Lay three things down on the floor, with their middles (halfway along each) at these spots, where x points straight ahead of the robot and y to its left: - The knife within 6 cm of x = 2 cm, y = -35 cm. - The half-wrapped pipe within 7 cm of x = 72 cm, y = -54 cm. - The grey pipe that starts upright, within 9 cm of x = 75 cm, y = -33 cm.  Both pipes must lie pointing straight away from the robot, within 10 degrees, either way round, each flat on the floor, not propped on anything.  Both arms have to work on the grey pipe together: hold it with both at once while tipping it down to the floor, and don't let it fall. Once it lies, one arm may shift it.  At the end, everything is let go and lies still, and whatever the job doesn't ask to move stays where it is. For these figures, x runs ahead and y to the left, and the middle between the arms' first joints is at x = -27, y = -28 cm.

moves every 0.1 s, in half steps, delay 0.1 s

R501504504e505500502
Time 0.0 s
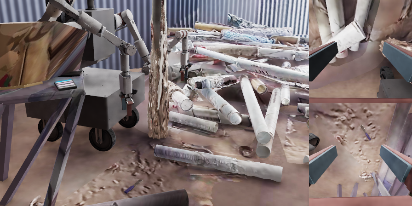C520 R465650617501600499536498407079e409514580 L550660799501600498464499407079e495640828

R500516513503506501500e518502508
R501534527505512502500e538502516
R503552539508514504500e559504528
R502566548510518505500e576510539
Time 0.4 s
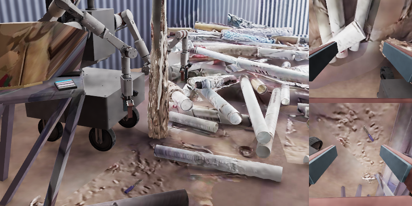C520 R467655622501600502531501405079e415514583 L550660799501600498464499407079e495640828

R504576554508524506500e590516549
R506586557506528506500e600524560
R508590559508528504500e603532569
R514596557507530502500e606540581
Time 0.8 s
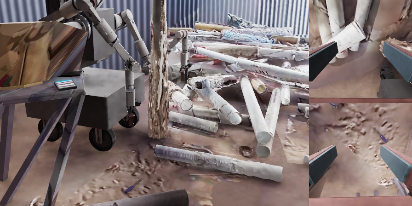C520 R469674637500599510509510401079e437519597 L550660799501600498464499407079e495640828

R519596553504532499500e602548589
R521598554501530496500e597556599
R530594553502528493500e589562606
R537586557504526488500e578564610
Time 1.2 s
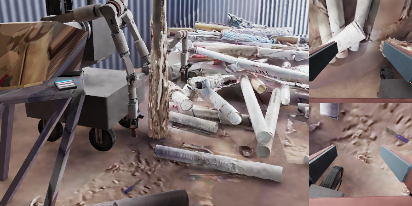C520 R476694649508599513484514402079e457530617 L550660799501600498464499407079e495640828

R543574555503524486500e563562609
R547564560503520486500e551560607
R549552559505518483500e538556601
R545540560507514483500e529550592
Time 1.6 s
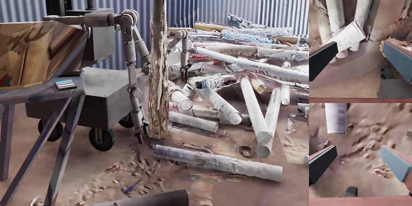C520 R488708662523596515469522407079e468542639 L550660799501600498464499407079e495640828

R540532558507510485500e519544582
R533522550508508487500e512534564
R524514538506506492500e505524545
R512508521502502495500e503514527
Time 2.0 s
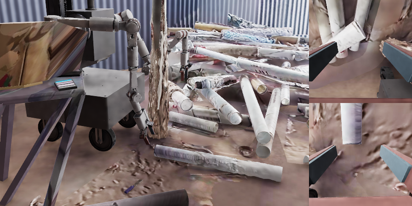C520 R496712673534592518466530411079e472550653 L550660799501600498464499407079e495640828

R505504507e501506508
hold
hold
R501500496
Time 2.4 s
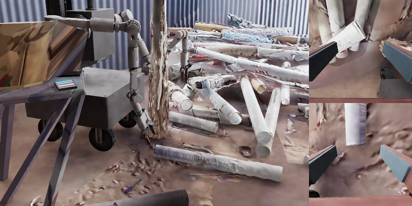C520 R496713674535592519466531411079e472551656 L550660799501600498464499407079e495640828

R501500496
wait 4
R509506501
R520512501
R536524504496500501500
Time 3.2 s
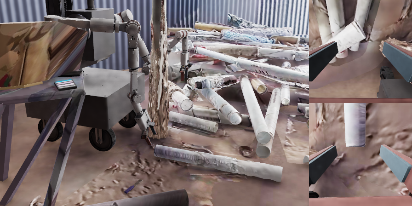C520 R498714674535592518466531411079e472553656 L550660799501600498464499407079e495640828

R551534505494500500500
R557538509494500500500
R557542509494500500500
R550540510
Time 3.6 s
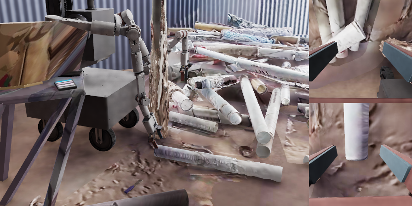C520 R510722675535593514466526410079e473560657 L550660799501600498464499407079e495640828

R543542508497500499500
R528544507
R517544507
R513542506
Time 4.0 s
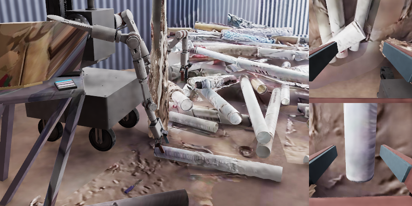C520 R517730677535593513466525409079e472569658 L550660799501600498464499407079e495640828

R513538506
R510528505
R505520502
R503510501500500500460
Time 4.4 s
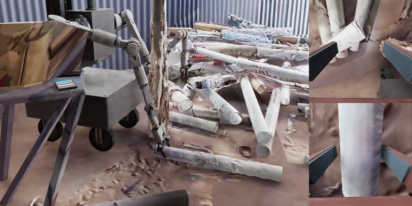C520 R520737678535593513466525409079e471577656 L550660799501600498464499407079e495640828

R500502500500500500460
R500500500500500500460
R500500500500500500460
R500500500500500500460
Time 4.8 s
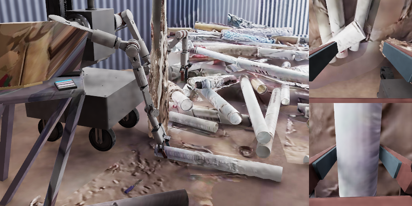C520 R519738678535593512466525410070e471577656 L550660799501600498464499407079e495640828

R500484500
R500470500
R504464499
R504462501
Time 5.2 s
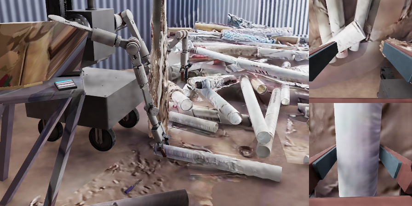C520 R518734678534593512465525409070e472574657 L550660799501600498464499407079e495640828

R502478499e503476514
R502492499e502492512
hold
hold
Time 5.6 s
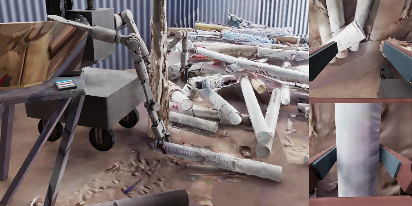C520 R519731678534593512465525410069e472570658 L550660799501600498464499407079e495640828

hold
R506502492e501504496
R517506464499506496490e500508494
R535508430495510491490e500516494
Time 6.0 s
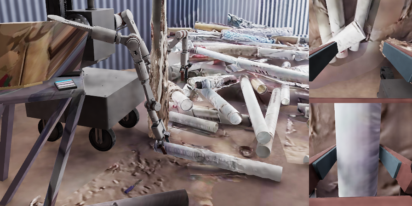C520 R519731676535593512465525410069e472571658 L550660799501600498464499407079e495640828

R546510403495514487490e497522492
R556506382496514484490e497528491
R556504378496514484490e497532491
R561498380498510482490e495538491
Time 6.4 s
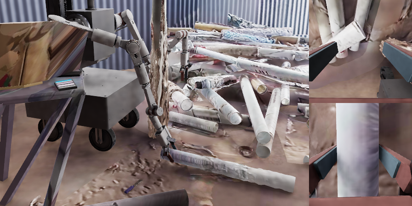C520 R530732656545589506460526412068e472576656 L550660799501600498464499407079e495640828

R557494392500506483490e495540491
R551492412502502487490e493540492
R542492434505498490490e491540493
R534494454506494494490e492540494
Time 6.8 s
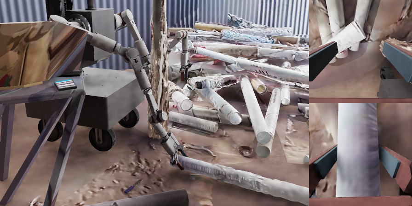C520 R544730634557582506459535416068e470585655 L550660799501600498464499407079e495640828

R522500473506492498490e490536497
R517502488506490500490e490534497
R508504497507490502490e492528496
R498508501506492504490e493522498
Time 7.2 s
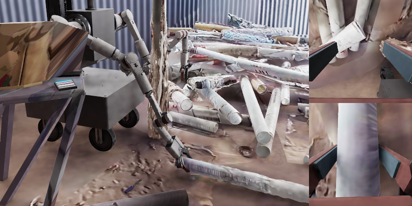C520 R548730630557581514463540416068e469591654 L550660799501600498464499407079e495640828

R498506501501494504490e496512501
Re498504501
hold
hold
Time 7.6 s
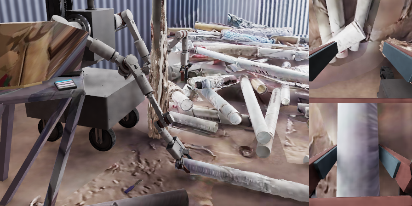C520 R548730630555582516465540416068e468593654 L550660799501600498464499407079e495640828

hold
hold
R500504500
R500508500
R500514500
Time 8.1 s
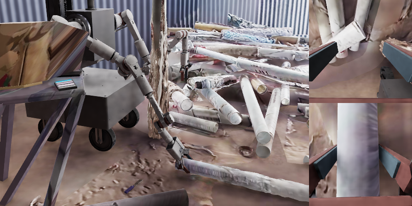C520 R548731630555582516465540415068e467594653 L550660799501600498464499407079e495640828

R499518498e494508477
R497516499e496504476
R500510500
R499504498502502499514
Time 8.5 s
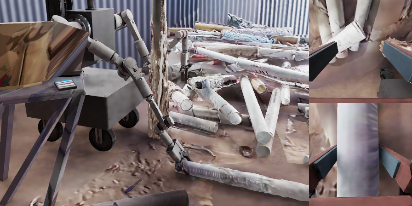C520 R548734631555582517466540415068e467596650 L550660799501600498464499407079e495640828

R500502500502502499511
R500500500500502500510
hold
hold
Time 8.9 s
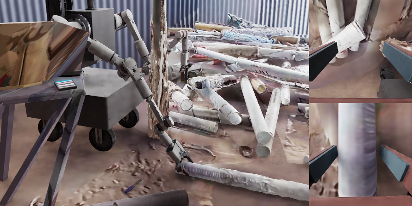C520 R548734631555582517466540415077e467595650 L550660799501600498464499407079e495640828

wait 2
R495490498
R488478496
R481456494
R474440492
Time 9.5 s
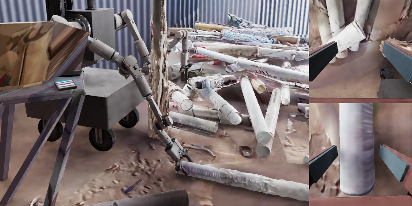C520 R545730629555582516466540415077e469589651 L550660799501600498464499407079e495640828

R471436489e520422503
R471434489e517420494
R481448494
R488468496
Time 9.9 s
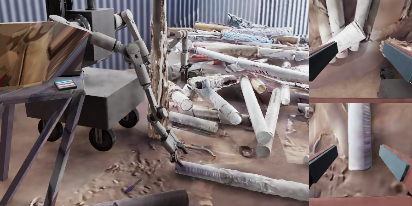C520 R540718628555582516466540415077e472577652 L550660799501600498464499407079e495640828

R497482499
R501494497e500488489
Re500494487
hold
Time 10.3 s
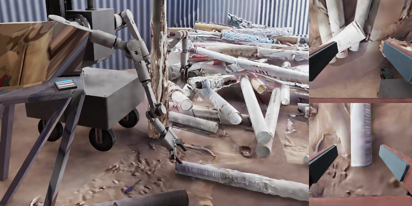C520 R539715628555582517466541415077e472573652 L550660799501600498464499407079e495640828

hold
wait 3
L499500498498502501500e500500500
L495502491494510502500e501500502
L489504481491522505500e499500504
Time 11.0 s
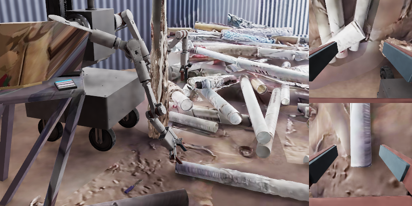C520 R539715628555582517466541415077e472573651 L550660798501600497462497408079e495640828

L486504473486532507500e500500506
L481502464479540507500e499500509
L474498458473546508500e498502511
L469492454469552507500e498502513
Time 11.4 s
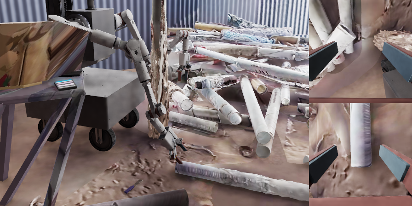C520 R539715628555582517466541415077e472573651 L545660790492598482435481426079e495640830

L465486451465556504500e498500513
L461478450460558502500e498502513
L457470452458558500500e498502513
L455460452453558498500e499500515
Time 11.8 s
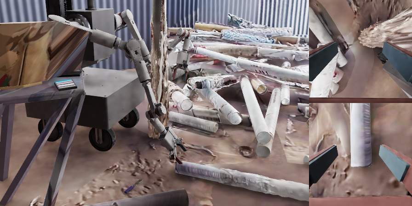C520 R539715628555582517466541415077e472573651 L537655778477589461411464471079e495640832

L455452459451556494500e497502516
L453444464448552491500e497502514
L454438467447548489500e497502514
L457436475451544488500e498500513
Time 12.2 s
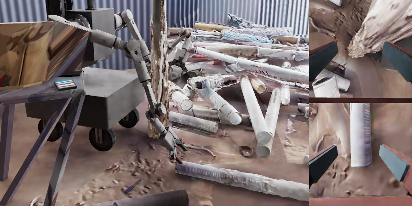C520 R539715628555582517466541415077e472573651 L528645770463574443407467518079e494640835

L460436483453538487500e500500511
L466440489455532488500e500500511
L472446493462526490500e499500509
L478454497469520490500e500500506
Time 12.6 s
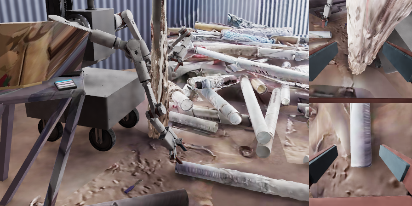C520 R539715628555582517466541415077e472573651 L519631767451556433415488552079e494640837

L483466500478514491500e499500504
L490480501486508497500e501500504
L498492501496504499500e501500502
hold
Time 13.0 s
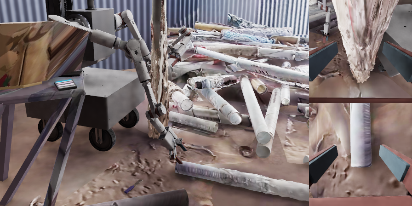C520 R539715628555582517466541415077e472573651 L516625767447548430420499560079e494640838

hold
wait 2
R497502503498498501500e500496500
R488504515492490503500e501488502
R479504529487480505500e503476501
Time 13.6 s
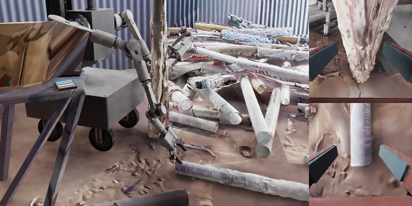C520 R537716628554583516468538413077e472571651 L516625767447548430420499560079e494640839

R472502546484472508500e503466501
R469498562479462507500e501458504
R469492579476452504500e501452504
R472484595476444504500e500446506
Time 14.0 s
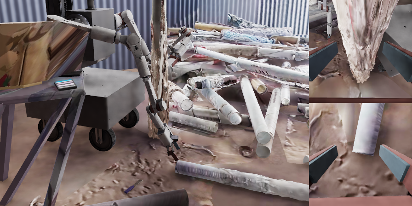C520 R530716640545588516495520402077e473563652 L516625767447548430420499560079e494640839

R479474607475438501500e499444509
R489462619475432494500e497442510
R497454622474430492500e495444510
R508446618474432488500e494446513
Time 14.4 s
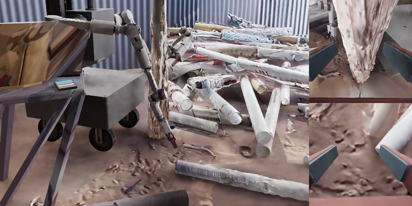C520 R526710664537591518545499411077e472552654 L516625767447548430420499560079e494640839

R515440620478434485500e492450513
R518440604481442483500e492458513
R521444588485452482500e493466511
R517456566489466487500e495474510
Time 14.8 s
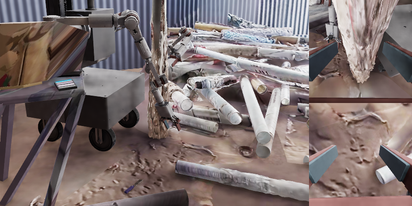C520 R529698685540589521578479441077e471543656 L516625767447548430420499560079e494640839

R511472543493478492500e497484510
R505490513497494497500e498494501
hold
hold
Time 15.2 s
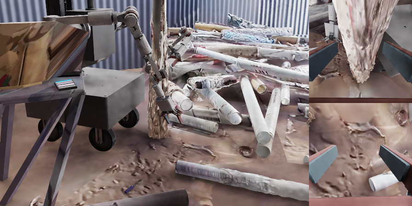C520 R530694691541589522582474449077e470540657 L516625767447548430420499560079e494640839

hold
hold
R496500499498496501500e499500498
R487502498491488499500e499496498
R475504494484478497500e498494501
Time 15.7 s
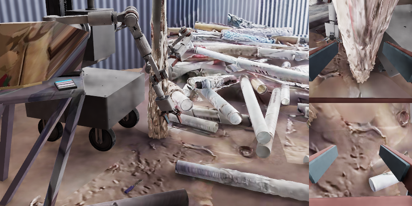C520 R529695691540589520584473453077e470540657 L516625767447548430420499560079e494640839

R462502501479464495500e497488510
R455498504472452493500e497482520
R453494506464440489500e496482512
R453488511464434488500e496482506
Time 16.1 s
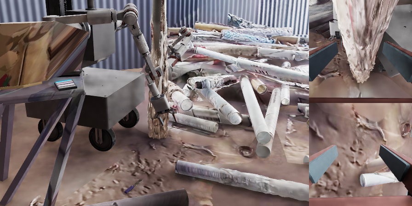C520 R521695690539591516592463486077e470538657 L516625767447548430420499560079e494640839

R455480518462426484500e494480506
R463470528462420482500e494478508
R468462541460414478500e493476509
R475452556462414471500e493478509
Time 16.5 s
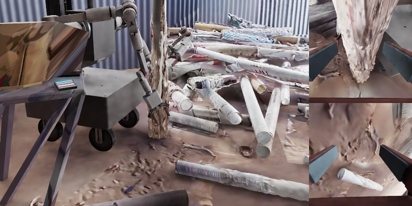C520 R512688696544589513569457559077e468533659 L516625767447548430420499560079e494640839

R478440569465414468500e493478509
R477432583468414465500e491476510
R480424592473418459500e491478512
R474418601476422458500e491478510
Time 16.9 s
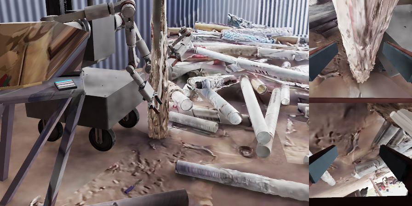C520 R508674713557579525504467594077e466528661 L516625767447548430420499560079e494640839

R471414604479428459500e493478509
R466412601483436459500e492480507
R463414594490446459500e493484509
R463426581494456466500e494488508
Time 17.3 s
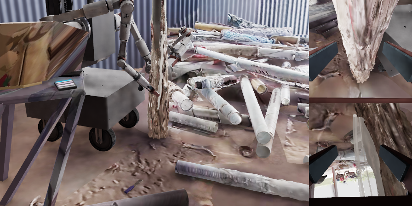C520 R502657732562566543455485588077e465524663 L516625767447548430420499560079e494640839

R465436568494464472500e496488506
R474452547496476478500e497492503
R484472527500486487500e499496503
R493492511499494496500e498498501
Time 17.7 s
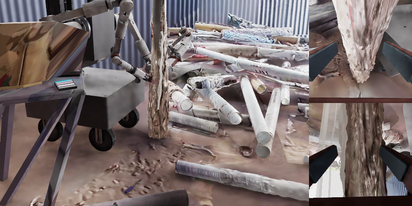C520 R495645745562555556433499574077e464522664 L516625767447548430420499560079e494640839

R501498502
hold
hold
hold
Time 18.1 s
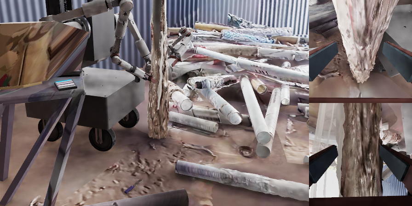C520 R495645745562555556433500574077e464522664 L516625767447548430420499560079e494641838

R506500506 L493500492
R513500512 L488500483
R519500517e511526464 L484500480
R521500518e515534452 L484500478
R521498518 L482502479
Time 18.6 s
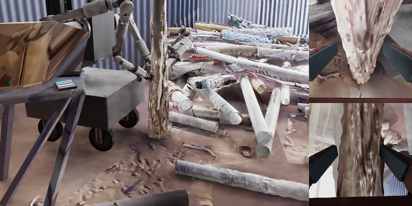C520 R498645748562555556432501573077e465524661 L515625764447548430420500560079e493641837

R518498515 L485500482
R519498517502502499500e509528471 L484500480498500501500
R519500517e511540460 L484500480
R515500514 L486500486
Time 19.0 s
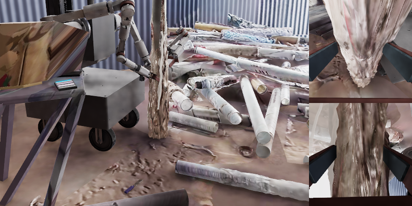C520 R502644752562554556433500574077e466529657 L511625760447548430420500560079e491643834

R512500510 L489500487
R512500509e506528470 L492500488
R509500507e508538457 L493500492
R508500504 L494500494
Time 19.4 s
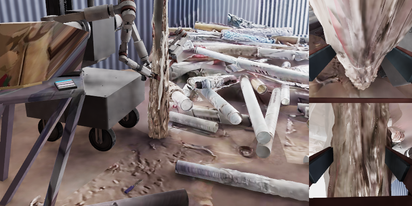C520 R505644754562554556433500574078e468533653 L509625757447548430420500560079e490643833

R505498502 L497500497500500500460
Re500508489 L499500498500500500460
Re500508489 L500502500500500500460
L500500500500500500460
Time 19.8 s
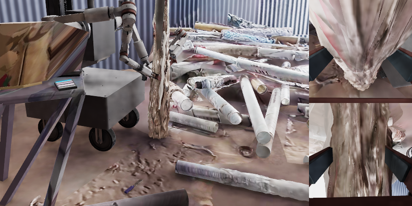C520 R506644754563554556433500575078e468536650 L509625756447548430420500560078e489644832

L500500500500500500460
R503500503 L499502498
R504502505
R505502507e503528478 L497502499
R507502508e504536471 L497504499
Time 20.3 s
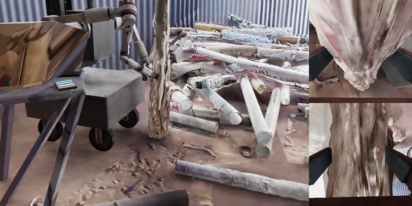C520 R506645754563554556433500575081e468538649 L509625756448548429420500560078e489644832

R510502509 L497504497
R510502509 L497504497
R505500507500498500495e502524482
R506500504500500500495e502530476
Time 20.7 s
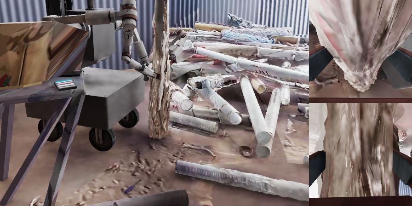C520 R508645756563554556434500575083e469542646 L508625755448547429420500560078e489644832

R505500507500500500495
R505500507500498500505 L499502498
R502500506e501520485 Le496502489
R502500506e500528483 Le496502489
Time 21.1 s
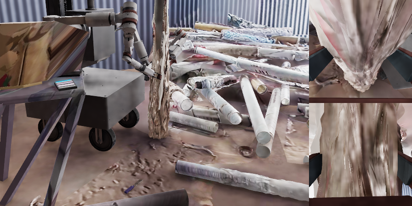C520 R509645757562554556433500575083e469546644 L508625755448547429420500560078e489644832

R504500505
R504500505
R503500508
R502500506e500524487
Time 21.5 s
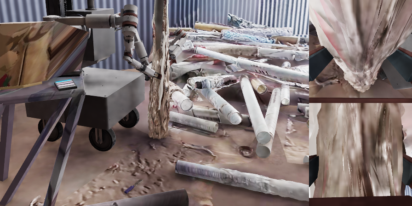C520 R510645757562554556433500575084e469549641 L508625755448547429420500560078e488644830

R501498504e500530481
R502500506
R504500505
R502498506
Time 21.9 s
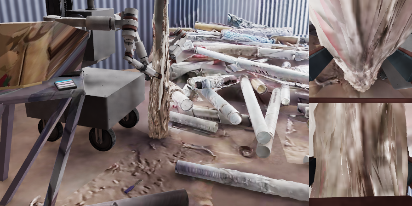C520 R511645758562554556433500575084e469552640 L508625755448547429420501560078e488644830

R502498506e499520492
R502498506e500526487
R502500506
R502500506
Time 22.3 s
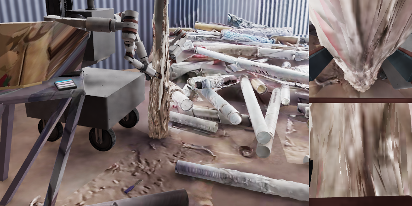C520 R512645759562554556433499575084e469555639 L508625755448547429420501560078e488644830

R502500506
R502498506
Re499522490
Re498522488
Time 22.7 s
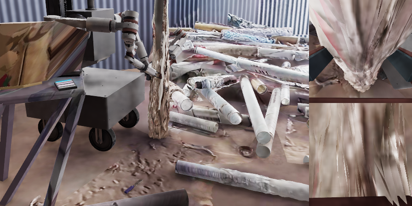C520 R512645759562555556433500575084e469556639 L508625755448547429420501560078e488644830

hold
hold
hold
Re504476516
Re505450532
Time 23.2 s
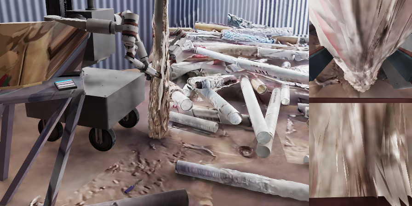C520 R512645759562554556434499575084e469555639 L508625755447547429420501560078e488644830

Re503442539
Re500444542
Re499446545
Re496446548
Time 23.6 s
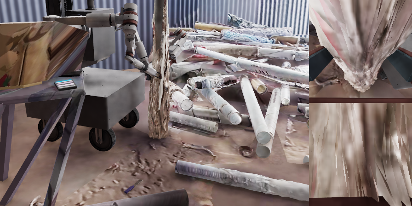C520 R512645759562554556434499575084e469544648 L508625755447547429420501560078e488644830

Re494448549
Re494458543
hold
hold
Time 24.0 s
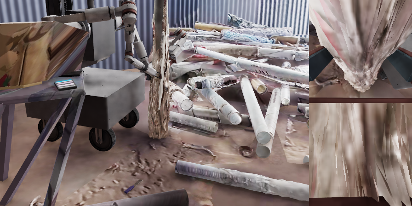C520 R512645759562554556434499575084e469536655 L508625755447547429420501560078e488644830

hold
hold
R498500501500500500490
hold
hold
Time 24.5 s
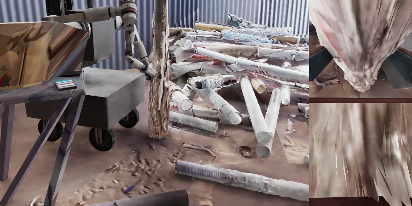C520 R512645759562554556434499575084e469536655 L508625755447547429420501560078e488644830

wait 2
R500500500 L501502502
R500500500 L499502504
R502498499e504526469 L501498502
R504494499e505532460 L504496501
R509490497 L510492499
R513486495 L512486498
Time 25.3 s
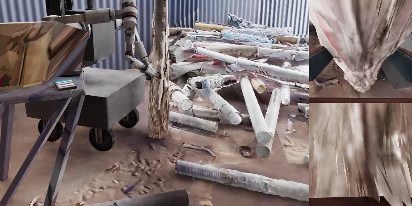C520 R512645759562555556433498575083e469540650 L508625755447547429420500560078e489643830

R528482494e497508469 L525484493
R540482492e498514460 L539486490499498498490
R556488484501496496490 L553490487499496498490
R564492483 L563494486
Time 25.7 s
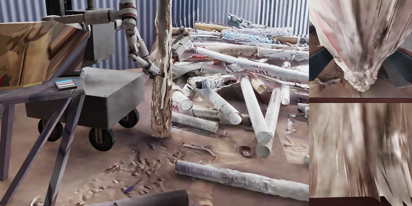C520 R518643758561555557433498574083e469540645 L514622754448547429420500559078e494640829

R574494480499498498490 L570496483500496500490
R580496480499496498490 L576498481
R582498479e499510485 L579498482500496500490
R582496479501498497490e500514489 L576496481500496500490
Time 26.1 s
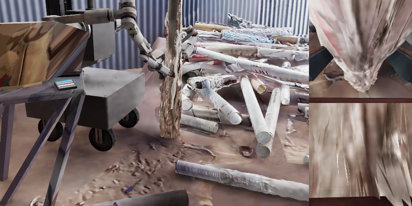C520 R534642754560554559431498572083e468540643 L529622750449547428418500557078e502633827

R580498480501496497490 L580500480
R582498479501496497490 L581500482502496499490
R581498482 L577496483502494499490
R578498481499496498490 L576496481
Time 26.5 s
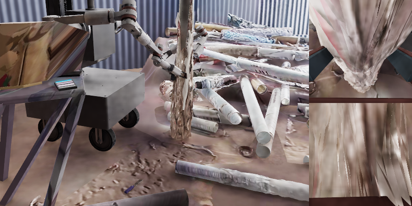C520 R553642750559552562428499570083e469542644 L549622745452548426416501555078e513622825

R574500482 L572498483500496500490
R570500483501498497490 L569498484
R557504488e506524517 L557502486
R545508488501498497490 L545504488500498500490
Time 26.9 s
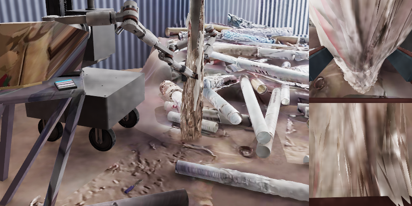C520 R566642747558552563427498568083e470544648 L562622742454548425415501553078e520612824

R530510494 L529506492
R520512495 L518510496
R512510498 L512510498
R508508497 L508510499
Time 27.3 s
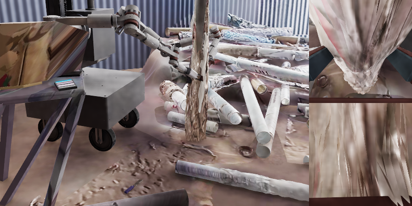C520 R572644746558551564427498568083e471549650 L568624741454547425415501553078e523606823

R506508498 L504508499
R504504499 L502504499
hold
hold
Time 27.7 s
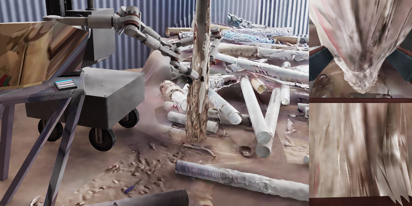C520 R573644746558550564426498568083e471550651 L569625741454548425415500552078e524605823

hold
hold
L500502500500500500514
hold
hold
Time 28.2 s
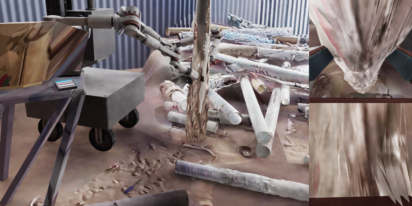C520 R573644746558550564426498568083e471550651 L569625741454548425415500552078e524605823

hold
hold
L508494510
L514486522
L524476538
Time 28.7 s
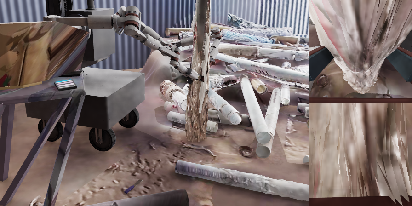C520 R572644746558550565426498567083e471550651 L569625742453548426415500553078e525603824

L533466550
L527472541
L519480529
L510490516
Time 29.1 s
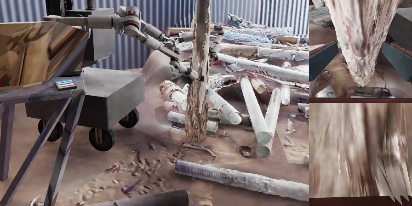C520 R572644746557550565426498567083e471550651 L574620750454548425415500552078e528597827

L503496503
hold
hold
L502498499501498502500e497504499
L506496498501494504500e497506492
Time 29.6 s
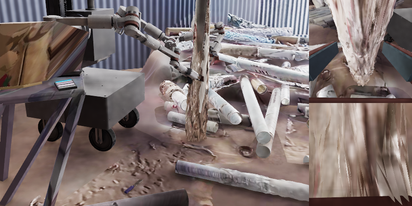C520 R572644746557550565426498567083e471550651 L575619752454548425415500552078e528596827

L510492499505488507500e494510483
L516488498506482511500e493512475
L521486499507476514500e490512467
L524488502507472521500e488512460
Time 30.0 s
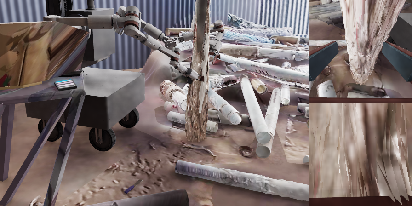C520 R572644746558550565426498567083e471550651 L579616752461549422409491540078e527598823

L527492505508466527500e486510454
L527498510508462533500e482512449
L522508513508458540500e479514446
L515520518509454548500e475514441
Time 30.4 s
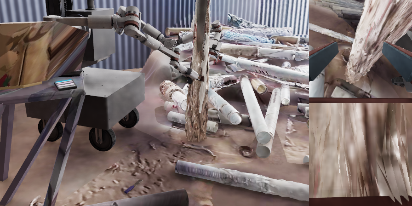C520 R572644746558550565426498567083e471550651 L584617755471547417406469515078e524600814

L506536523509454554500e472512440
L495544521507454561500e471510438
L480556520505454566500e469510437
L466566517504456571500e467508437
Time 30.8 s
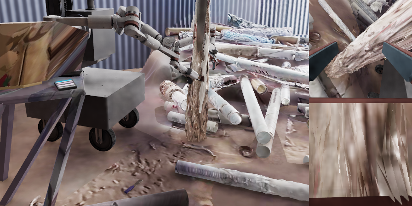C520 R572644746558550565426498567083e471550651 L584626760484543411435428477078e518603800

L450572509505460573500e466504440
L439574507505464573500e467502444
L430568500502468571500e469500449
L428564494503474567500e471498455
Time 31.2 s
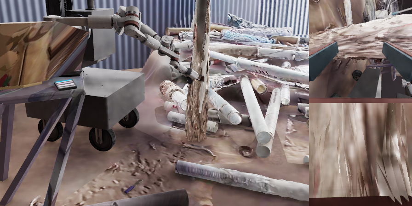C520 R572644746558550565426498567083e471550651 L572642762487538409491408463078e511603788

L429554491502480559500e476498462
L435542491502484548500e478498468
L452530492501490533500e483498476
L469516492501494521500e491498486
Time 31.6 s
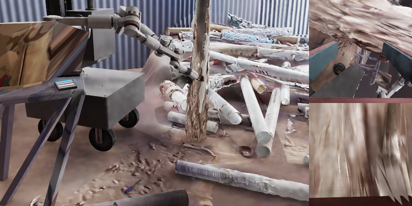C520 R572644746558550565426498567083e471550651 L559651761485535407528412462078e507603782

L488504496501498508500e495498493
L497502499
hold
hold
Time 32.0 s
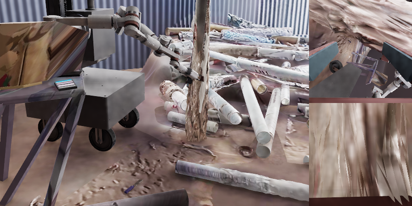C520 R572644746558550565426498567083e471550651 L557652760484534407532413462078e506603780

hold
L502500499499496503500e499498498
L510502499496488506500e501496497
L521506499493478509500e501492496
L532508499490470514500e502486493
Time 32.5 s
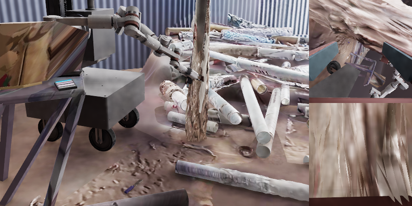C520 R572644746558550565426498567083e471550651 L558653760489532406537414466078e506602780

L539512501488462519500e505480490
L541516502485454524500e504476488
L539522503483450529500e503474486
L536528504480448533500e505470485
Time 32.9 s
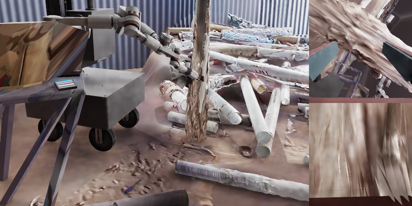C520 R572644746558550565426498567083e471550651 L566657760514524404557419488078e506598778

L527536505477446538500e506466487
L518542502477446542500e505464485
L506546498475450543500e505464485
L495550491474452545500e507464489
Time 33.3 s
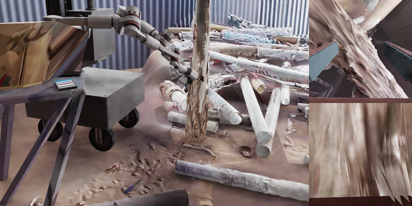C520 R572644746558550565426498567083e471550651 L571667761548518414577444531078e507590775

L481550481474458545500e506464487
L472546476475462543500e507464489
L466544472478468540500e506466492
L465536468481474536500e504470492
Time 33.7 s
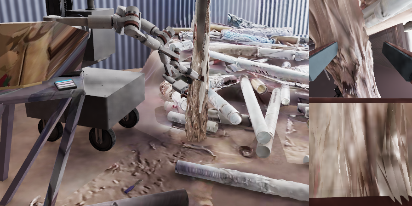C520 R572644746558550565426498567083e471550651 L568676758564522426577473558078e509584773

L468528471484478531500e504474492
L475520477488484521500e503484497
L481510483491492512500e502492499
L491504493496498506500e500498500
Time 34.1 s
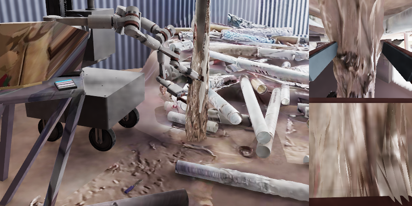C520 R572644746558550565426498567083e471550651 L561682752569528433570496571078e509580772

hold
hold
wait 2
L500508494501490504500
L500518489503480508500
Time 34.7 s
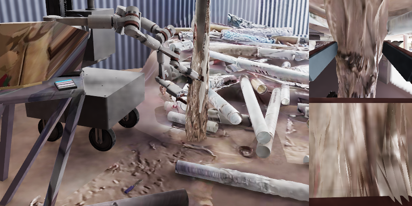C520 R572644746558550565426498567083e471550651 L562683753571529436567497574078e509578771

L499532475505468515500e508462497
L499544468508456523500e513454502
L500542464504450524500
L497546463504448524500
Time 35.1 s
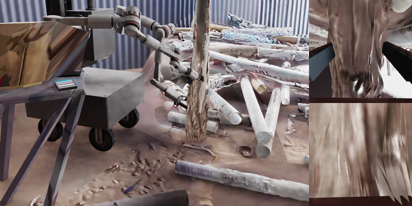C520 R572644746558550565426498567083e471550651 L562692748582543462542500591078e510572770

L497542463506454521500e508490506
L500536464505462520500e520506520
L505526477501474515500
L515510488499488504500
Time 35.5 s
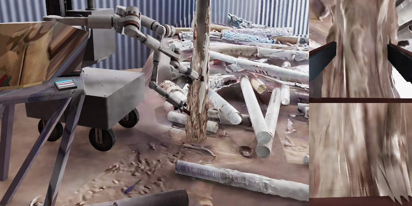C520 R573644746558550564426498568083e471550651 L564699742583555488514500599079e512570771

L516504492e527514533
L520500495e536516547
L520502501
L519500500
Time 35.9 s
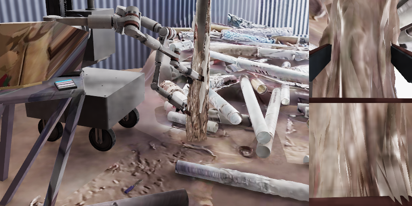C520 R573644745558550564427498568083e471550651 L566701741582556490512500599080e516573777

L516500496e524514536
L511498496e529520545
L508502504501500502489
L503500501500500500489
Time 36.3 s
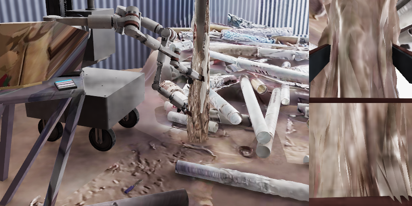C520 R573645745558550564426501567083e471550651 L568701740582557489513501599081e519575781

L502498499502500499489
hold
hold
hold
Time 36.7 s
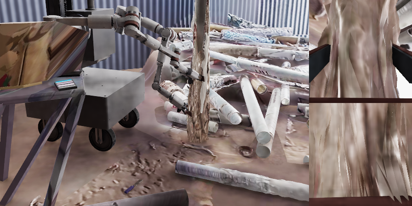C520 R573645745558550564426501567083e471550651 L568701740581557489512500599081e519575781

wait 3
R501494502 L502492499
R501488502 L502486499
R499484503 L501482497e520502533
R498480501 L501478497e526506544
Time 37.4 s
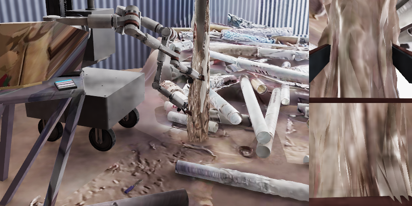C520 R574643745558550564426501567083e471548651 L568699740581557489513500599081e520574783

R502482499 L504484505
R504486499 L504486501
R508492497503500503490 L505490496501502502490e515504529
R511496496504500505490 L505496496501502504490e518512538
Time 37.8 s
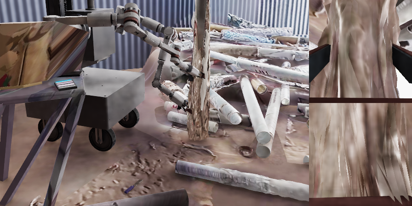C520 R574640745558550564426500567083e470546652 L568696740581557489513500599081e523574788

R517500494503502508490 L509498501504500505490
R521500493503504509490 L509498495502500506490
R526498489507504513490 L510494492503502508490e515502531
R527498486507504514490 L508492493503502509490e519506540
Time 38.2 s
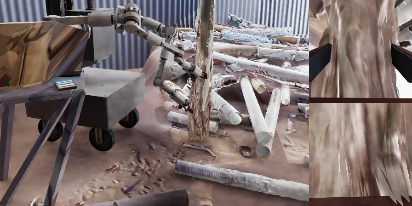C520 R577640743555552565425497566083e471546655 L569696739578561490514499599080e526574793

R529500481508508516490 L504496492505502509490
R531502478508508516490e504522511 L502496489503502509490
R527504473507508521490e503526508 L496494482502504512490e513504531
R521506471507510521490 L491494482504506511490e514512540
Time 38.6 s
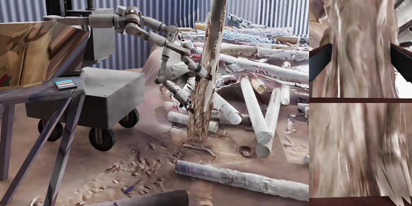C520 R584641738551557565428486568083e471550659 L569695737572568490517496598079e528573798

R516510469507512521490 L481498481502508512490
R511510466508512523490 L473498478501510510490
R504516463507516525490 L468498475501510510490e506514523
R500520458507518525490 L462500471500512511490e508526533
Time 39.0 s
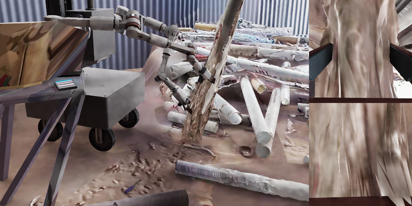C520 R586643730547562563437473573083e472554660 L564695732566574487525495597078e530574803

R493522456506516523490 L451506471498512511490
R486528456507518525490 L449506470497514510490
R481530454506522523490 L444506467494514508490e502532523
R479532452506522521490e497486456 L441506466493514509490e500542530
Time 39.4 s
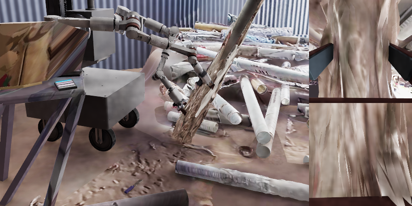C520 R584650720544567559451462579083e472553657 L553696726558578479535500594076e531578807

R472536451507522519490e495488451 L437514467491514512504
R472538451507524514490 L436512463491514510500
R469542449504526516490 L436514463490512508500e493542517
R467546448504526516490 L435514460488512508500e491550522
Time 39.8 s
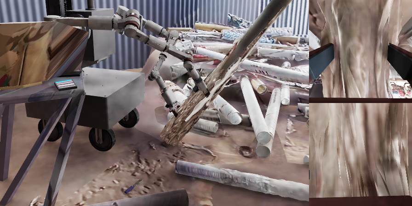C520 R578658711545570555466457584083e471550649 L541699719551580469543508590075e530584810

R465550449502526512490 L433518460485512512500
R467552448501526510490 L436518463485512512500
R463556450500526511490 L438520463487510511500
R462560452500526511490 L442522461486508509500
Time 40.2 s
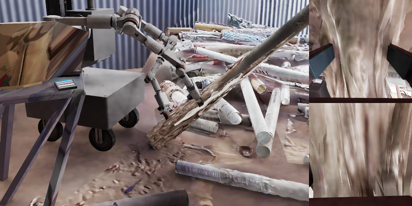C520 R570670698549574545487456589083e470548645 L524703709539580455551523583075e528594814

R466562453499524509490e501506496 L444522463485506512500
R464564453497524510490 L445522465486504514500
R466566459494522508490 L450524467485504512500
R471564461494520506490 L455524469487502511500
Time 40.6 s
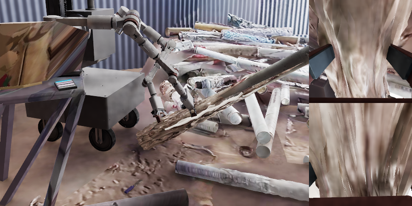C520 R563684687552579534503459591083e471549646 L512707701530577444551537578075e525602815

R471566466496518508490 L459524470488502513500e484528497
R473562467496518508490 L463524473490500514500e487522494
R477562470496516506490 L470522477491500512500
R479558476496512506490 L473522478491498512500
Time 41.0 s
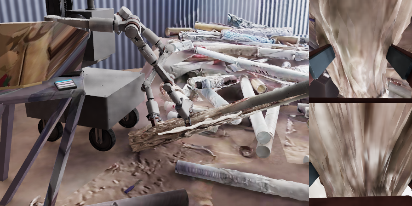C520 R557697680552582524514464592083e472554652 L504713696522575438547548574075e521609815

R482558479498512507490 L479522482494498513500
R484556480498512507490 L481522483494498513500e493508492
R486552484498512507490 L486520486496498512500e495502487
R490548489500510506490 L490518489497498510500
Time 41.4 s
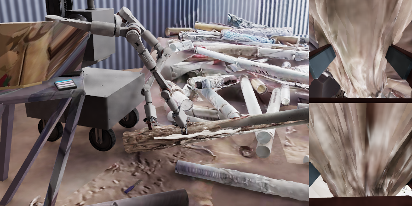C520 R553709675549585518521468592083e472562657 L499717692515574435542555572074e519613814

R493544492499508504490 L492516490497498510500
R494540494500508506490 L494516494499498509500e499498490
R496538495502508506490 L498514494499498509500e502492487
R499534496502508506490 L500514494501500508500
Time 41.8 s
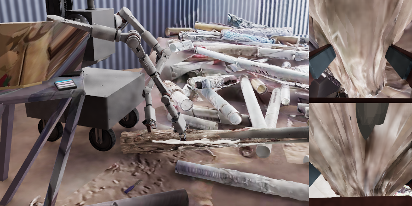C520 R552717673546587516524470592083e472569661 L497720691511574434537559572074e518614813

R497532499502508506490 L501512496500500506500
R500528500501508504490 L503510497500498506500
R500528500502508506490 L504512499502498506500
R501528502502508506490 L504514499501500504500
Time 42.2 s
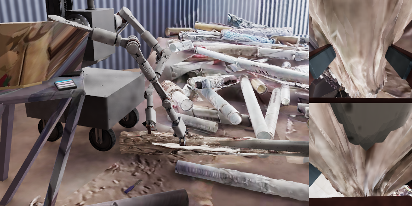C520 R551724672543589515525472593083e471576661 L496723690507575434532561573074e518614812

R503526501503508503490 L504514499502500506500
R503524501506508504490 L504512499e502490487
R502522499506508504490 L506512500501500504500
R503520501503508503490 L504512499501500504500
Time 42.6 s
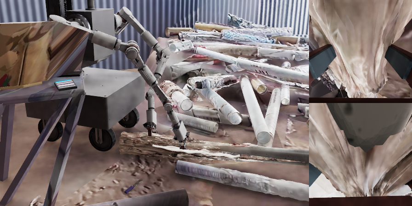C520 R551730672540590515527472592083e470583661 L496726689503576435530561573074e517613810

R503520501503508503490 L502510499501500504500
R501520504505508502490 L502510499501500504500
R501518504506508504490 L504510501501500504500
R503514501504508505490 L502510499
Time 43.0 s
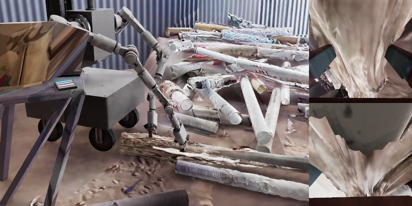C520 R551734672539591515528473592083e469588660 L497728689501577436528561574074e517613809

R503512501505508502490 L502510499501500502500
R503512501504508501490 L503508501e500494489
R503510501503508501490 L504506501e501494491
R503506501503506503490 L504506499501500502500
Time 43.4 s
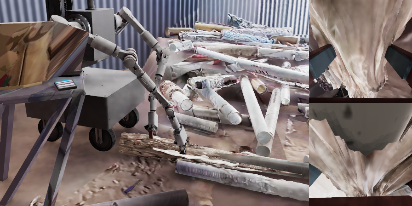C520 R550737673537592516530472591083e467592660 L497730690500577436527561574074e517613808

R503502501504506501490 L502504499
R500500500500500500490 L500500500
L500500500
L503500503
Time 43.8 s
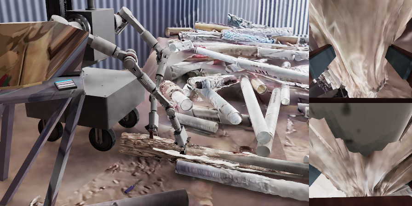C520 R551738673537592516530472591083e467593660 L498730690500577436527561574075e517613808

hold
hold
L499500498500500500514
L497502499
L499504496
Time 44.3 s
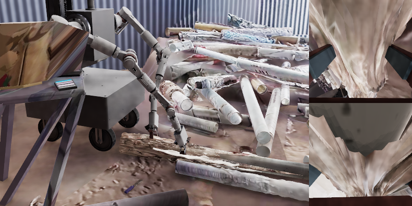C520 R551738673537592516530472591083e467593660 L498730690500577436527561574076e517613807

L498506494
L498508494
L500500500
L500500500
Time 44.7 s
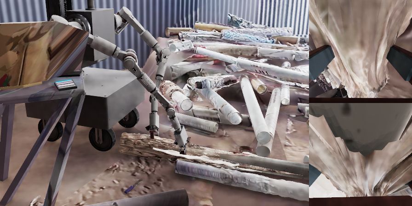C520 R551738673537592516530472591083e467593660 L499730689501577436526561575077e517613807

hold
hold
hold
hold
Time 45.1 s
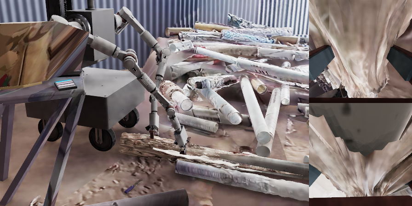C520 R551738673537592516530472591083e467593660 L499730689501577436527561574077e516613807

L499506496
L498510494
L499506496500500500484
L499502498500500500483
L500502500500500500483
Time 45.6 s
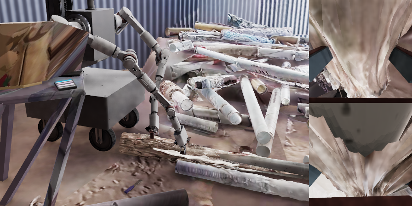C520 R551738673537592516530472591083e467593660 L499731688501577436526562574080e516614807

L498502501500500500483
L500500500
hold
L500494506
L500486513
L499490509
L499496503500500500487e503498503
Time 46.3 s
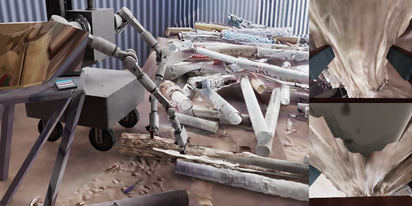C520 R551738673537592516530472591083e467593660 L499730689501577436526561575076e517613807

L500500500500500500488
L498500501500500500489
L498500501500500500489
hold
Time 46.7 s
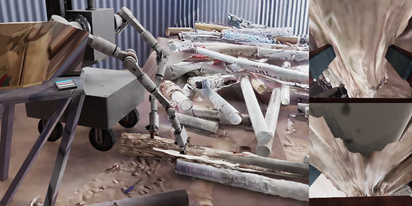C520 R551738673537592516530472591083e467593661 L499730689501577436526561575074e517613808

hold
R502500499496506484506
R503498497497506473500
R492500496500500487500
R494502500
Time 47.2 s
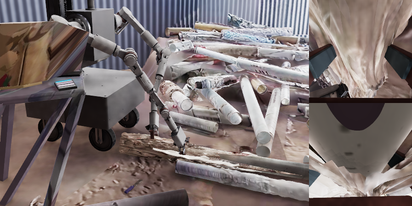C520 R552737672548587514530469590083e468591663 L499729689501577436526562574073e517613808

hold
R500498500
hold
hold
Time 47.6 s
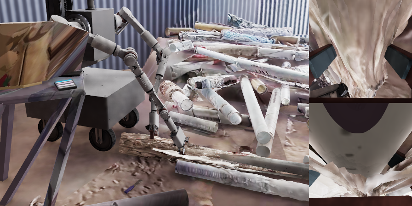C520 R552737672548586514529469590083e468591662 L499729689501577436526562574073e517613808

hold
R502500499
R503500497
hold
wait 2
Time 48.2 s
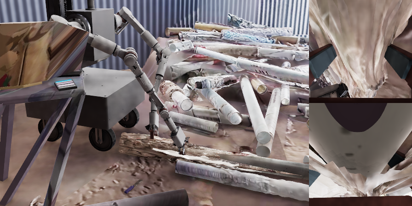C520 R552737672548587514529469590083e468591662 L499729689501577436526562574073e517613808

hold
hold
L500500500500500500514
L500500500500500500505
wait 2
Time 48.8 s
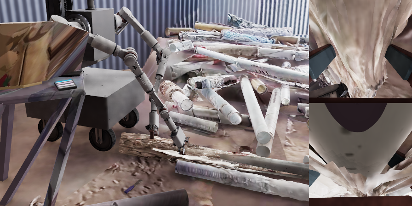C520 R552737672548587514529469590083e468591662 L499730689501577436526562574076e517612808

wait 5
L501496504502500499500
L504492505505500496500
L504488501519498487500
L503486497531494480500
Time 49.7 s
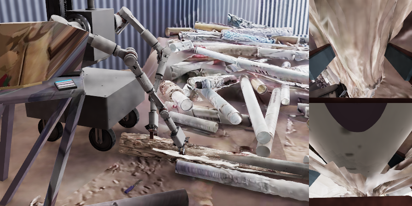C520 R552737672548587514529469590083e468591662 L498729691505581442525555579078e516605798

L505484490538496476500
L505486485540496475500
L498488477527500480500
L495496480515500488500e463506462
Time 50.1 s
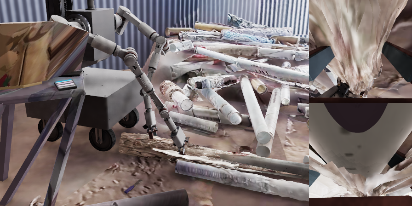C520 R552737672548587514530469590083e468591662 L499727688521591465529528591078e509588772

L497508491507500495500e494538508
L494516494
L497512497
L499508498e505528520
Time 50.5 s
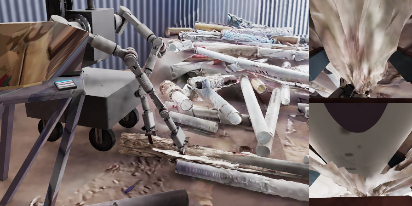C520 R552737672548587514530469590083e468591662 L500729687523592468529524592078e505591769

L500504500500500500491e507526521
L496502499498500501491
L498500501500500500493
L501500502500500500493
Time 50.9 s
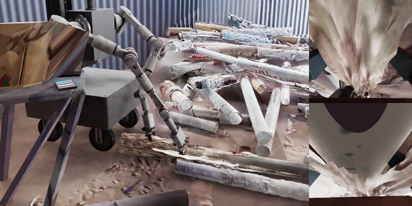C520 R552737672548587514530469590083e468591662 L500730687524592468530524592076e506594771

L502500499500500500494
L500500500500500500504
hold
hold
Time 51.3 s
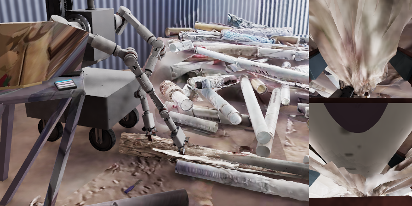C520 R552737672548587514530469590083e468591661 L500730687524592468530524592076e506594771

hold
hold
R498500501503496514500
R498500501506490528500
R505496496504498505500
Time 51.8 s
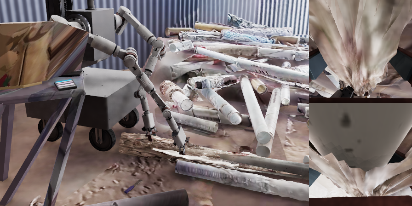C520 R551738673537591518529471591083e468591659 L500729687524592468530524592076e506594771

R503496497501508480500
R497498497500508477500
R496500499499506479500
R496500501500500500500
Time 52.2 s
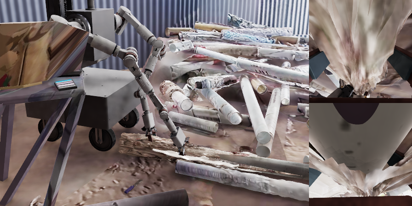C520 R552737672551584516529465589083e468591658 L500729687524592468530524592075e506594771

R494500502500492519500
R502494499499494522500
R502496499500494523500
R504496501501500502500
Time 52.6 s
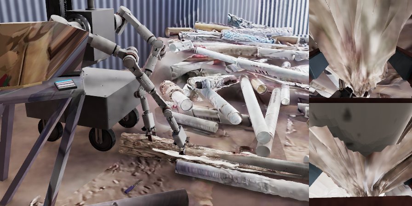C520 R550737672536591518530471591083e468591657 L500729687524592468529525592075e506594771

R504496499501506478500
R499496498500506477500
R497498499499504479500
R498500501499500498500
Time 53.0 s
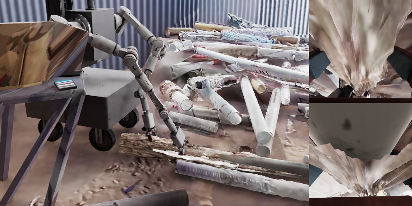C520 R552736671552584516530465589083e468590657 L500729687523592468530525592075e506594771

R494502502498494518500
R502496499499492522500
R502496499501492525500
R504496499501500502500
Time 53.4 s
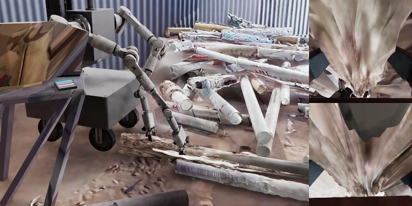C520 R550736672536591518529470591083e468590656 L500729687524592468529525592075e506594771

R508496499501508478500
R497498499501506478500
R498496501500506477500
R496500499499500498500
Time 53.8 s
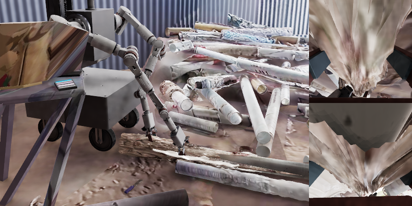C520 R551735671553583516530464589084e468589656 L500729687524592468530525592074e506594771

R494502502498492518500
R502496499500492523500
R502498499499492526500
R503498497501500502500
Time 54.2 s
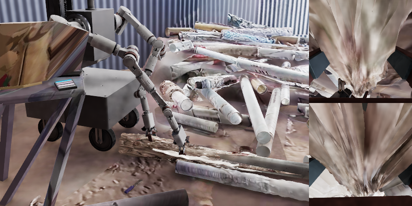C520 R550735672536592518530471591083e468589656 L500729687524592468529525592075e506594771

R504496499501508478500
R497496497500508477500
R497498497499504479500
R496500499498498501500
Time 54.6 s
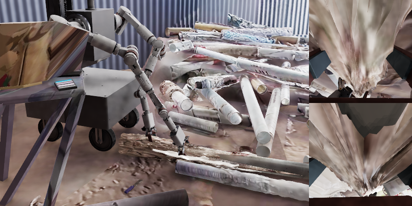C520 R551735671552584516530465589084e468588656 L500729687523592468530525592074e506594771

R496500501498494518500e498498471
R502496499499494522500
R499496498500492523500
R503496497500496513500
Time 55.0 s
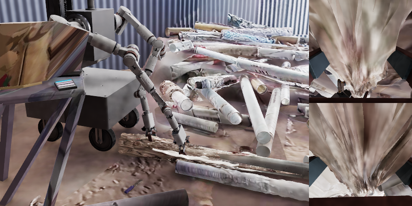C520 R550735671539590517529470591083e468589654 L500729687523592468529525592074e506594771

R506496500
hold
R502498499
R500500500
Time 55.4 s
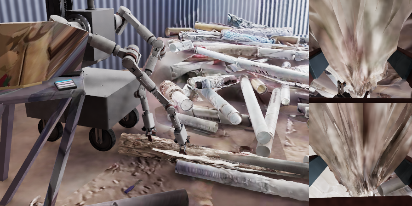C520 R550735671536592518529471591083e467590652 L500729687523592468529525592074e506594771

hold
hold
R498498501
hold
hold
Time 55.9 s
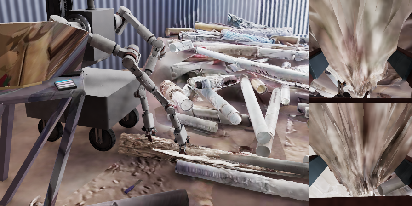C520 R550734671536592518529471591083e468590653 L499729687523592468529525592074e506594771

hold
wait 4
R502500499500504487500
R504498499499508475500
R496500495497506473500
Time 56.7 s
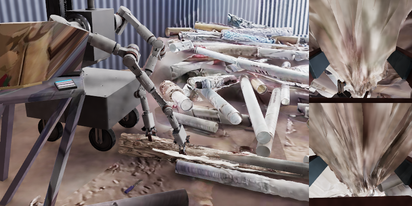C520 R551734671546587516530468590084e468588655 L500729687524592468530525592074e506594771

R494500502498506471500
R492504503497498497500
R494504500499494526500
R499496498500492530500
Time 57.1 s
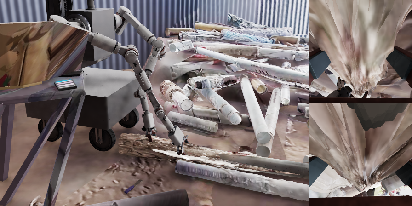C520 R551734671548587515529468590083e469587660 L500729687524592468530525592074e506594771

R501496497501492527500
R503498497501500502500
R503498497500508477500
R496498499500508470500
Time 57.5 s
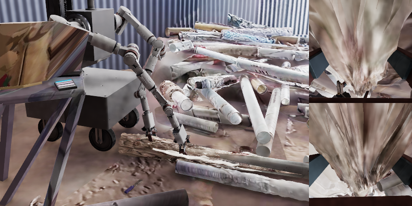C520 R551733671546588516530468590083e469587656 L500729687524592468530525592074e506594771

R495500498498506471500
R493504498498498501500
R492504501499492526500
R499498498499492528500
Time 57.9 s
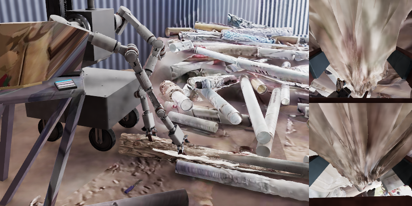C520 R551733671548586515529468590083e469586659 L500729687524592468529525592074e506594771

R501498497499492528500
R501498497501500504500
R504496499502508476500
R492500496499506473500
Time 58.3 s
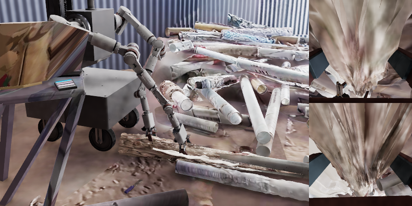C520 R551732671543589516530469590083e469586656 L500729687524592468530525592074e506594771

R493500498498504471500
R491506499497498499500
R500500500500500500500
R500500500500500500500
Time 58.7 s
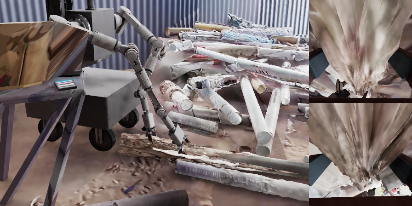C520 R552731670554583515530465589081e470584661 L500729687524592468530525592074e506594771

R487510500498496507500
R495502498
R497502497
hold
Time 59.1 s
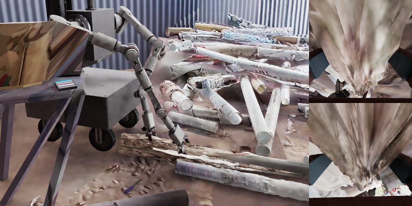C520 R551731670553583515529465589081e470584660 L500729687524592468529525592074e506594771

R496502499
R496490495
R495480491
R488460485
R480444480
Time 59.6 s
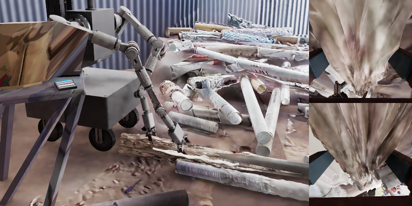C520 R550728670553583515529465589080e471580660 L500729687524592468529525592074e506594771

R467434478
R459426481
R465442485e501428468
R474458488e497450463
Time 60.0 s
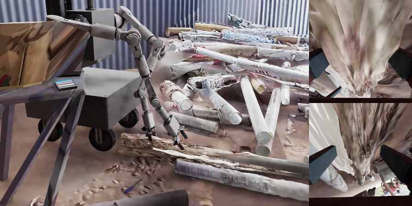C520 R543714666553583515529465589080e472564657 L500729687524592468529525592074e506594771

R490476495
R497494497
hold
hold
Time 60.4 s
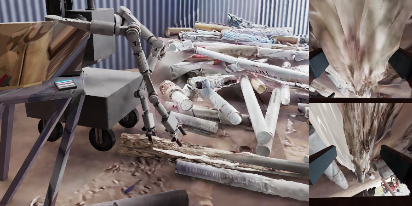C520 R541710665553583515529465589080e472558653 L500729687524592468529525592074e506594771

hold
R490506495494494502500e501500504
R464522483486480507500e500502506
R430540464474464516500e500504506
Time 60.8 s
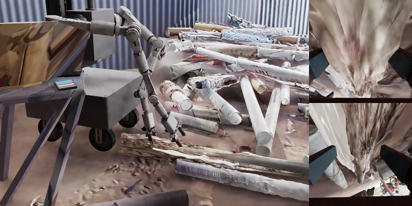C520 R539711663552584515526468591080e472558653 L500729687524592468529525592074e506594771

R398554441464450524500e500506506
R375556419460438529500e501508508
R357550396455428535500e501508510
R348538378452424538500e502508512
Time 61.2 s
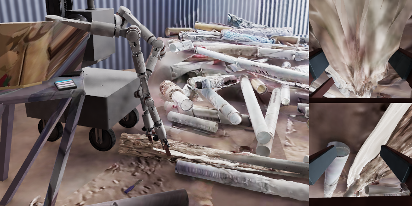C520 R512723646525597504480501598080e473559655 L500729687524592468529525592074e506594771

R355520367457424541500e502508512
R362502363462428543500e501508508
R380486367466436542500e501508510
R404478386473448537500e501506510
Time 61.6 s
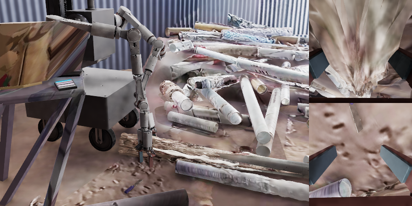C520 R482724616498598480429512569080e473561657 L500729687524592468529525592074e506594771

R432478412480462528500e500506506
R460484448487478517500e499504504
R488494483496492506500e501500502
R497500497
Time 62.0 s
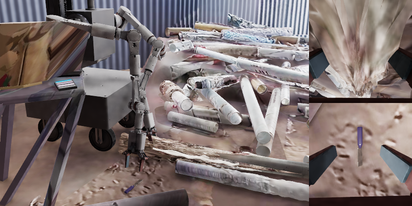C520 R472721604489595469416507554080e473562659 L500729687524592468529525592074e506594771

hold
hold
hold
L499496498500500500490
L500490500
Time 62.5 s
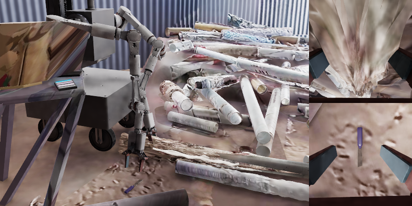C520 R472721604489595469416507554080e473562659 L500729687524592468529525592074e506594772

L502488499
L500488500500500500490e513516523
L506490498500500500492e514524527
L512498498501498502494
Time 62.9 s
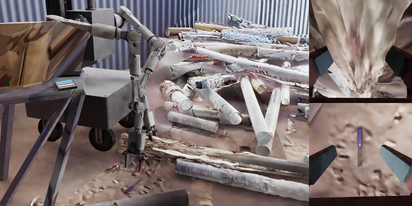C520 R472721604489595469416507554080e473562659 L500727687524592468531524592068e507594773

L523498494500500500495
L535498490500500500495
L548500487500500500505e505514515
L500500500500500500500
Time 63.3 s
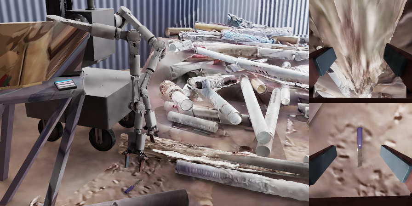C520 R472721604489595469416507554080e473562659 L503726685522592468532525592067e508596775

L500500500500500500500
L497500499
L494498500
hold
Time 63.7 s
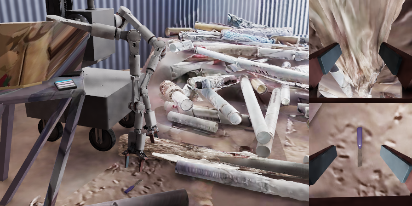C520 R472721604489595469416507554080e473562659 L501726685522592467533525591063e508595774

hold
hold
L500500500500500500515
L500500500500500500515
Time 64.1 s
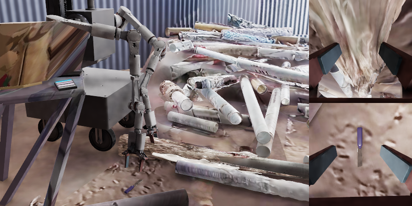C520 R472721604489595469416507554080e473562659 L501726685522592467532525591065e508595774

L500500500500500500511
hold
hold
hold
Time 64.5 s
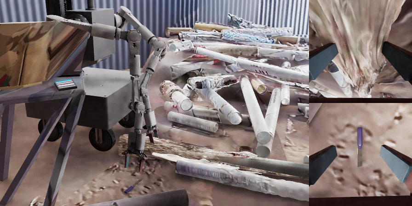C520 R472721604489595469416507554080e473562659 L501726685522592467532525591077e508595774

hold
L499504498
L499506498
L500504500
hold
L500502500
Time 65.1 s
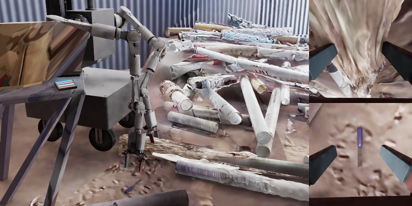C520 R472721604489595469416507554080e473562659 L502727685522592468532524592077e508596775

L499504498
L499504498
L500504500
L500504500
L500504500
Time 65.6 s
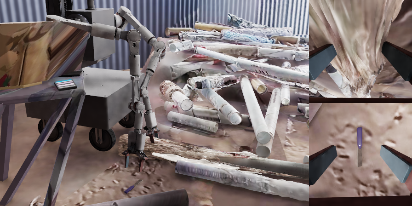C520 R472721604489595469416507554080e473562659 L502728685522592468532524592077e507596774

L499504498
hold
L500504500
hold
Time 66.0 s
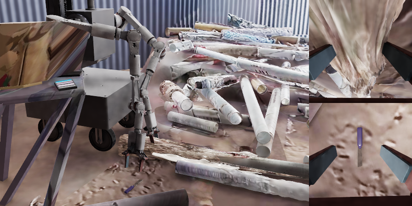C520 R472721604489595469416507554080e473562659 L502728685522592468532524592077e507597774

L500502500
hold
L498502501500500500485
L500502500500500500485
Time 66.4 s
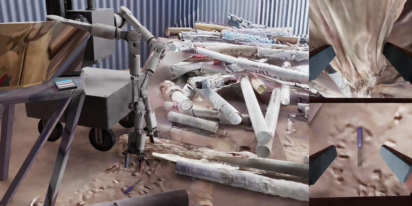C520 R472721604489595469416507554080e473562659 L502728684522592467532525591075e507597774

L500502500500500500488
L501502502500500500494
L501502502500500500494
L501502502500500500494
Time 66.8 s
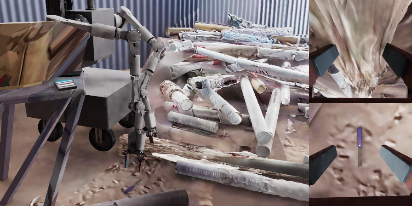C520 R472721604489595469416507554080e473562659 L501728683522592467532525591069e507597774

L501502502500500500504
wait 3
L500500500
hold
L500498500
L501498502
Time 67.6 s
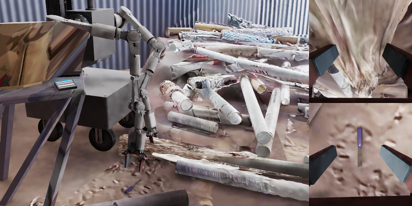C520 R472721604489595469416507554080e473562659 L501728683522592467532526591069e507597774

hold
hold
hold
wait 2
L500500500500500500514
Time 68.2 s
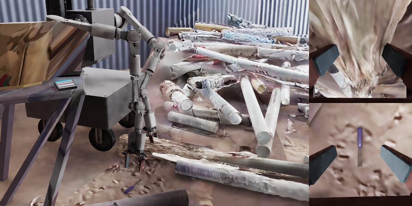C520 R472721604489595469416507554080e473562659 L501728684522592467532526591068e507597774

L500500500500500500510
L500500500500500500508
hold
hold
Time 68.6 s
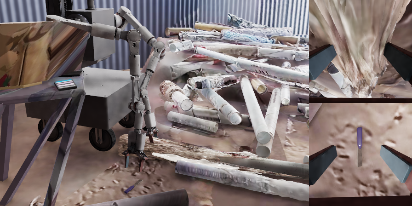C520 R472721604489595469416507554080e473562659 L501728684522592467532525591077e507597774

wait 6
L500504500
L499508498
L499508498
L500504500e501522515
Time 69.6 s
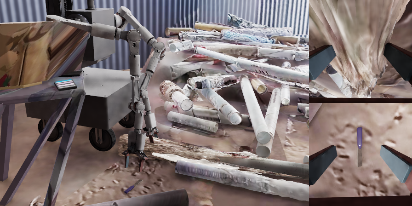C520 R472721604489595469416507554080e473562659 L502729684522592467532525591077e506598775

L500504500e502526516
L496508499
L497508499
L500504500
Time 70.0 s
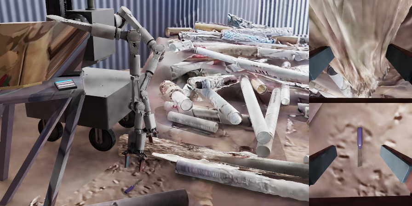C520 R472721604489595469416507554080e473562659 L501730683522592467532526591078e506602776

L500504500
L500506500e498522513
L500506500e497526516
L498506501
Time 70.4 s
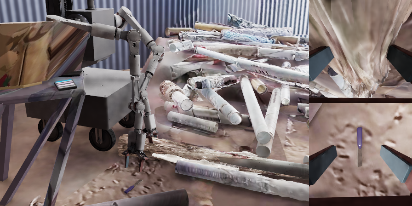C520 R472721604489595469416507554080e473562659 L501730682522592466532526591079e505604777

L499506503
L499506503
L501506502
L501508502e496520512
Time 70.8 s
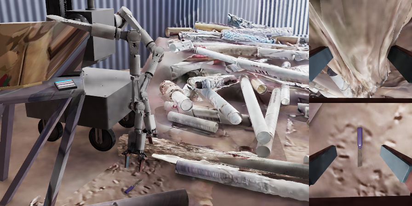C520 R472721604489595469416507554080e473562659 L501730682522592466532526591080e505605778

L499508503e496522512
L497508503
L499506504
L501504504502502499507
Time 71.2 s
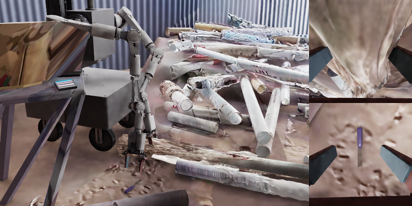C520 R472721604489595469416507554080e473562659 L501731681522591466532527591081e504608779

L501504504
L499502504
L499502504
L499504504
L501504504
L501504504
L499504504500500500490
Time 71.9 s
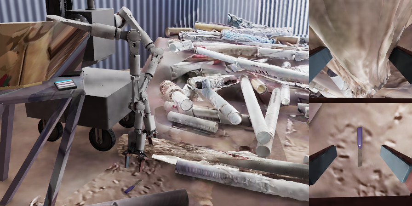C520 R472721604489595469416507554080e473562659 L501731681521591466532527591082e504608779

L500504506
L502502506
L501504504502502499483
L499504504502502499483
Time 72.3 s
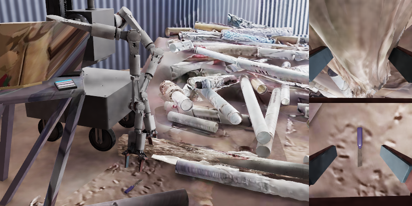C520 R472721604489595469416507554080e473562659 L500731681521591465531527591080e505608779

L502504506502502499483
L502498506
L502494506
L503492509
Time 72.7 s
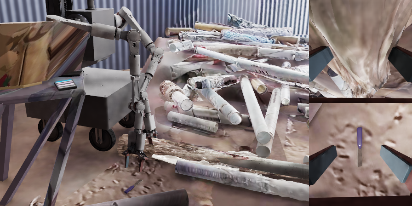C520 R472721604489595469416507554080e473562659 L500730682521592466531527591079e505607779

L503488508
L502488506501500497486e507506513
L501490504499500498487e505510513
L501496502500500500489
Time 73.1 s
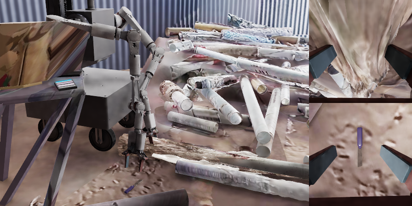C520 R472721604489595469416507554080e473562659 L501728683522591466532526591073e506607781

L501500502500500500490
L500502500500500500491
L501502502500500500491
hold
hold
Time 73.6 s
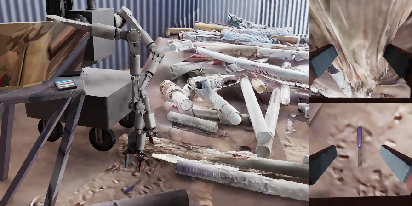C520 R472721604489595469416507554080e473562659 L501728683522592466532526591072e507607781

hold
hold
L500502500502500499514
L500502500502500499506
L500508500500500500505
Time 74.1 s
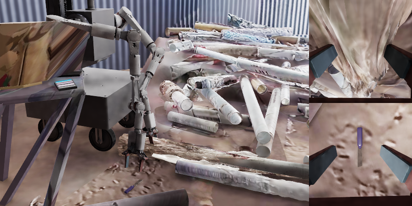C520 R472721604489595469416507554080e473562659 L501728683522592467532525591074e506607781

L499512498
L499508498
L499506498
L499508498
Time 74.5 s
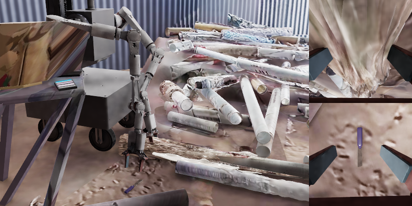C520 R472721604489595469416507554080e473562659 L502730683522592467532525591078e506609781

L497510499
L500506500
L500506500
L499506498e493512505
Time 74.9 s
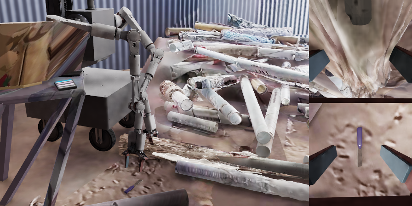C520 R472721604489595469416507554080e473562659 L502731683523592467532525591080e505610781

L499506498e493514505
L497506499
L497506499501500502507
L497506499
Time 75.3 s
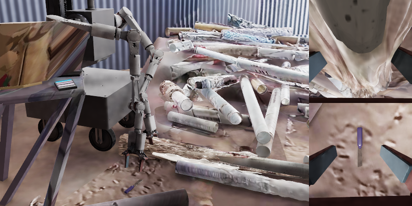C520 R472721604489595469416507554080e473562659 L502733683522592467532525591082e504611781

L497506499
L498504501
L500504500
L498506501
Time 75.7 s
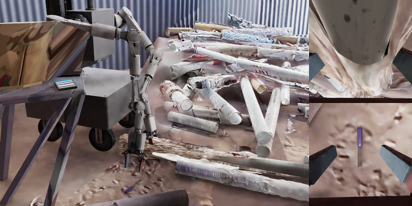C520 R472721604489595469416507554080e473562659 L501733683522592467532525591083e503612781

L497506499
L499506498
L497506499
L498506501
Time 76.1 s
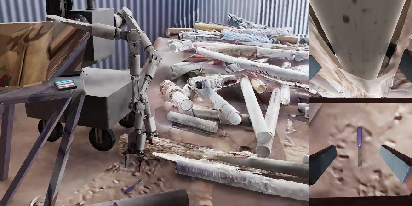C520 R472721604489595469416507554080e473562659 L501734682522592467532525591085e502612780

L498504501500500500490
hold
hold
hold
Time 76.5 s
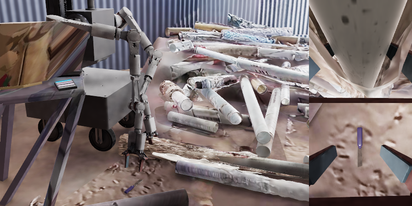C520 R472721604489595469416507554080e473562659 L501735682522592467532525591085e502612781

L498498501
L499496503
L501494504
L501490504
L501488502
L501490502
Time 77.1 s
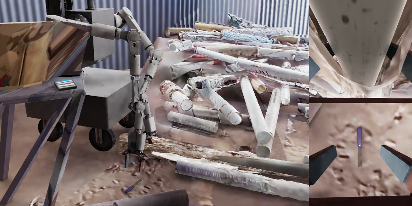C520 R472721604489595469416507554079e473562659 L501734685522592468533524591085e503612782

L500490500
L500492500
L500496500
hold
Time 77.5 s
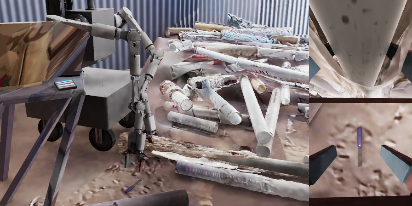C520 R472721604489595469416507554079e473562659 L501733685522592468533524591085e505611782

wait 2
L506498498
L514498497
L528500496499500498490
L538500495499500496490
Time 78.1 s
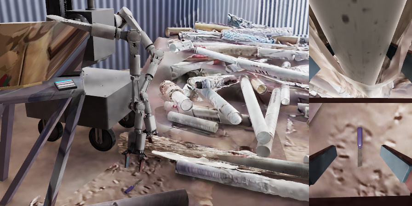C520 R472721604489595469416507554079e473562659 L503733684521592468532525591085e505611782

L551500494499498496490
L559498494499498496490
L563498492500500494490
L563500492
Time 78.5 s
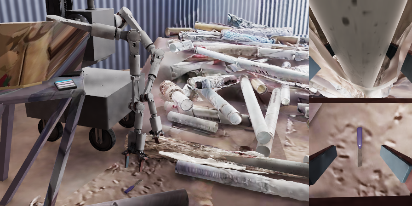C520 R472721604489595469416507554079e473562659 L515733683525591467532524592083e505610782

L563498492499498496480
L563498492498500494481
L500500500500500500481
L500500500500500500482
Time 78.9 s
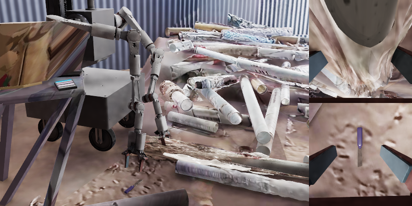C520 R472721604489595469416507554079e473562659 L519731681525591466532525591081e505609781

L510506505501500497484
L505504507502500499483
L492514507502502499483
L484512504
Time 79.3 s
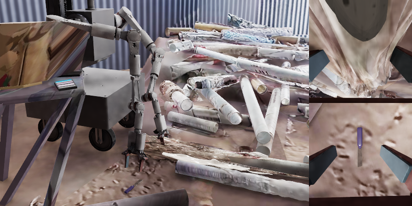C520 R472721604489595469416507554079e473562659 L518731682525591466532525591080e506608781

L486498509
L484492508
L489498504e503500503
L496500499
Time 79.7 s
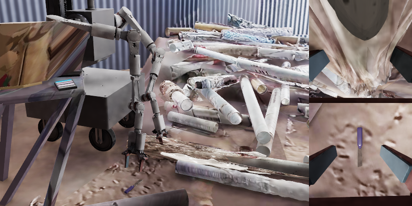C520 R472721604489595469416507554079e473562659 L516731683526591466532525591080e507608782

hold
hold
L500502500500502500509
hold
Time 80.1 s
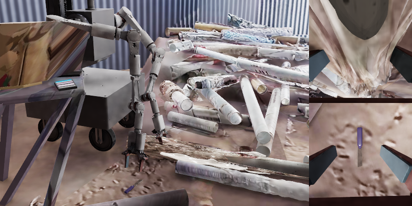C520 R472721604489595469416507554079e473562659 L516731683526591466532525591080e507608782

hold
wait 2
L501494502
L501486504
L495470510501502504500
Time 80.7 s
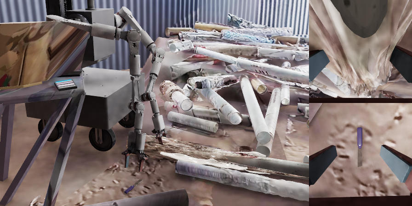C520 R472721604489595469416507554079e473562659 L515730684525591466533525591080e509607783

L489458517503502508500
L471452525501506515500
L452450532502508523500
L433464539504510528500e538450523
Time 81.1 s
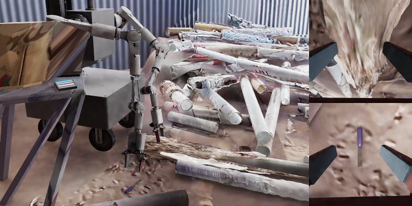C520 R472721604489595469416507554079e473562659 L508722687515593467533527590079e514601787

L419478540505512532500e528460518
L412490544506514534500
L406494540505514537500
L406496540505514538500
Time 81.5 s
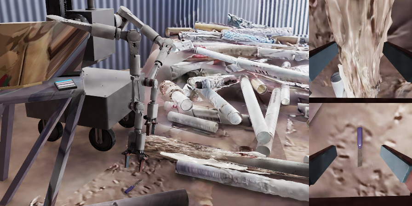C520 R472721604489595469416507554079e473562659 L488717697484594471534533588079e520595792

L402496540505512538500e502514516
L408496539504510535500e499514509
L414496537506510534500
L441498525504508524500
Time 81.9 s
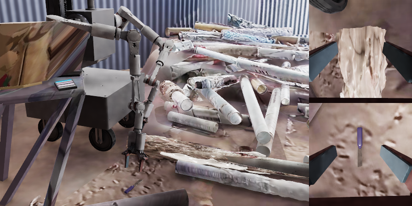C520 R472721604489595469416507554079e473562659 L467716706456587478533538586079e520599796

L459500515502504516500
L481500507500502506500e500490489
L494500502e503480486
L503502503
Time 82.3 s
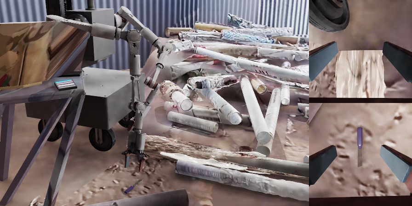C520 R472721604489595469416507554079e473562659 L462717709450584479531540587079e519602797

L500500500
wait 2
L500504500500502500490
L497506499
L495510498498500501479
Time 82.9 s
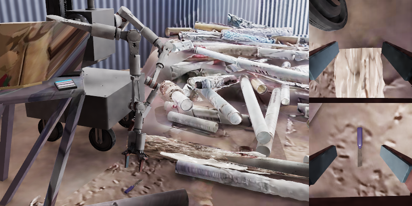C520 R472721604489595469416507554079e473562659 L462717708450584479532540586074e519601796

L490514497498500501485e496486478
L489514498500500500475e494482472
L492516501502502499483
L492516496500502500479
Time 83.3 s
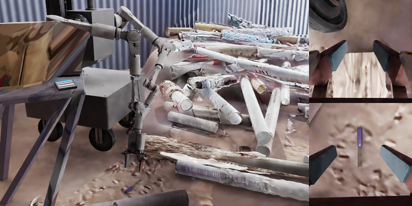C520 R472721604489595469416507554079e473562659 L461720708450584479532540586040e518600793

L492516496500500500489
L490516497500500500491e492500484
L490516497e492498484
L492518496
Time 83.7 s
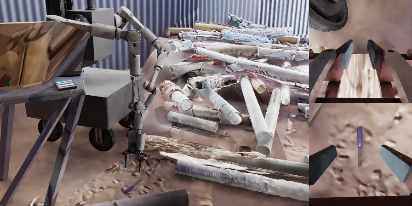C520 R472721604489595469416507554079e473562659 L458723707449584479532540586027e516602791

L492516496
L490516497500500500495
L492518496500500500495
L494514496500500500495
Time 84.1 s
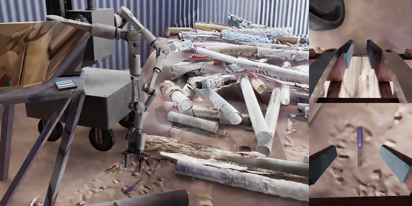C520 R472721604489595469416507554079e473562659 L457726706450584479532540586024e514603789

L497512497
L505506496
L511502494
L515502495e499492490
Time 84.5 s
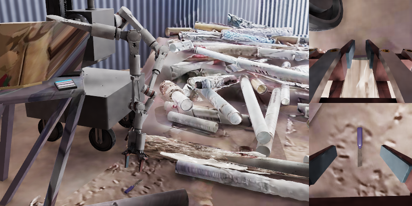C520 R472721604489595469416507554079e473562659 L457729706449584480533540586021e513605788

L517502494e499490490
L520500495
L521500493499498496500
L521502493
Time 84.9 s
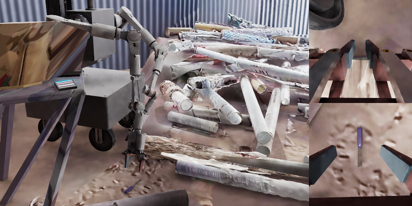C520 R472721604489595469416507554079e473562659 L458728704449584479533541585021e512605787

L521500494499498496500
L523500494
L521500494499498496500
L521500493499496496500e504484492
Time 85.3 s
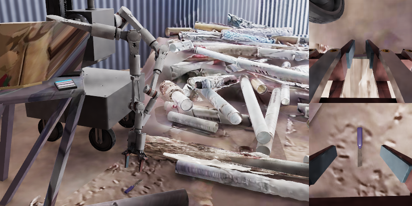C520 R472721604489595469416507554079e473562659 L461728703451584478532541585021e513604786

L522502496499498496500
L524502496500500494500
L523500494498498494500
L500500500500500500500
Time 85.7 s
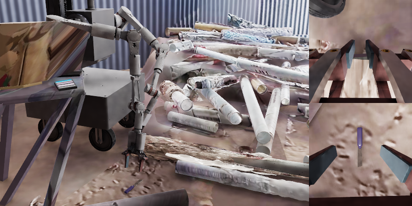C520 R472721604489595469416507554079e473562659 L465727700453585476531542586021e513602786

L500500500500500500500
L511502496
L506500500
hold
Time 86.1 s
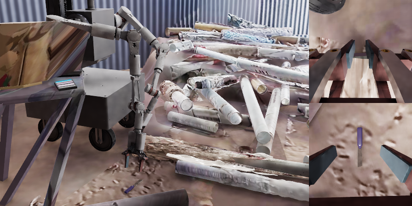C520 R472721604489595469416507554079e473562659 L466728700454585475531541586021e513600785

hold
L502502499502498495500
L502502499502496489500
L504502499505496479500
L506502498509496471500
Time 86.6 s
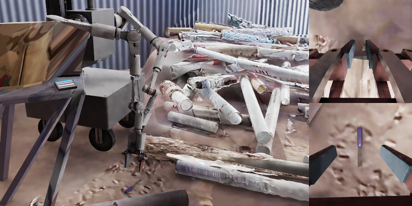C520 R472721604489595469416507554079e473562659 L466728700460588476531538587021e513596781

L505502502511496471500
L507502502509496471500e456442431
L511500496506498481500e479478471
L508500497503500490500
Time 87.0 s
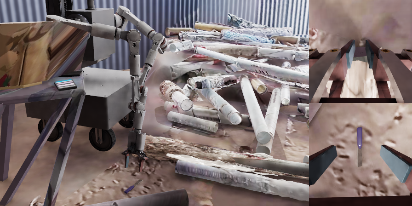C520 R472721604489595469416507554079e473562659 L467729700479596480532526591021e506583767

L513498495
L520498495e520524527
L518498491e525532535
L518500496499498498500
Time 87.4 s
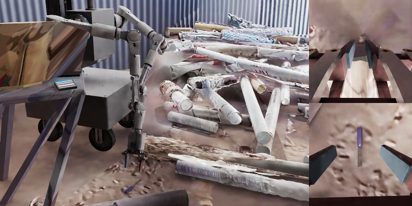C520 R472721604489595469416507554079e473562659 L469728699483597481533524591021e506584767

L517498494
L520498495499500496500e514520522
L521498493496498495500e517526530
L517500494
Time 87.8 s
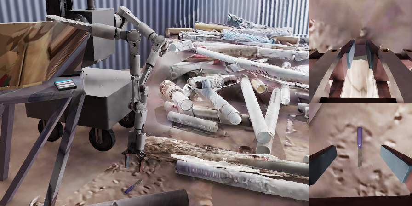C520 R472721604489595469416507554079e473562659 L474728697485597479533525591021e509587771

L518500496499500496500
L520498495
L521498494499500496500e511524524
L521498494498498494500e510532528
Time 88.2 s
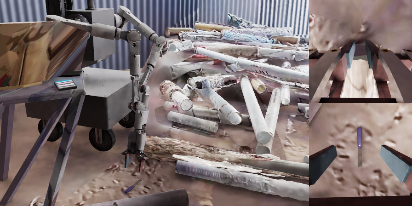C520 R472721604489595469416507554079e473562659 L478727696488597479534524591021e510589773

L513500495
L515500495499500496500
L521500494
L521498494500500494500e504520518
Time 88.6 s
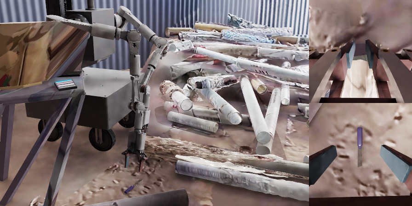C520 R472721604489595469416507554079e473562659 L481727695490597477533525591021e511592777

L520498495e506524521
L513500495497498499500
L519498493497500497500
L520500497499500496500
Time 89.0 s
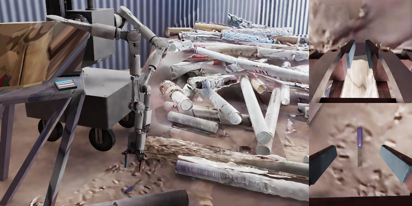C520 R472721604489595469416507554079e473562659 L484727694493597476533524591021e512595779

L512500498e502516512
L512498498501500496500e501520515
L513500495
L511500496
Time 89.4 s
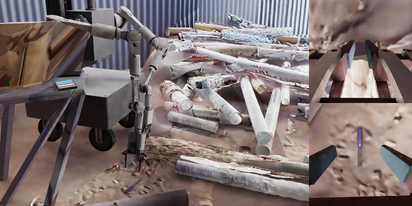C520 R472721604489595469416507554079e473562659 L487727693496597476533524591021e512597780

L510498499499500498500
L512498498499498496500
L514498497e502514512
L510500499e500516513
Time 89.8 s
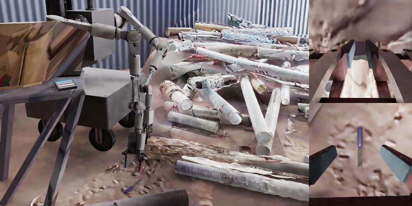C520 R472721604489595469416507554079e473562659 L489727692498597476533524591021e512597781

L506502498499500498500
L508500497
L509500497
L509498497499500498500
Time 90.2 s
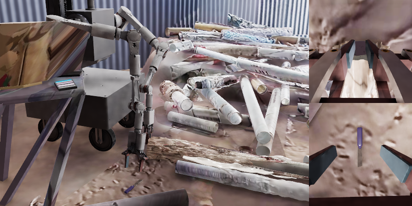C520 R472721604489595469416507554079e473562659 L491727692499597475533524591021e512599782

L510498499
L504500501
L504500499
L508500497499500498500
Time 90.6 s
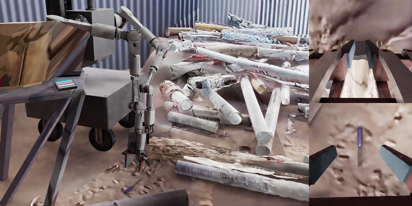C520 R472721604489595469416507554079e473562659 L491726691499597475532524592021e512599782

L508500499e501508508
L506500500e501508508
L506500498499500498500
L506500500
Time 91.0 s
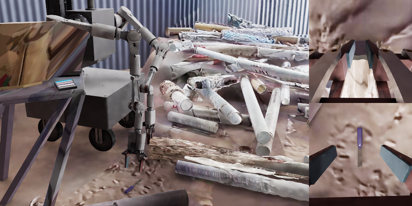C520 R472721604489595469416507554079e473562659 L493726691501597474533524591021e512600782

L506500500
L506500498
L506498500
L506498500499500498500
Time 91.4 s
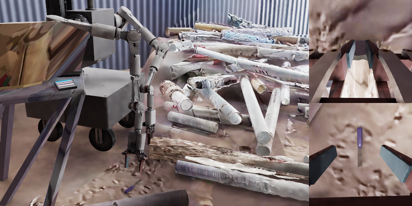C520 R472721604489595469416507554079e473562659 L493726691501597474533524591021e512600782

L508500497
L504500499
L504500501
hold
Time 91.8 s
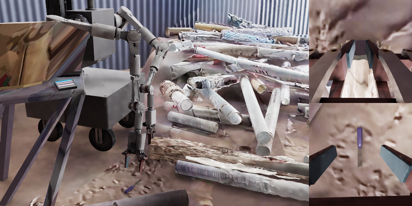C520 R472721604489595469416507554079e473563659 L494726691501597474533524591021e512599783

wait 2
R500506500500500500504 L497498503
R499514498 L491498505
R496528495500502500490 L484494510
R495540491500502500481 L478488514
R495544491500502500466 L482468521
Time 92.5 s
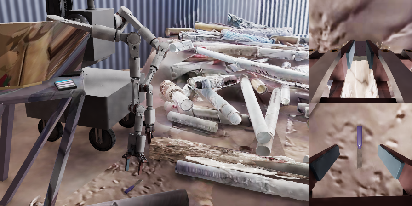C520 R472725604489595470416507554069e473566658 L492725691502596474533524591021e513598784

R493546492500502500473 L488452526
R493542492500502500487 L501436532
R495536491e493532475 L508426535
R494534489e494528472 L523428547496502501500e546460564
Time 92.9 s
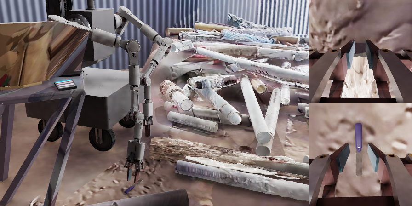C520 R471734602489595470417508555037e472575655 L490714698502597474533524591021e520591789

R494530489 L538436559e549468584
R495520493 L547444572494498502500
R497514497 L560450578492500503500
R497506499 L565452585495500504500
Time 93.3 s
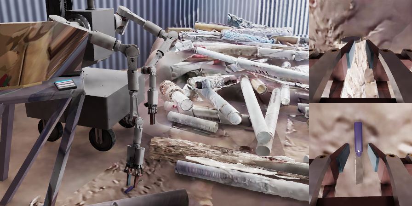C520 R470740600488595470417507555037e471579652 L500699714500595470534528590021e530581810

L565452585495498504500
R501500497500500500463 L565450585492500503500e520466627
R502500499500500500463 L562452584492500503500e512472628
R500486500500500500476 L559454581495498504500
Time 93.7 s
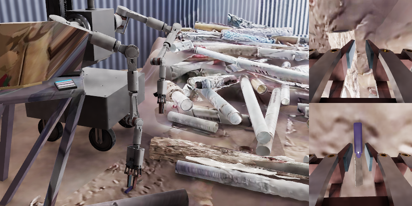C520 R470740600488595470417507555020e471579651 L511690729497594466533533588021e535573830

R500472500500500500484e506470492 L556458573495498504500
R500452500500500500484e508450493 L541470555e494482579
R502438499500500500484 L528480537e492500556
R503446497 L510490516
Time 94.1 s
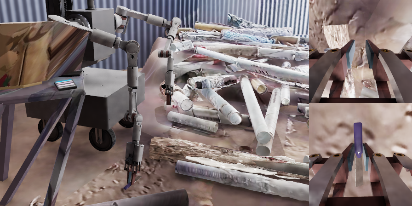C520 R469731599488594470417507556016e472572651 L522682743496593463532536587021e535566850

R506462500 L502500506
R504480501
R503494501
hold
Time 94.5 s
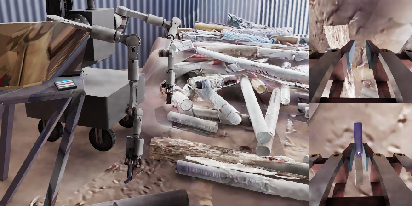C520 R470726599488594469417507556016e472566651 L522681744496593463532537587021e535566852

hold
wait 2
Re499498496
R500500506501504497490e499498498
R500502517503512497490e500496500
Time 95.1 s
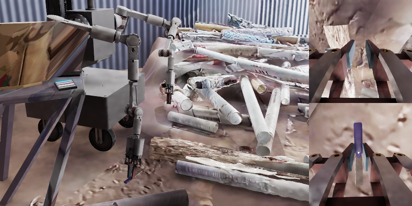C520 R470727600488595470417508556016e473566652 L522681744496593463532537587021e535566852

R501502525502516495490e500494500
R504502535502522493490e501492502
R500502540504526494490e501492502
R502504548506532492490e501490502
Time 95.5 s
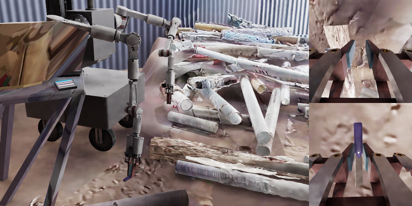C520 R469727607488596474429510570016e473565652 L522681744496593463532537587021e535566852

R502502552506536492490e501490502
R504500558506538492490e499488504
R505500566505542490490e499486504
R503500573506544492490e499486504
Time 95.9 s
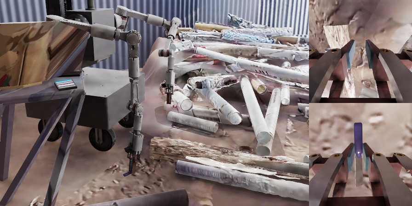C520 R470728618488597481451511586016e473563652 L522681744496593463532537587021e535566852

R502498576506546494490e499486504
R503496580508548493490e500484506
R502494582508550493490e500484506
R505490585507554495490e500484506
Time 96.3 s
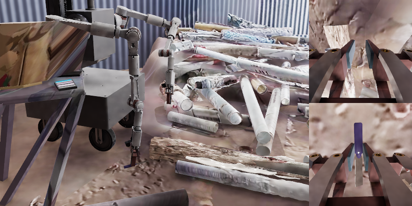C520 R470727635488599490486508599016e473560653 L522681744496593463532537587021e535566852

R503488586508552497490e499484504
R505486590508554497490e500484506
R502486589508552499490e498484507
R503484590509552501490e498484507
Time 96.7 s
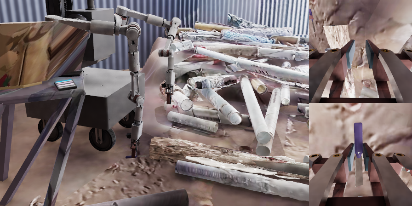C520 R471724656488599501533503594016e472556655 L522681744496593463532537587021e535566852

R502480589510552503490e498484507
R501478587508550504490e498484507
R501478585506548504490e498484507
R499478581506546506490e498486507
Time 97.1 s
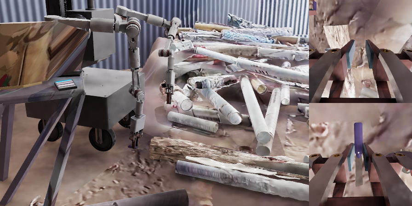C520 R470720675488599512568499574016e472552657 L522681744496593463532537587021e535566852

R500476578509544507490e498486507
R500474577507542508490e498486507
R500474570505540509490e498486505
R498476565506534506490e498488505
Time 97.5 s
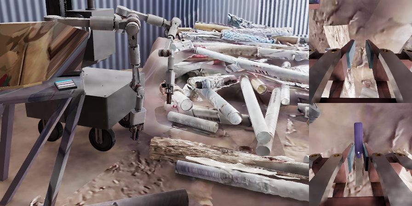C520 R470715691488597521588501547016e472550658 L522681744496593463532537587021e535566852

R498478558505532507490e498490505
R497480552505528509490e499490504
R497480546505524507490e499492504
R498484537502520506490e499492503
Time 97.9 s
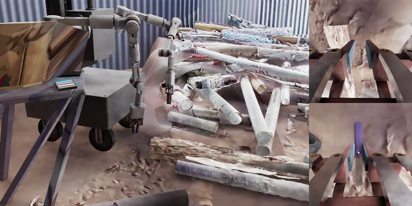C520 R469711701487596526596505528016e471548659 L522681744496593463532537587021e535566852

R498486530502516506490e499494503
R499490522503512503490e499496503
R500494511e500498500
R499498504e500500500
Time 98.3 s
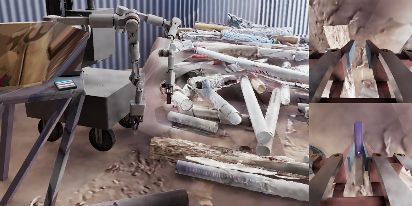C520 R469709707488595529598508517016e471547660 L522681744496593463532537587021e535566852

hold
hold
hold
hold
R500514500
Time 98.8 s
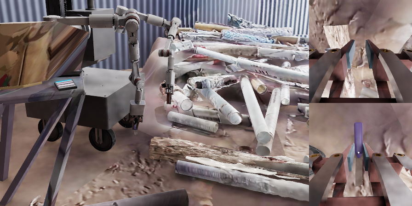C520 R469708707488595529598507518016e471547660 L522681744496593463532537587021e535566852

R502530499
R500554500
R498572501
R498578501
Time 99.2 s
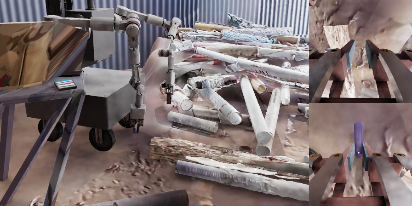C520 R469719707488595529598507517016e472557660 L522681744496593463532537587021e535566852

R496580501499500503490
R496578499
R496574501e491582480
R496554501e492562477
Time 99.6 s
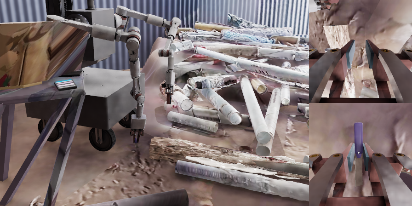C520 R470735707487595529598508518016e471572660 L522681744496593463532537587021e535566852

R497538499
R497522499
R500512500
R500504500500500500518
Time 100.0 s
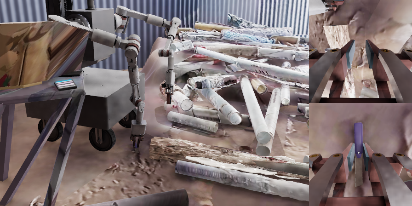C520 R469740707487595529598508517016e470579657 L522681744496593463532537587021e535566852

R500502500500500500518
R500500500500500500516
hold
hold
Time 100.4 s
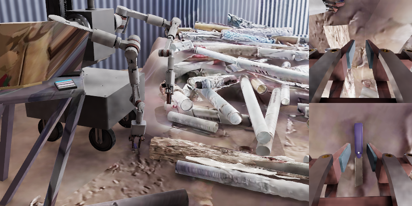C520 R469740708487595529598508517033e470579657 L522681744496593463532537587021e535566852

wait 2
R503490501
R503478501
R508454506e506458492
R510436509e508442493
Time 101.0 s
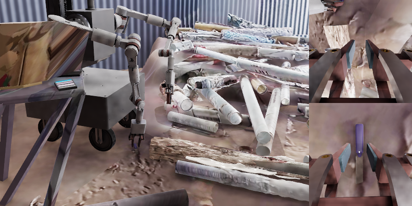C520 R469736708487595529598508517033e471575657 L522681744496593463532537587021e535566852

R517424511496500501500
R518422515
R515440514497500499500
R515458505
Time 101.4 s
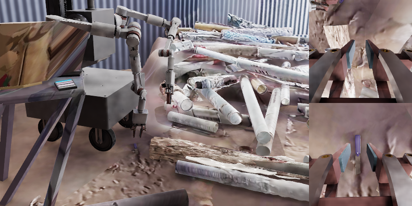C520 R473721711487595527598509517033e472563658 L522681744496593463532537587021e535566852

R508480504e499492479
R503494501e498506477
hold
hold
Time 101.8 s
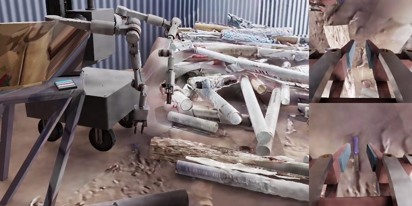C520 R474718711487596527598509516033e472560656 L522681744496593463532537587021e535566852

hold
hold
hold
hold
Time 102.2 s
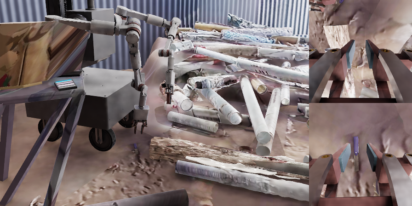C520 R474718711487596527598509516033e472560656 L522681744496593463532537587021e535566852

hold
hold
hold
hold
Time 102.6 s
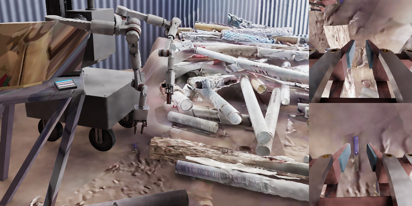C520 R474718711487595527598509516033e472560656 L522681744496593463532537587021e535566852

hold
hold
hold
hold
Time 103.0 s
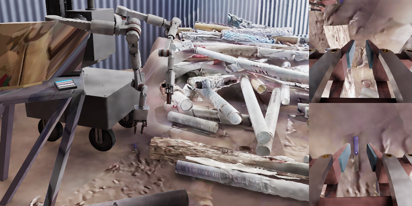C520 R473718711487595527598509516033e472560656 L522681744496593463532537587021e535566852

done
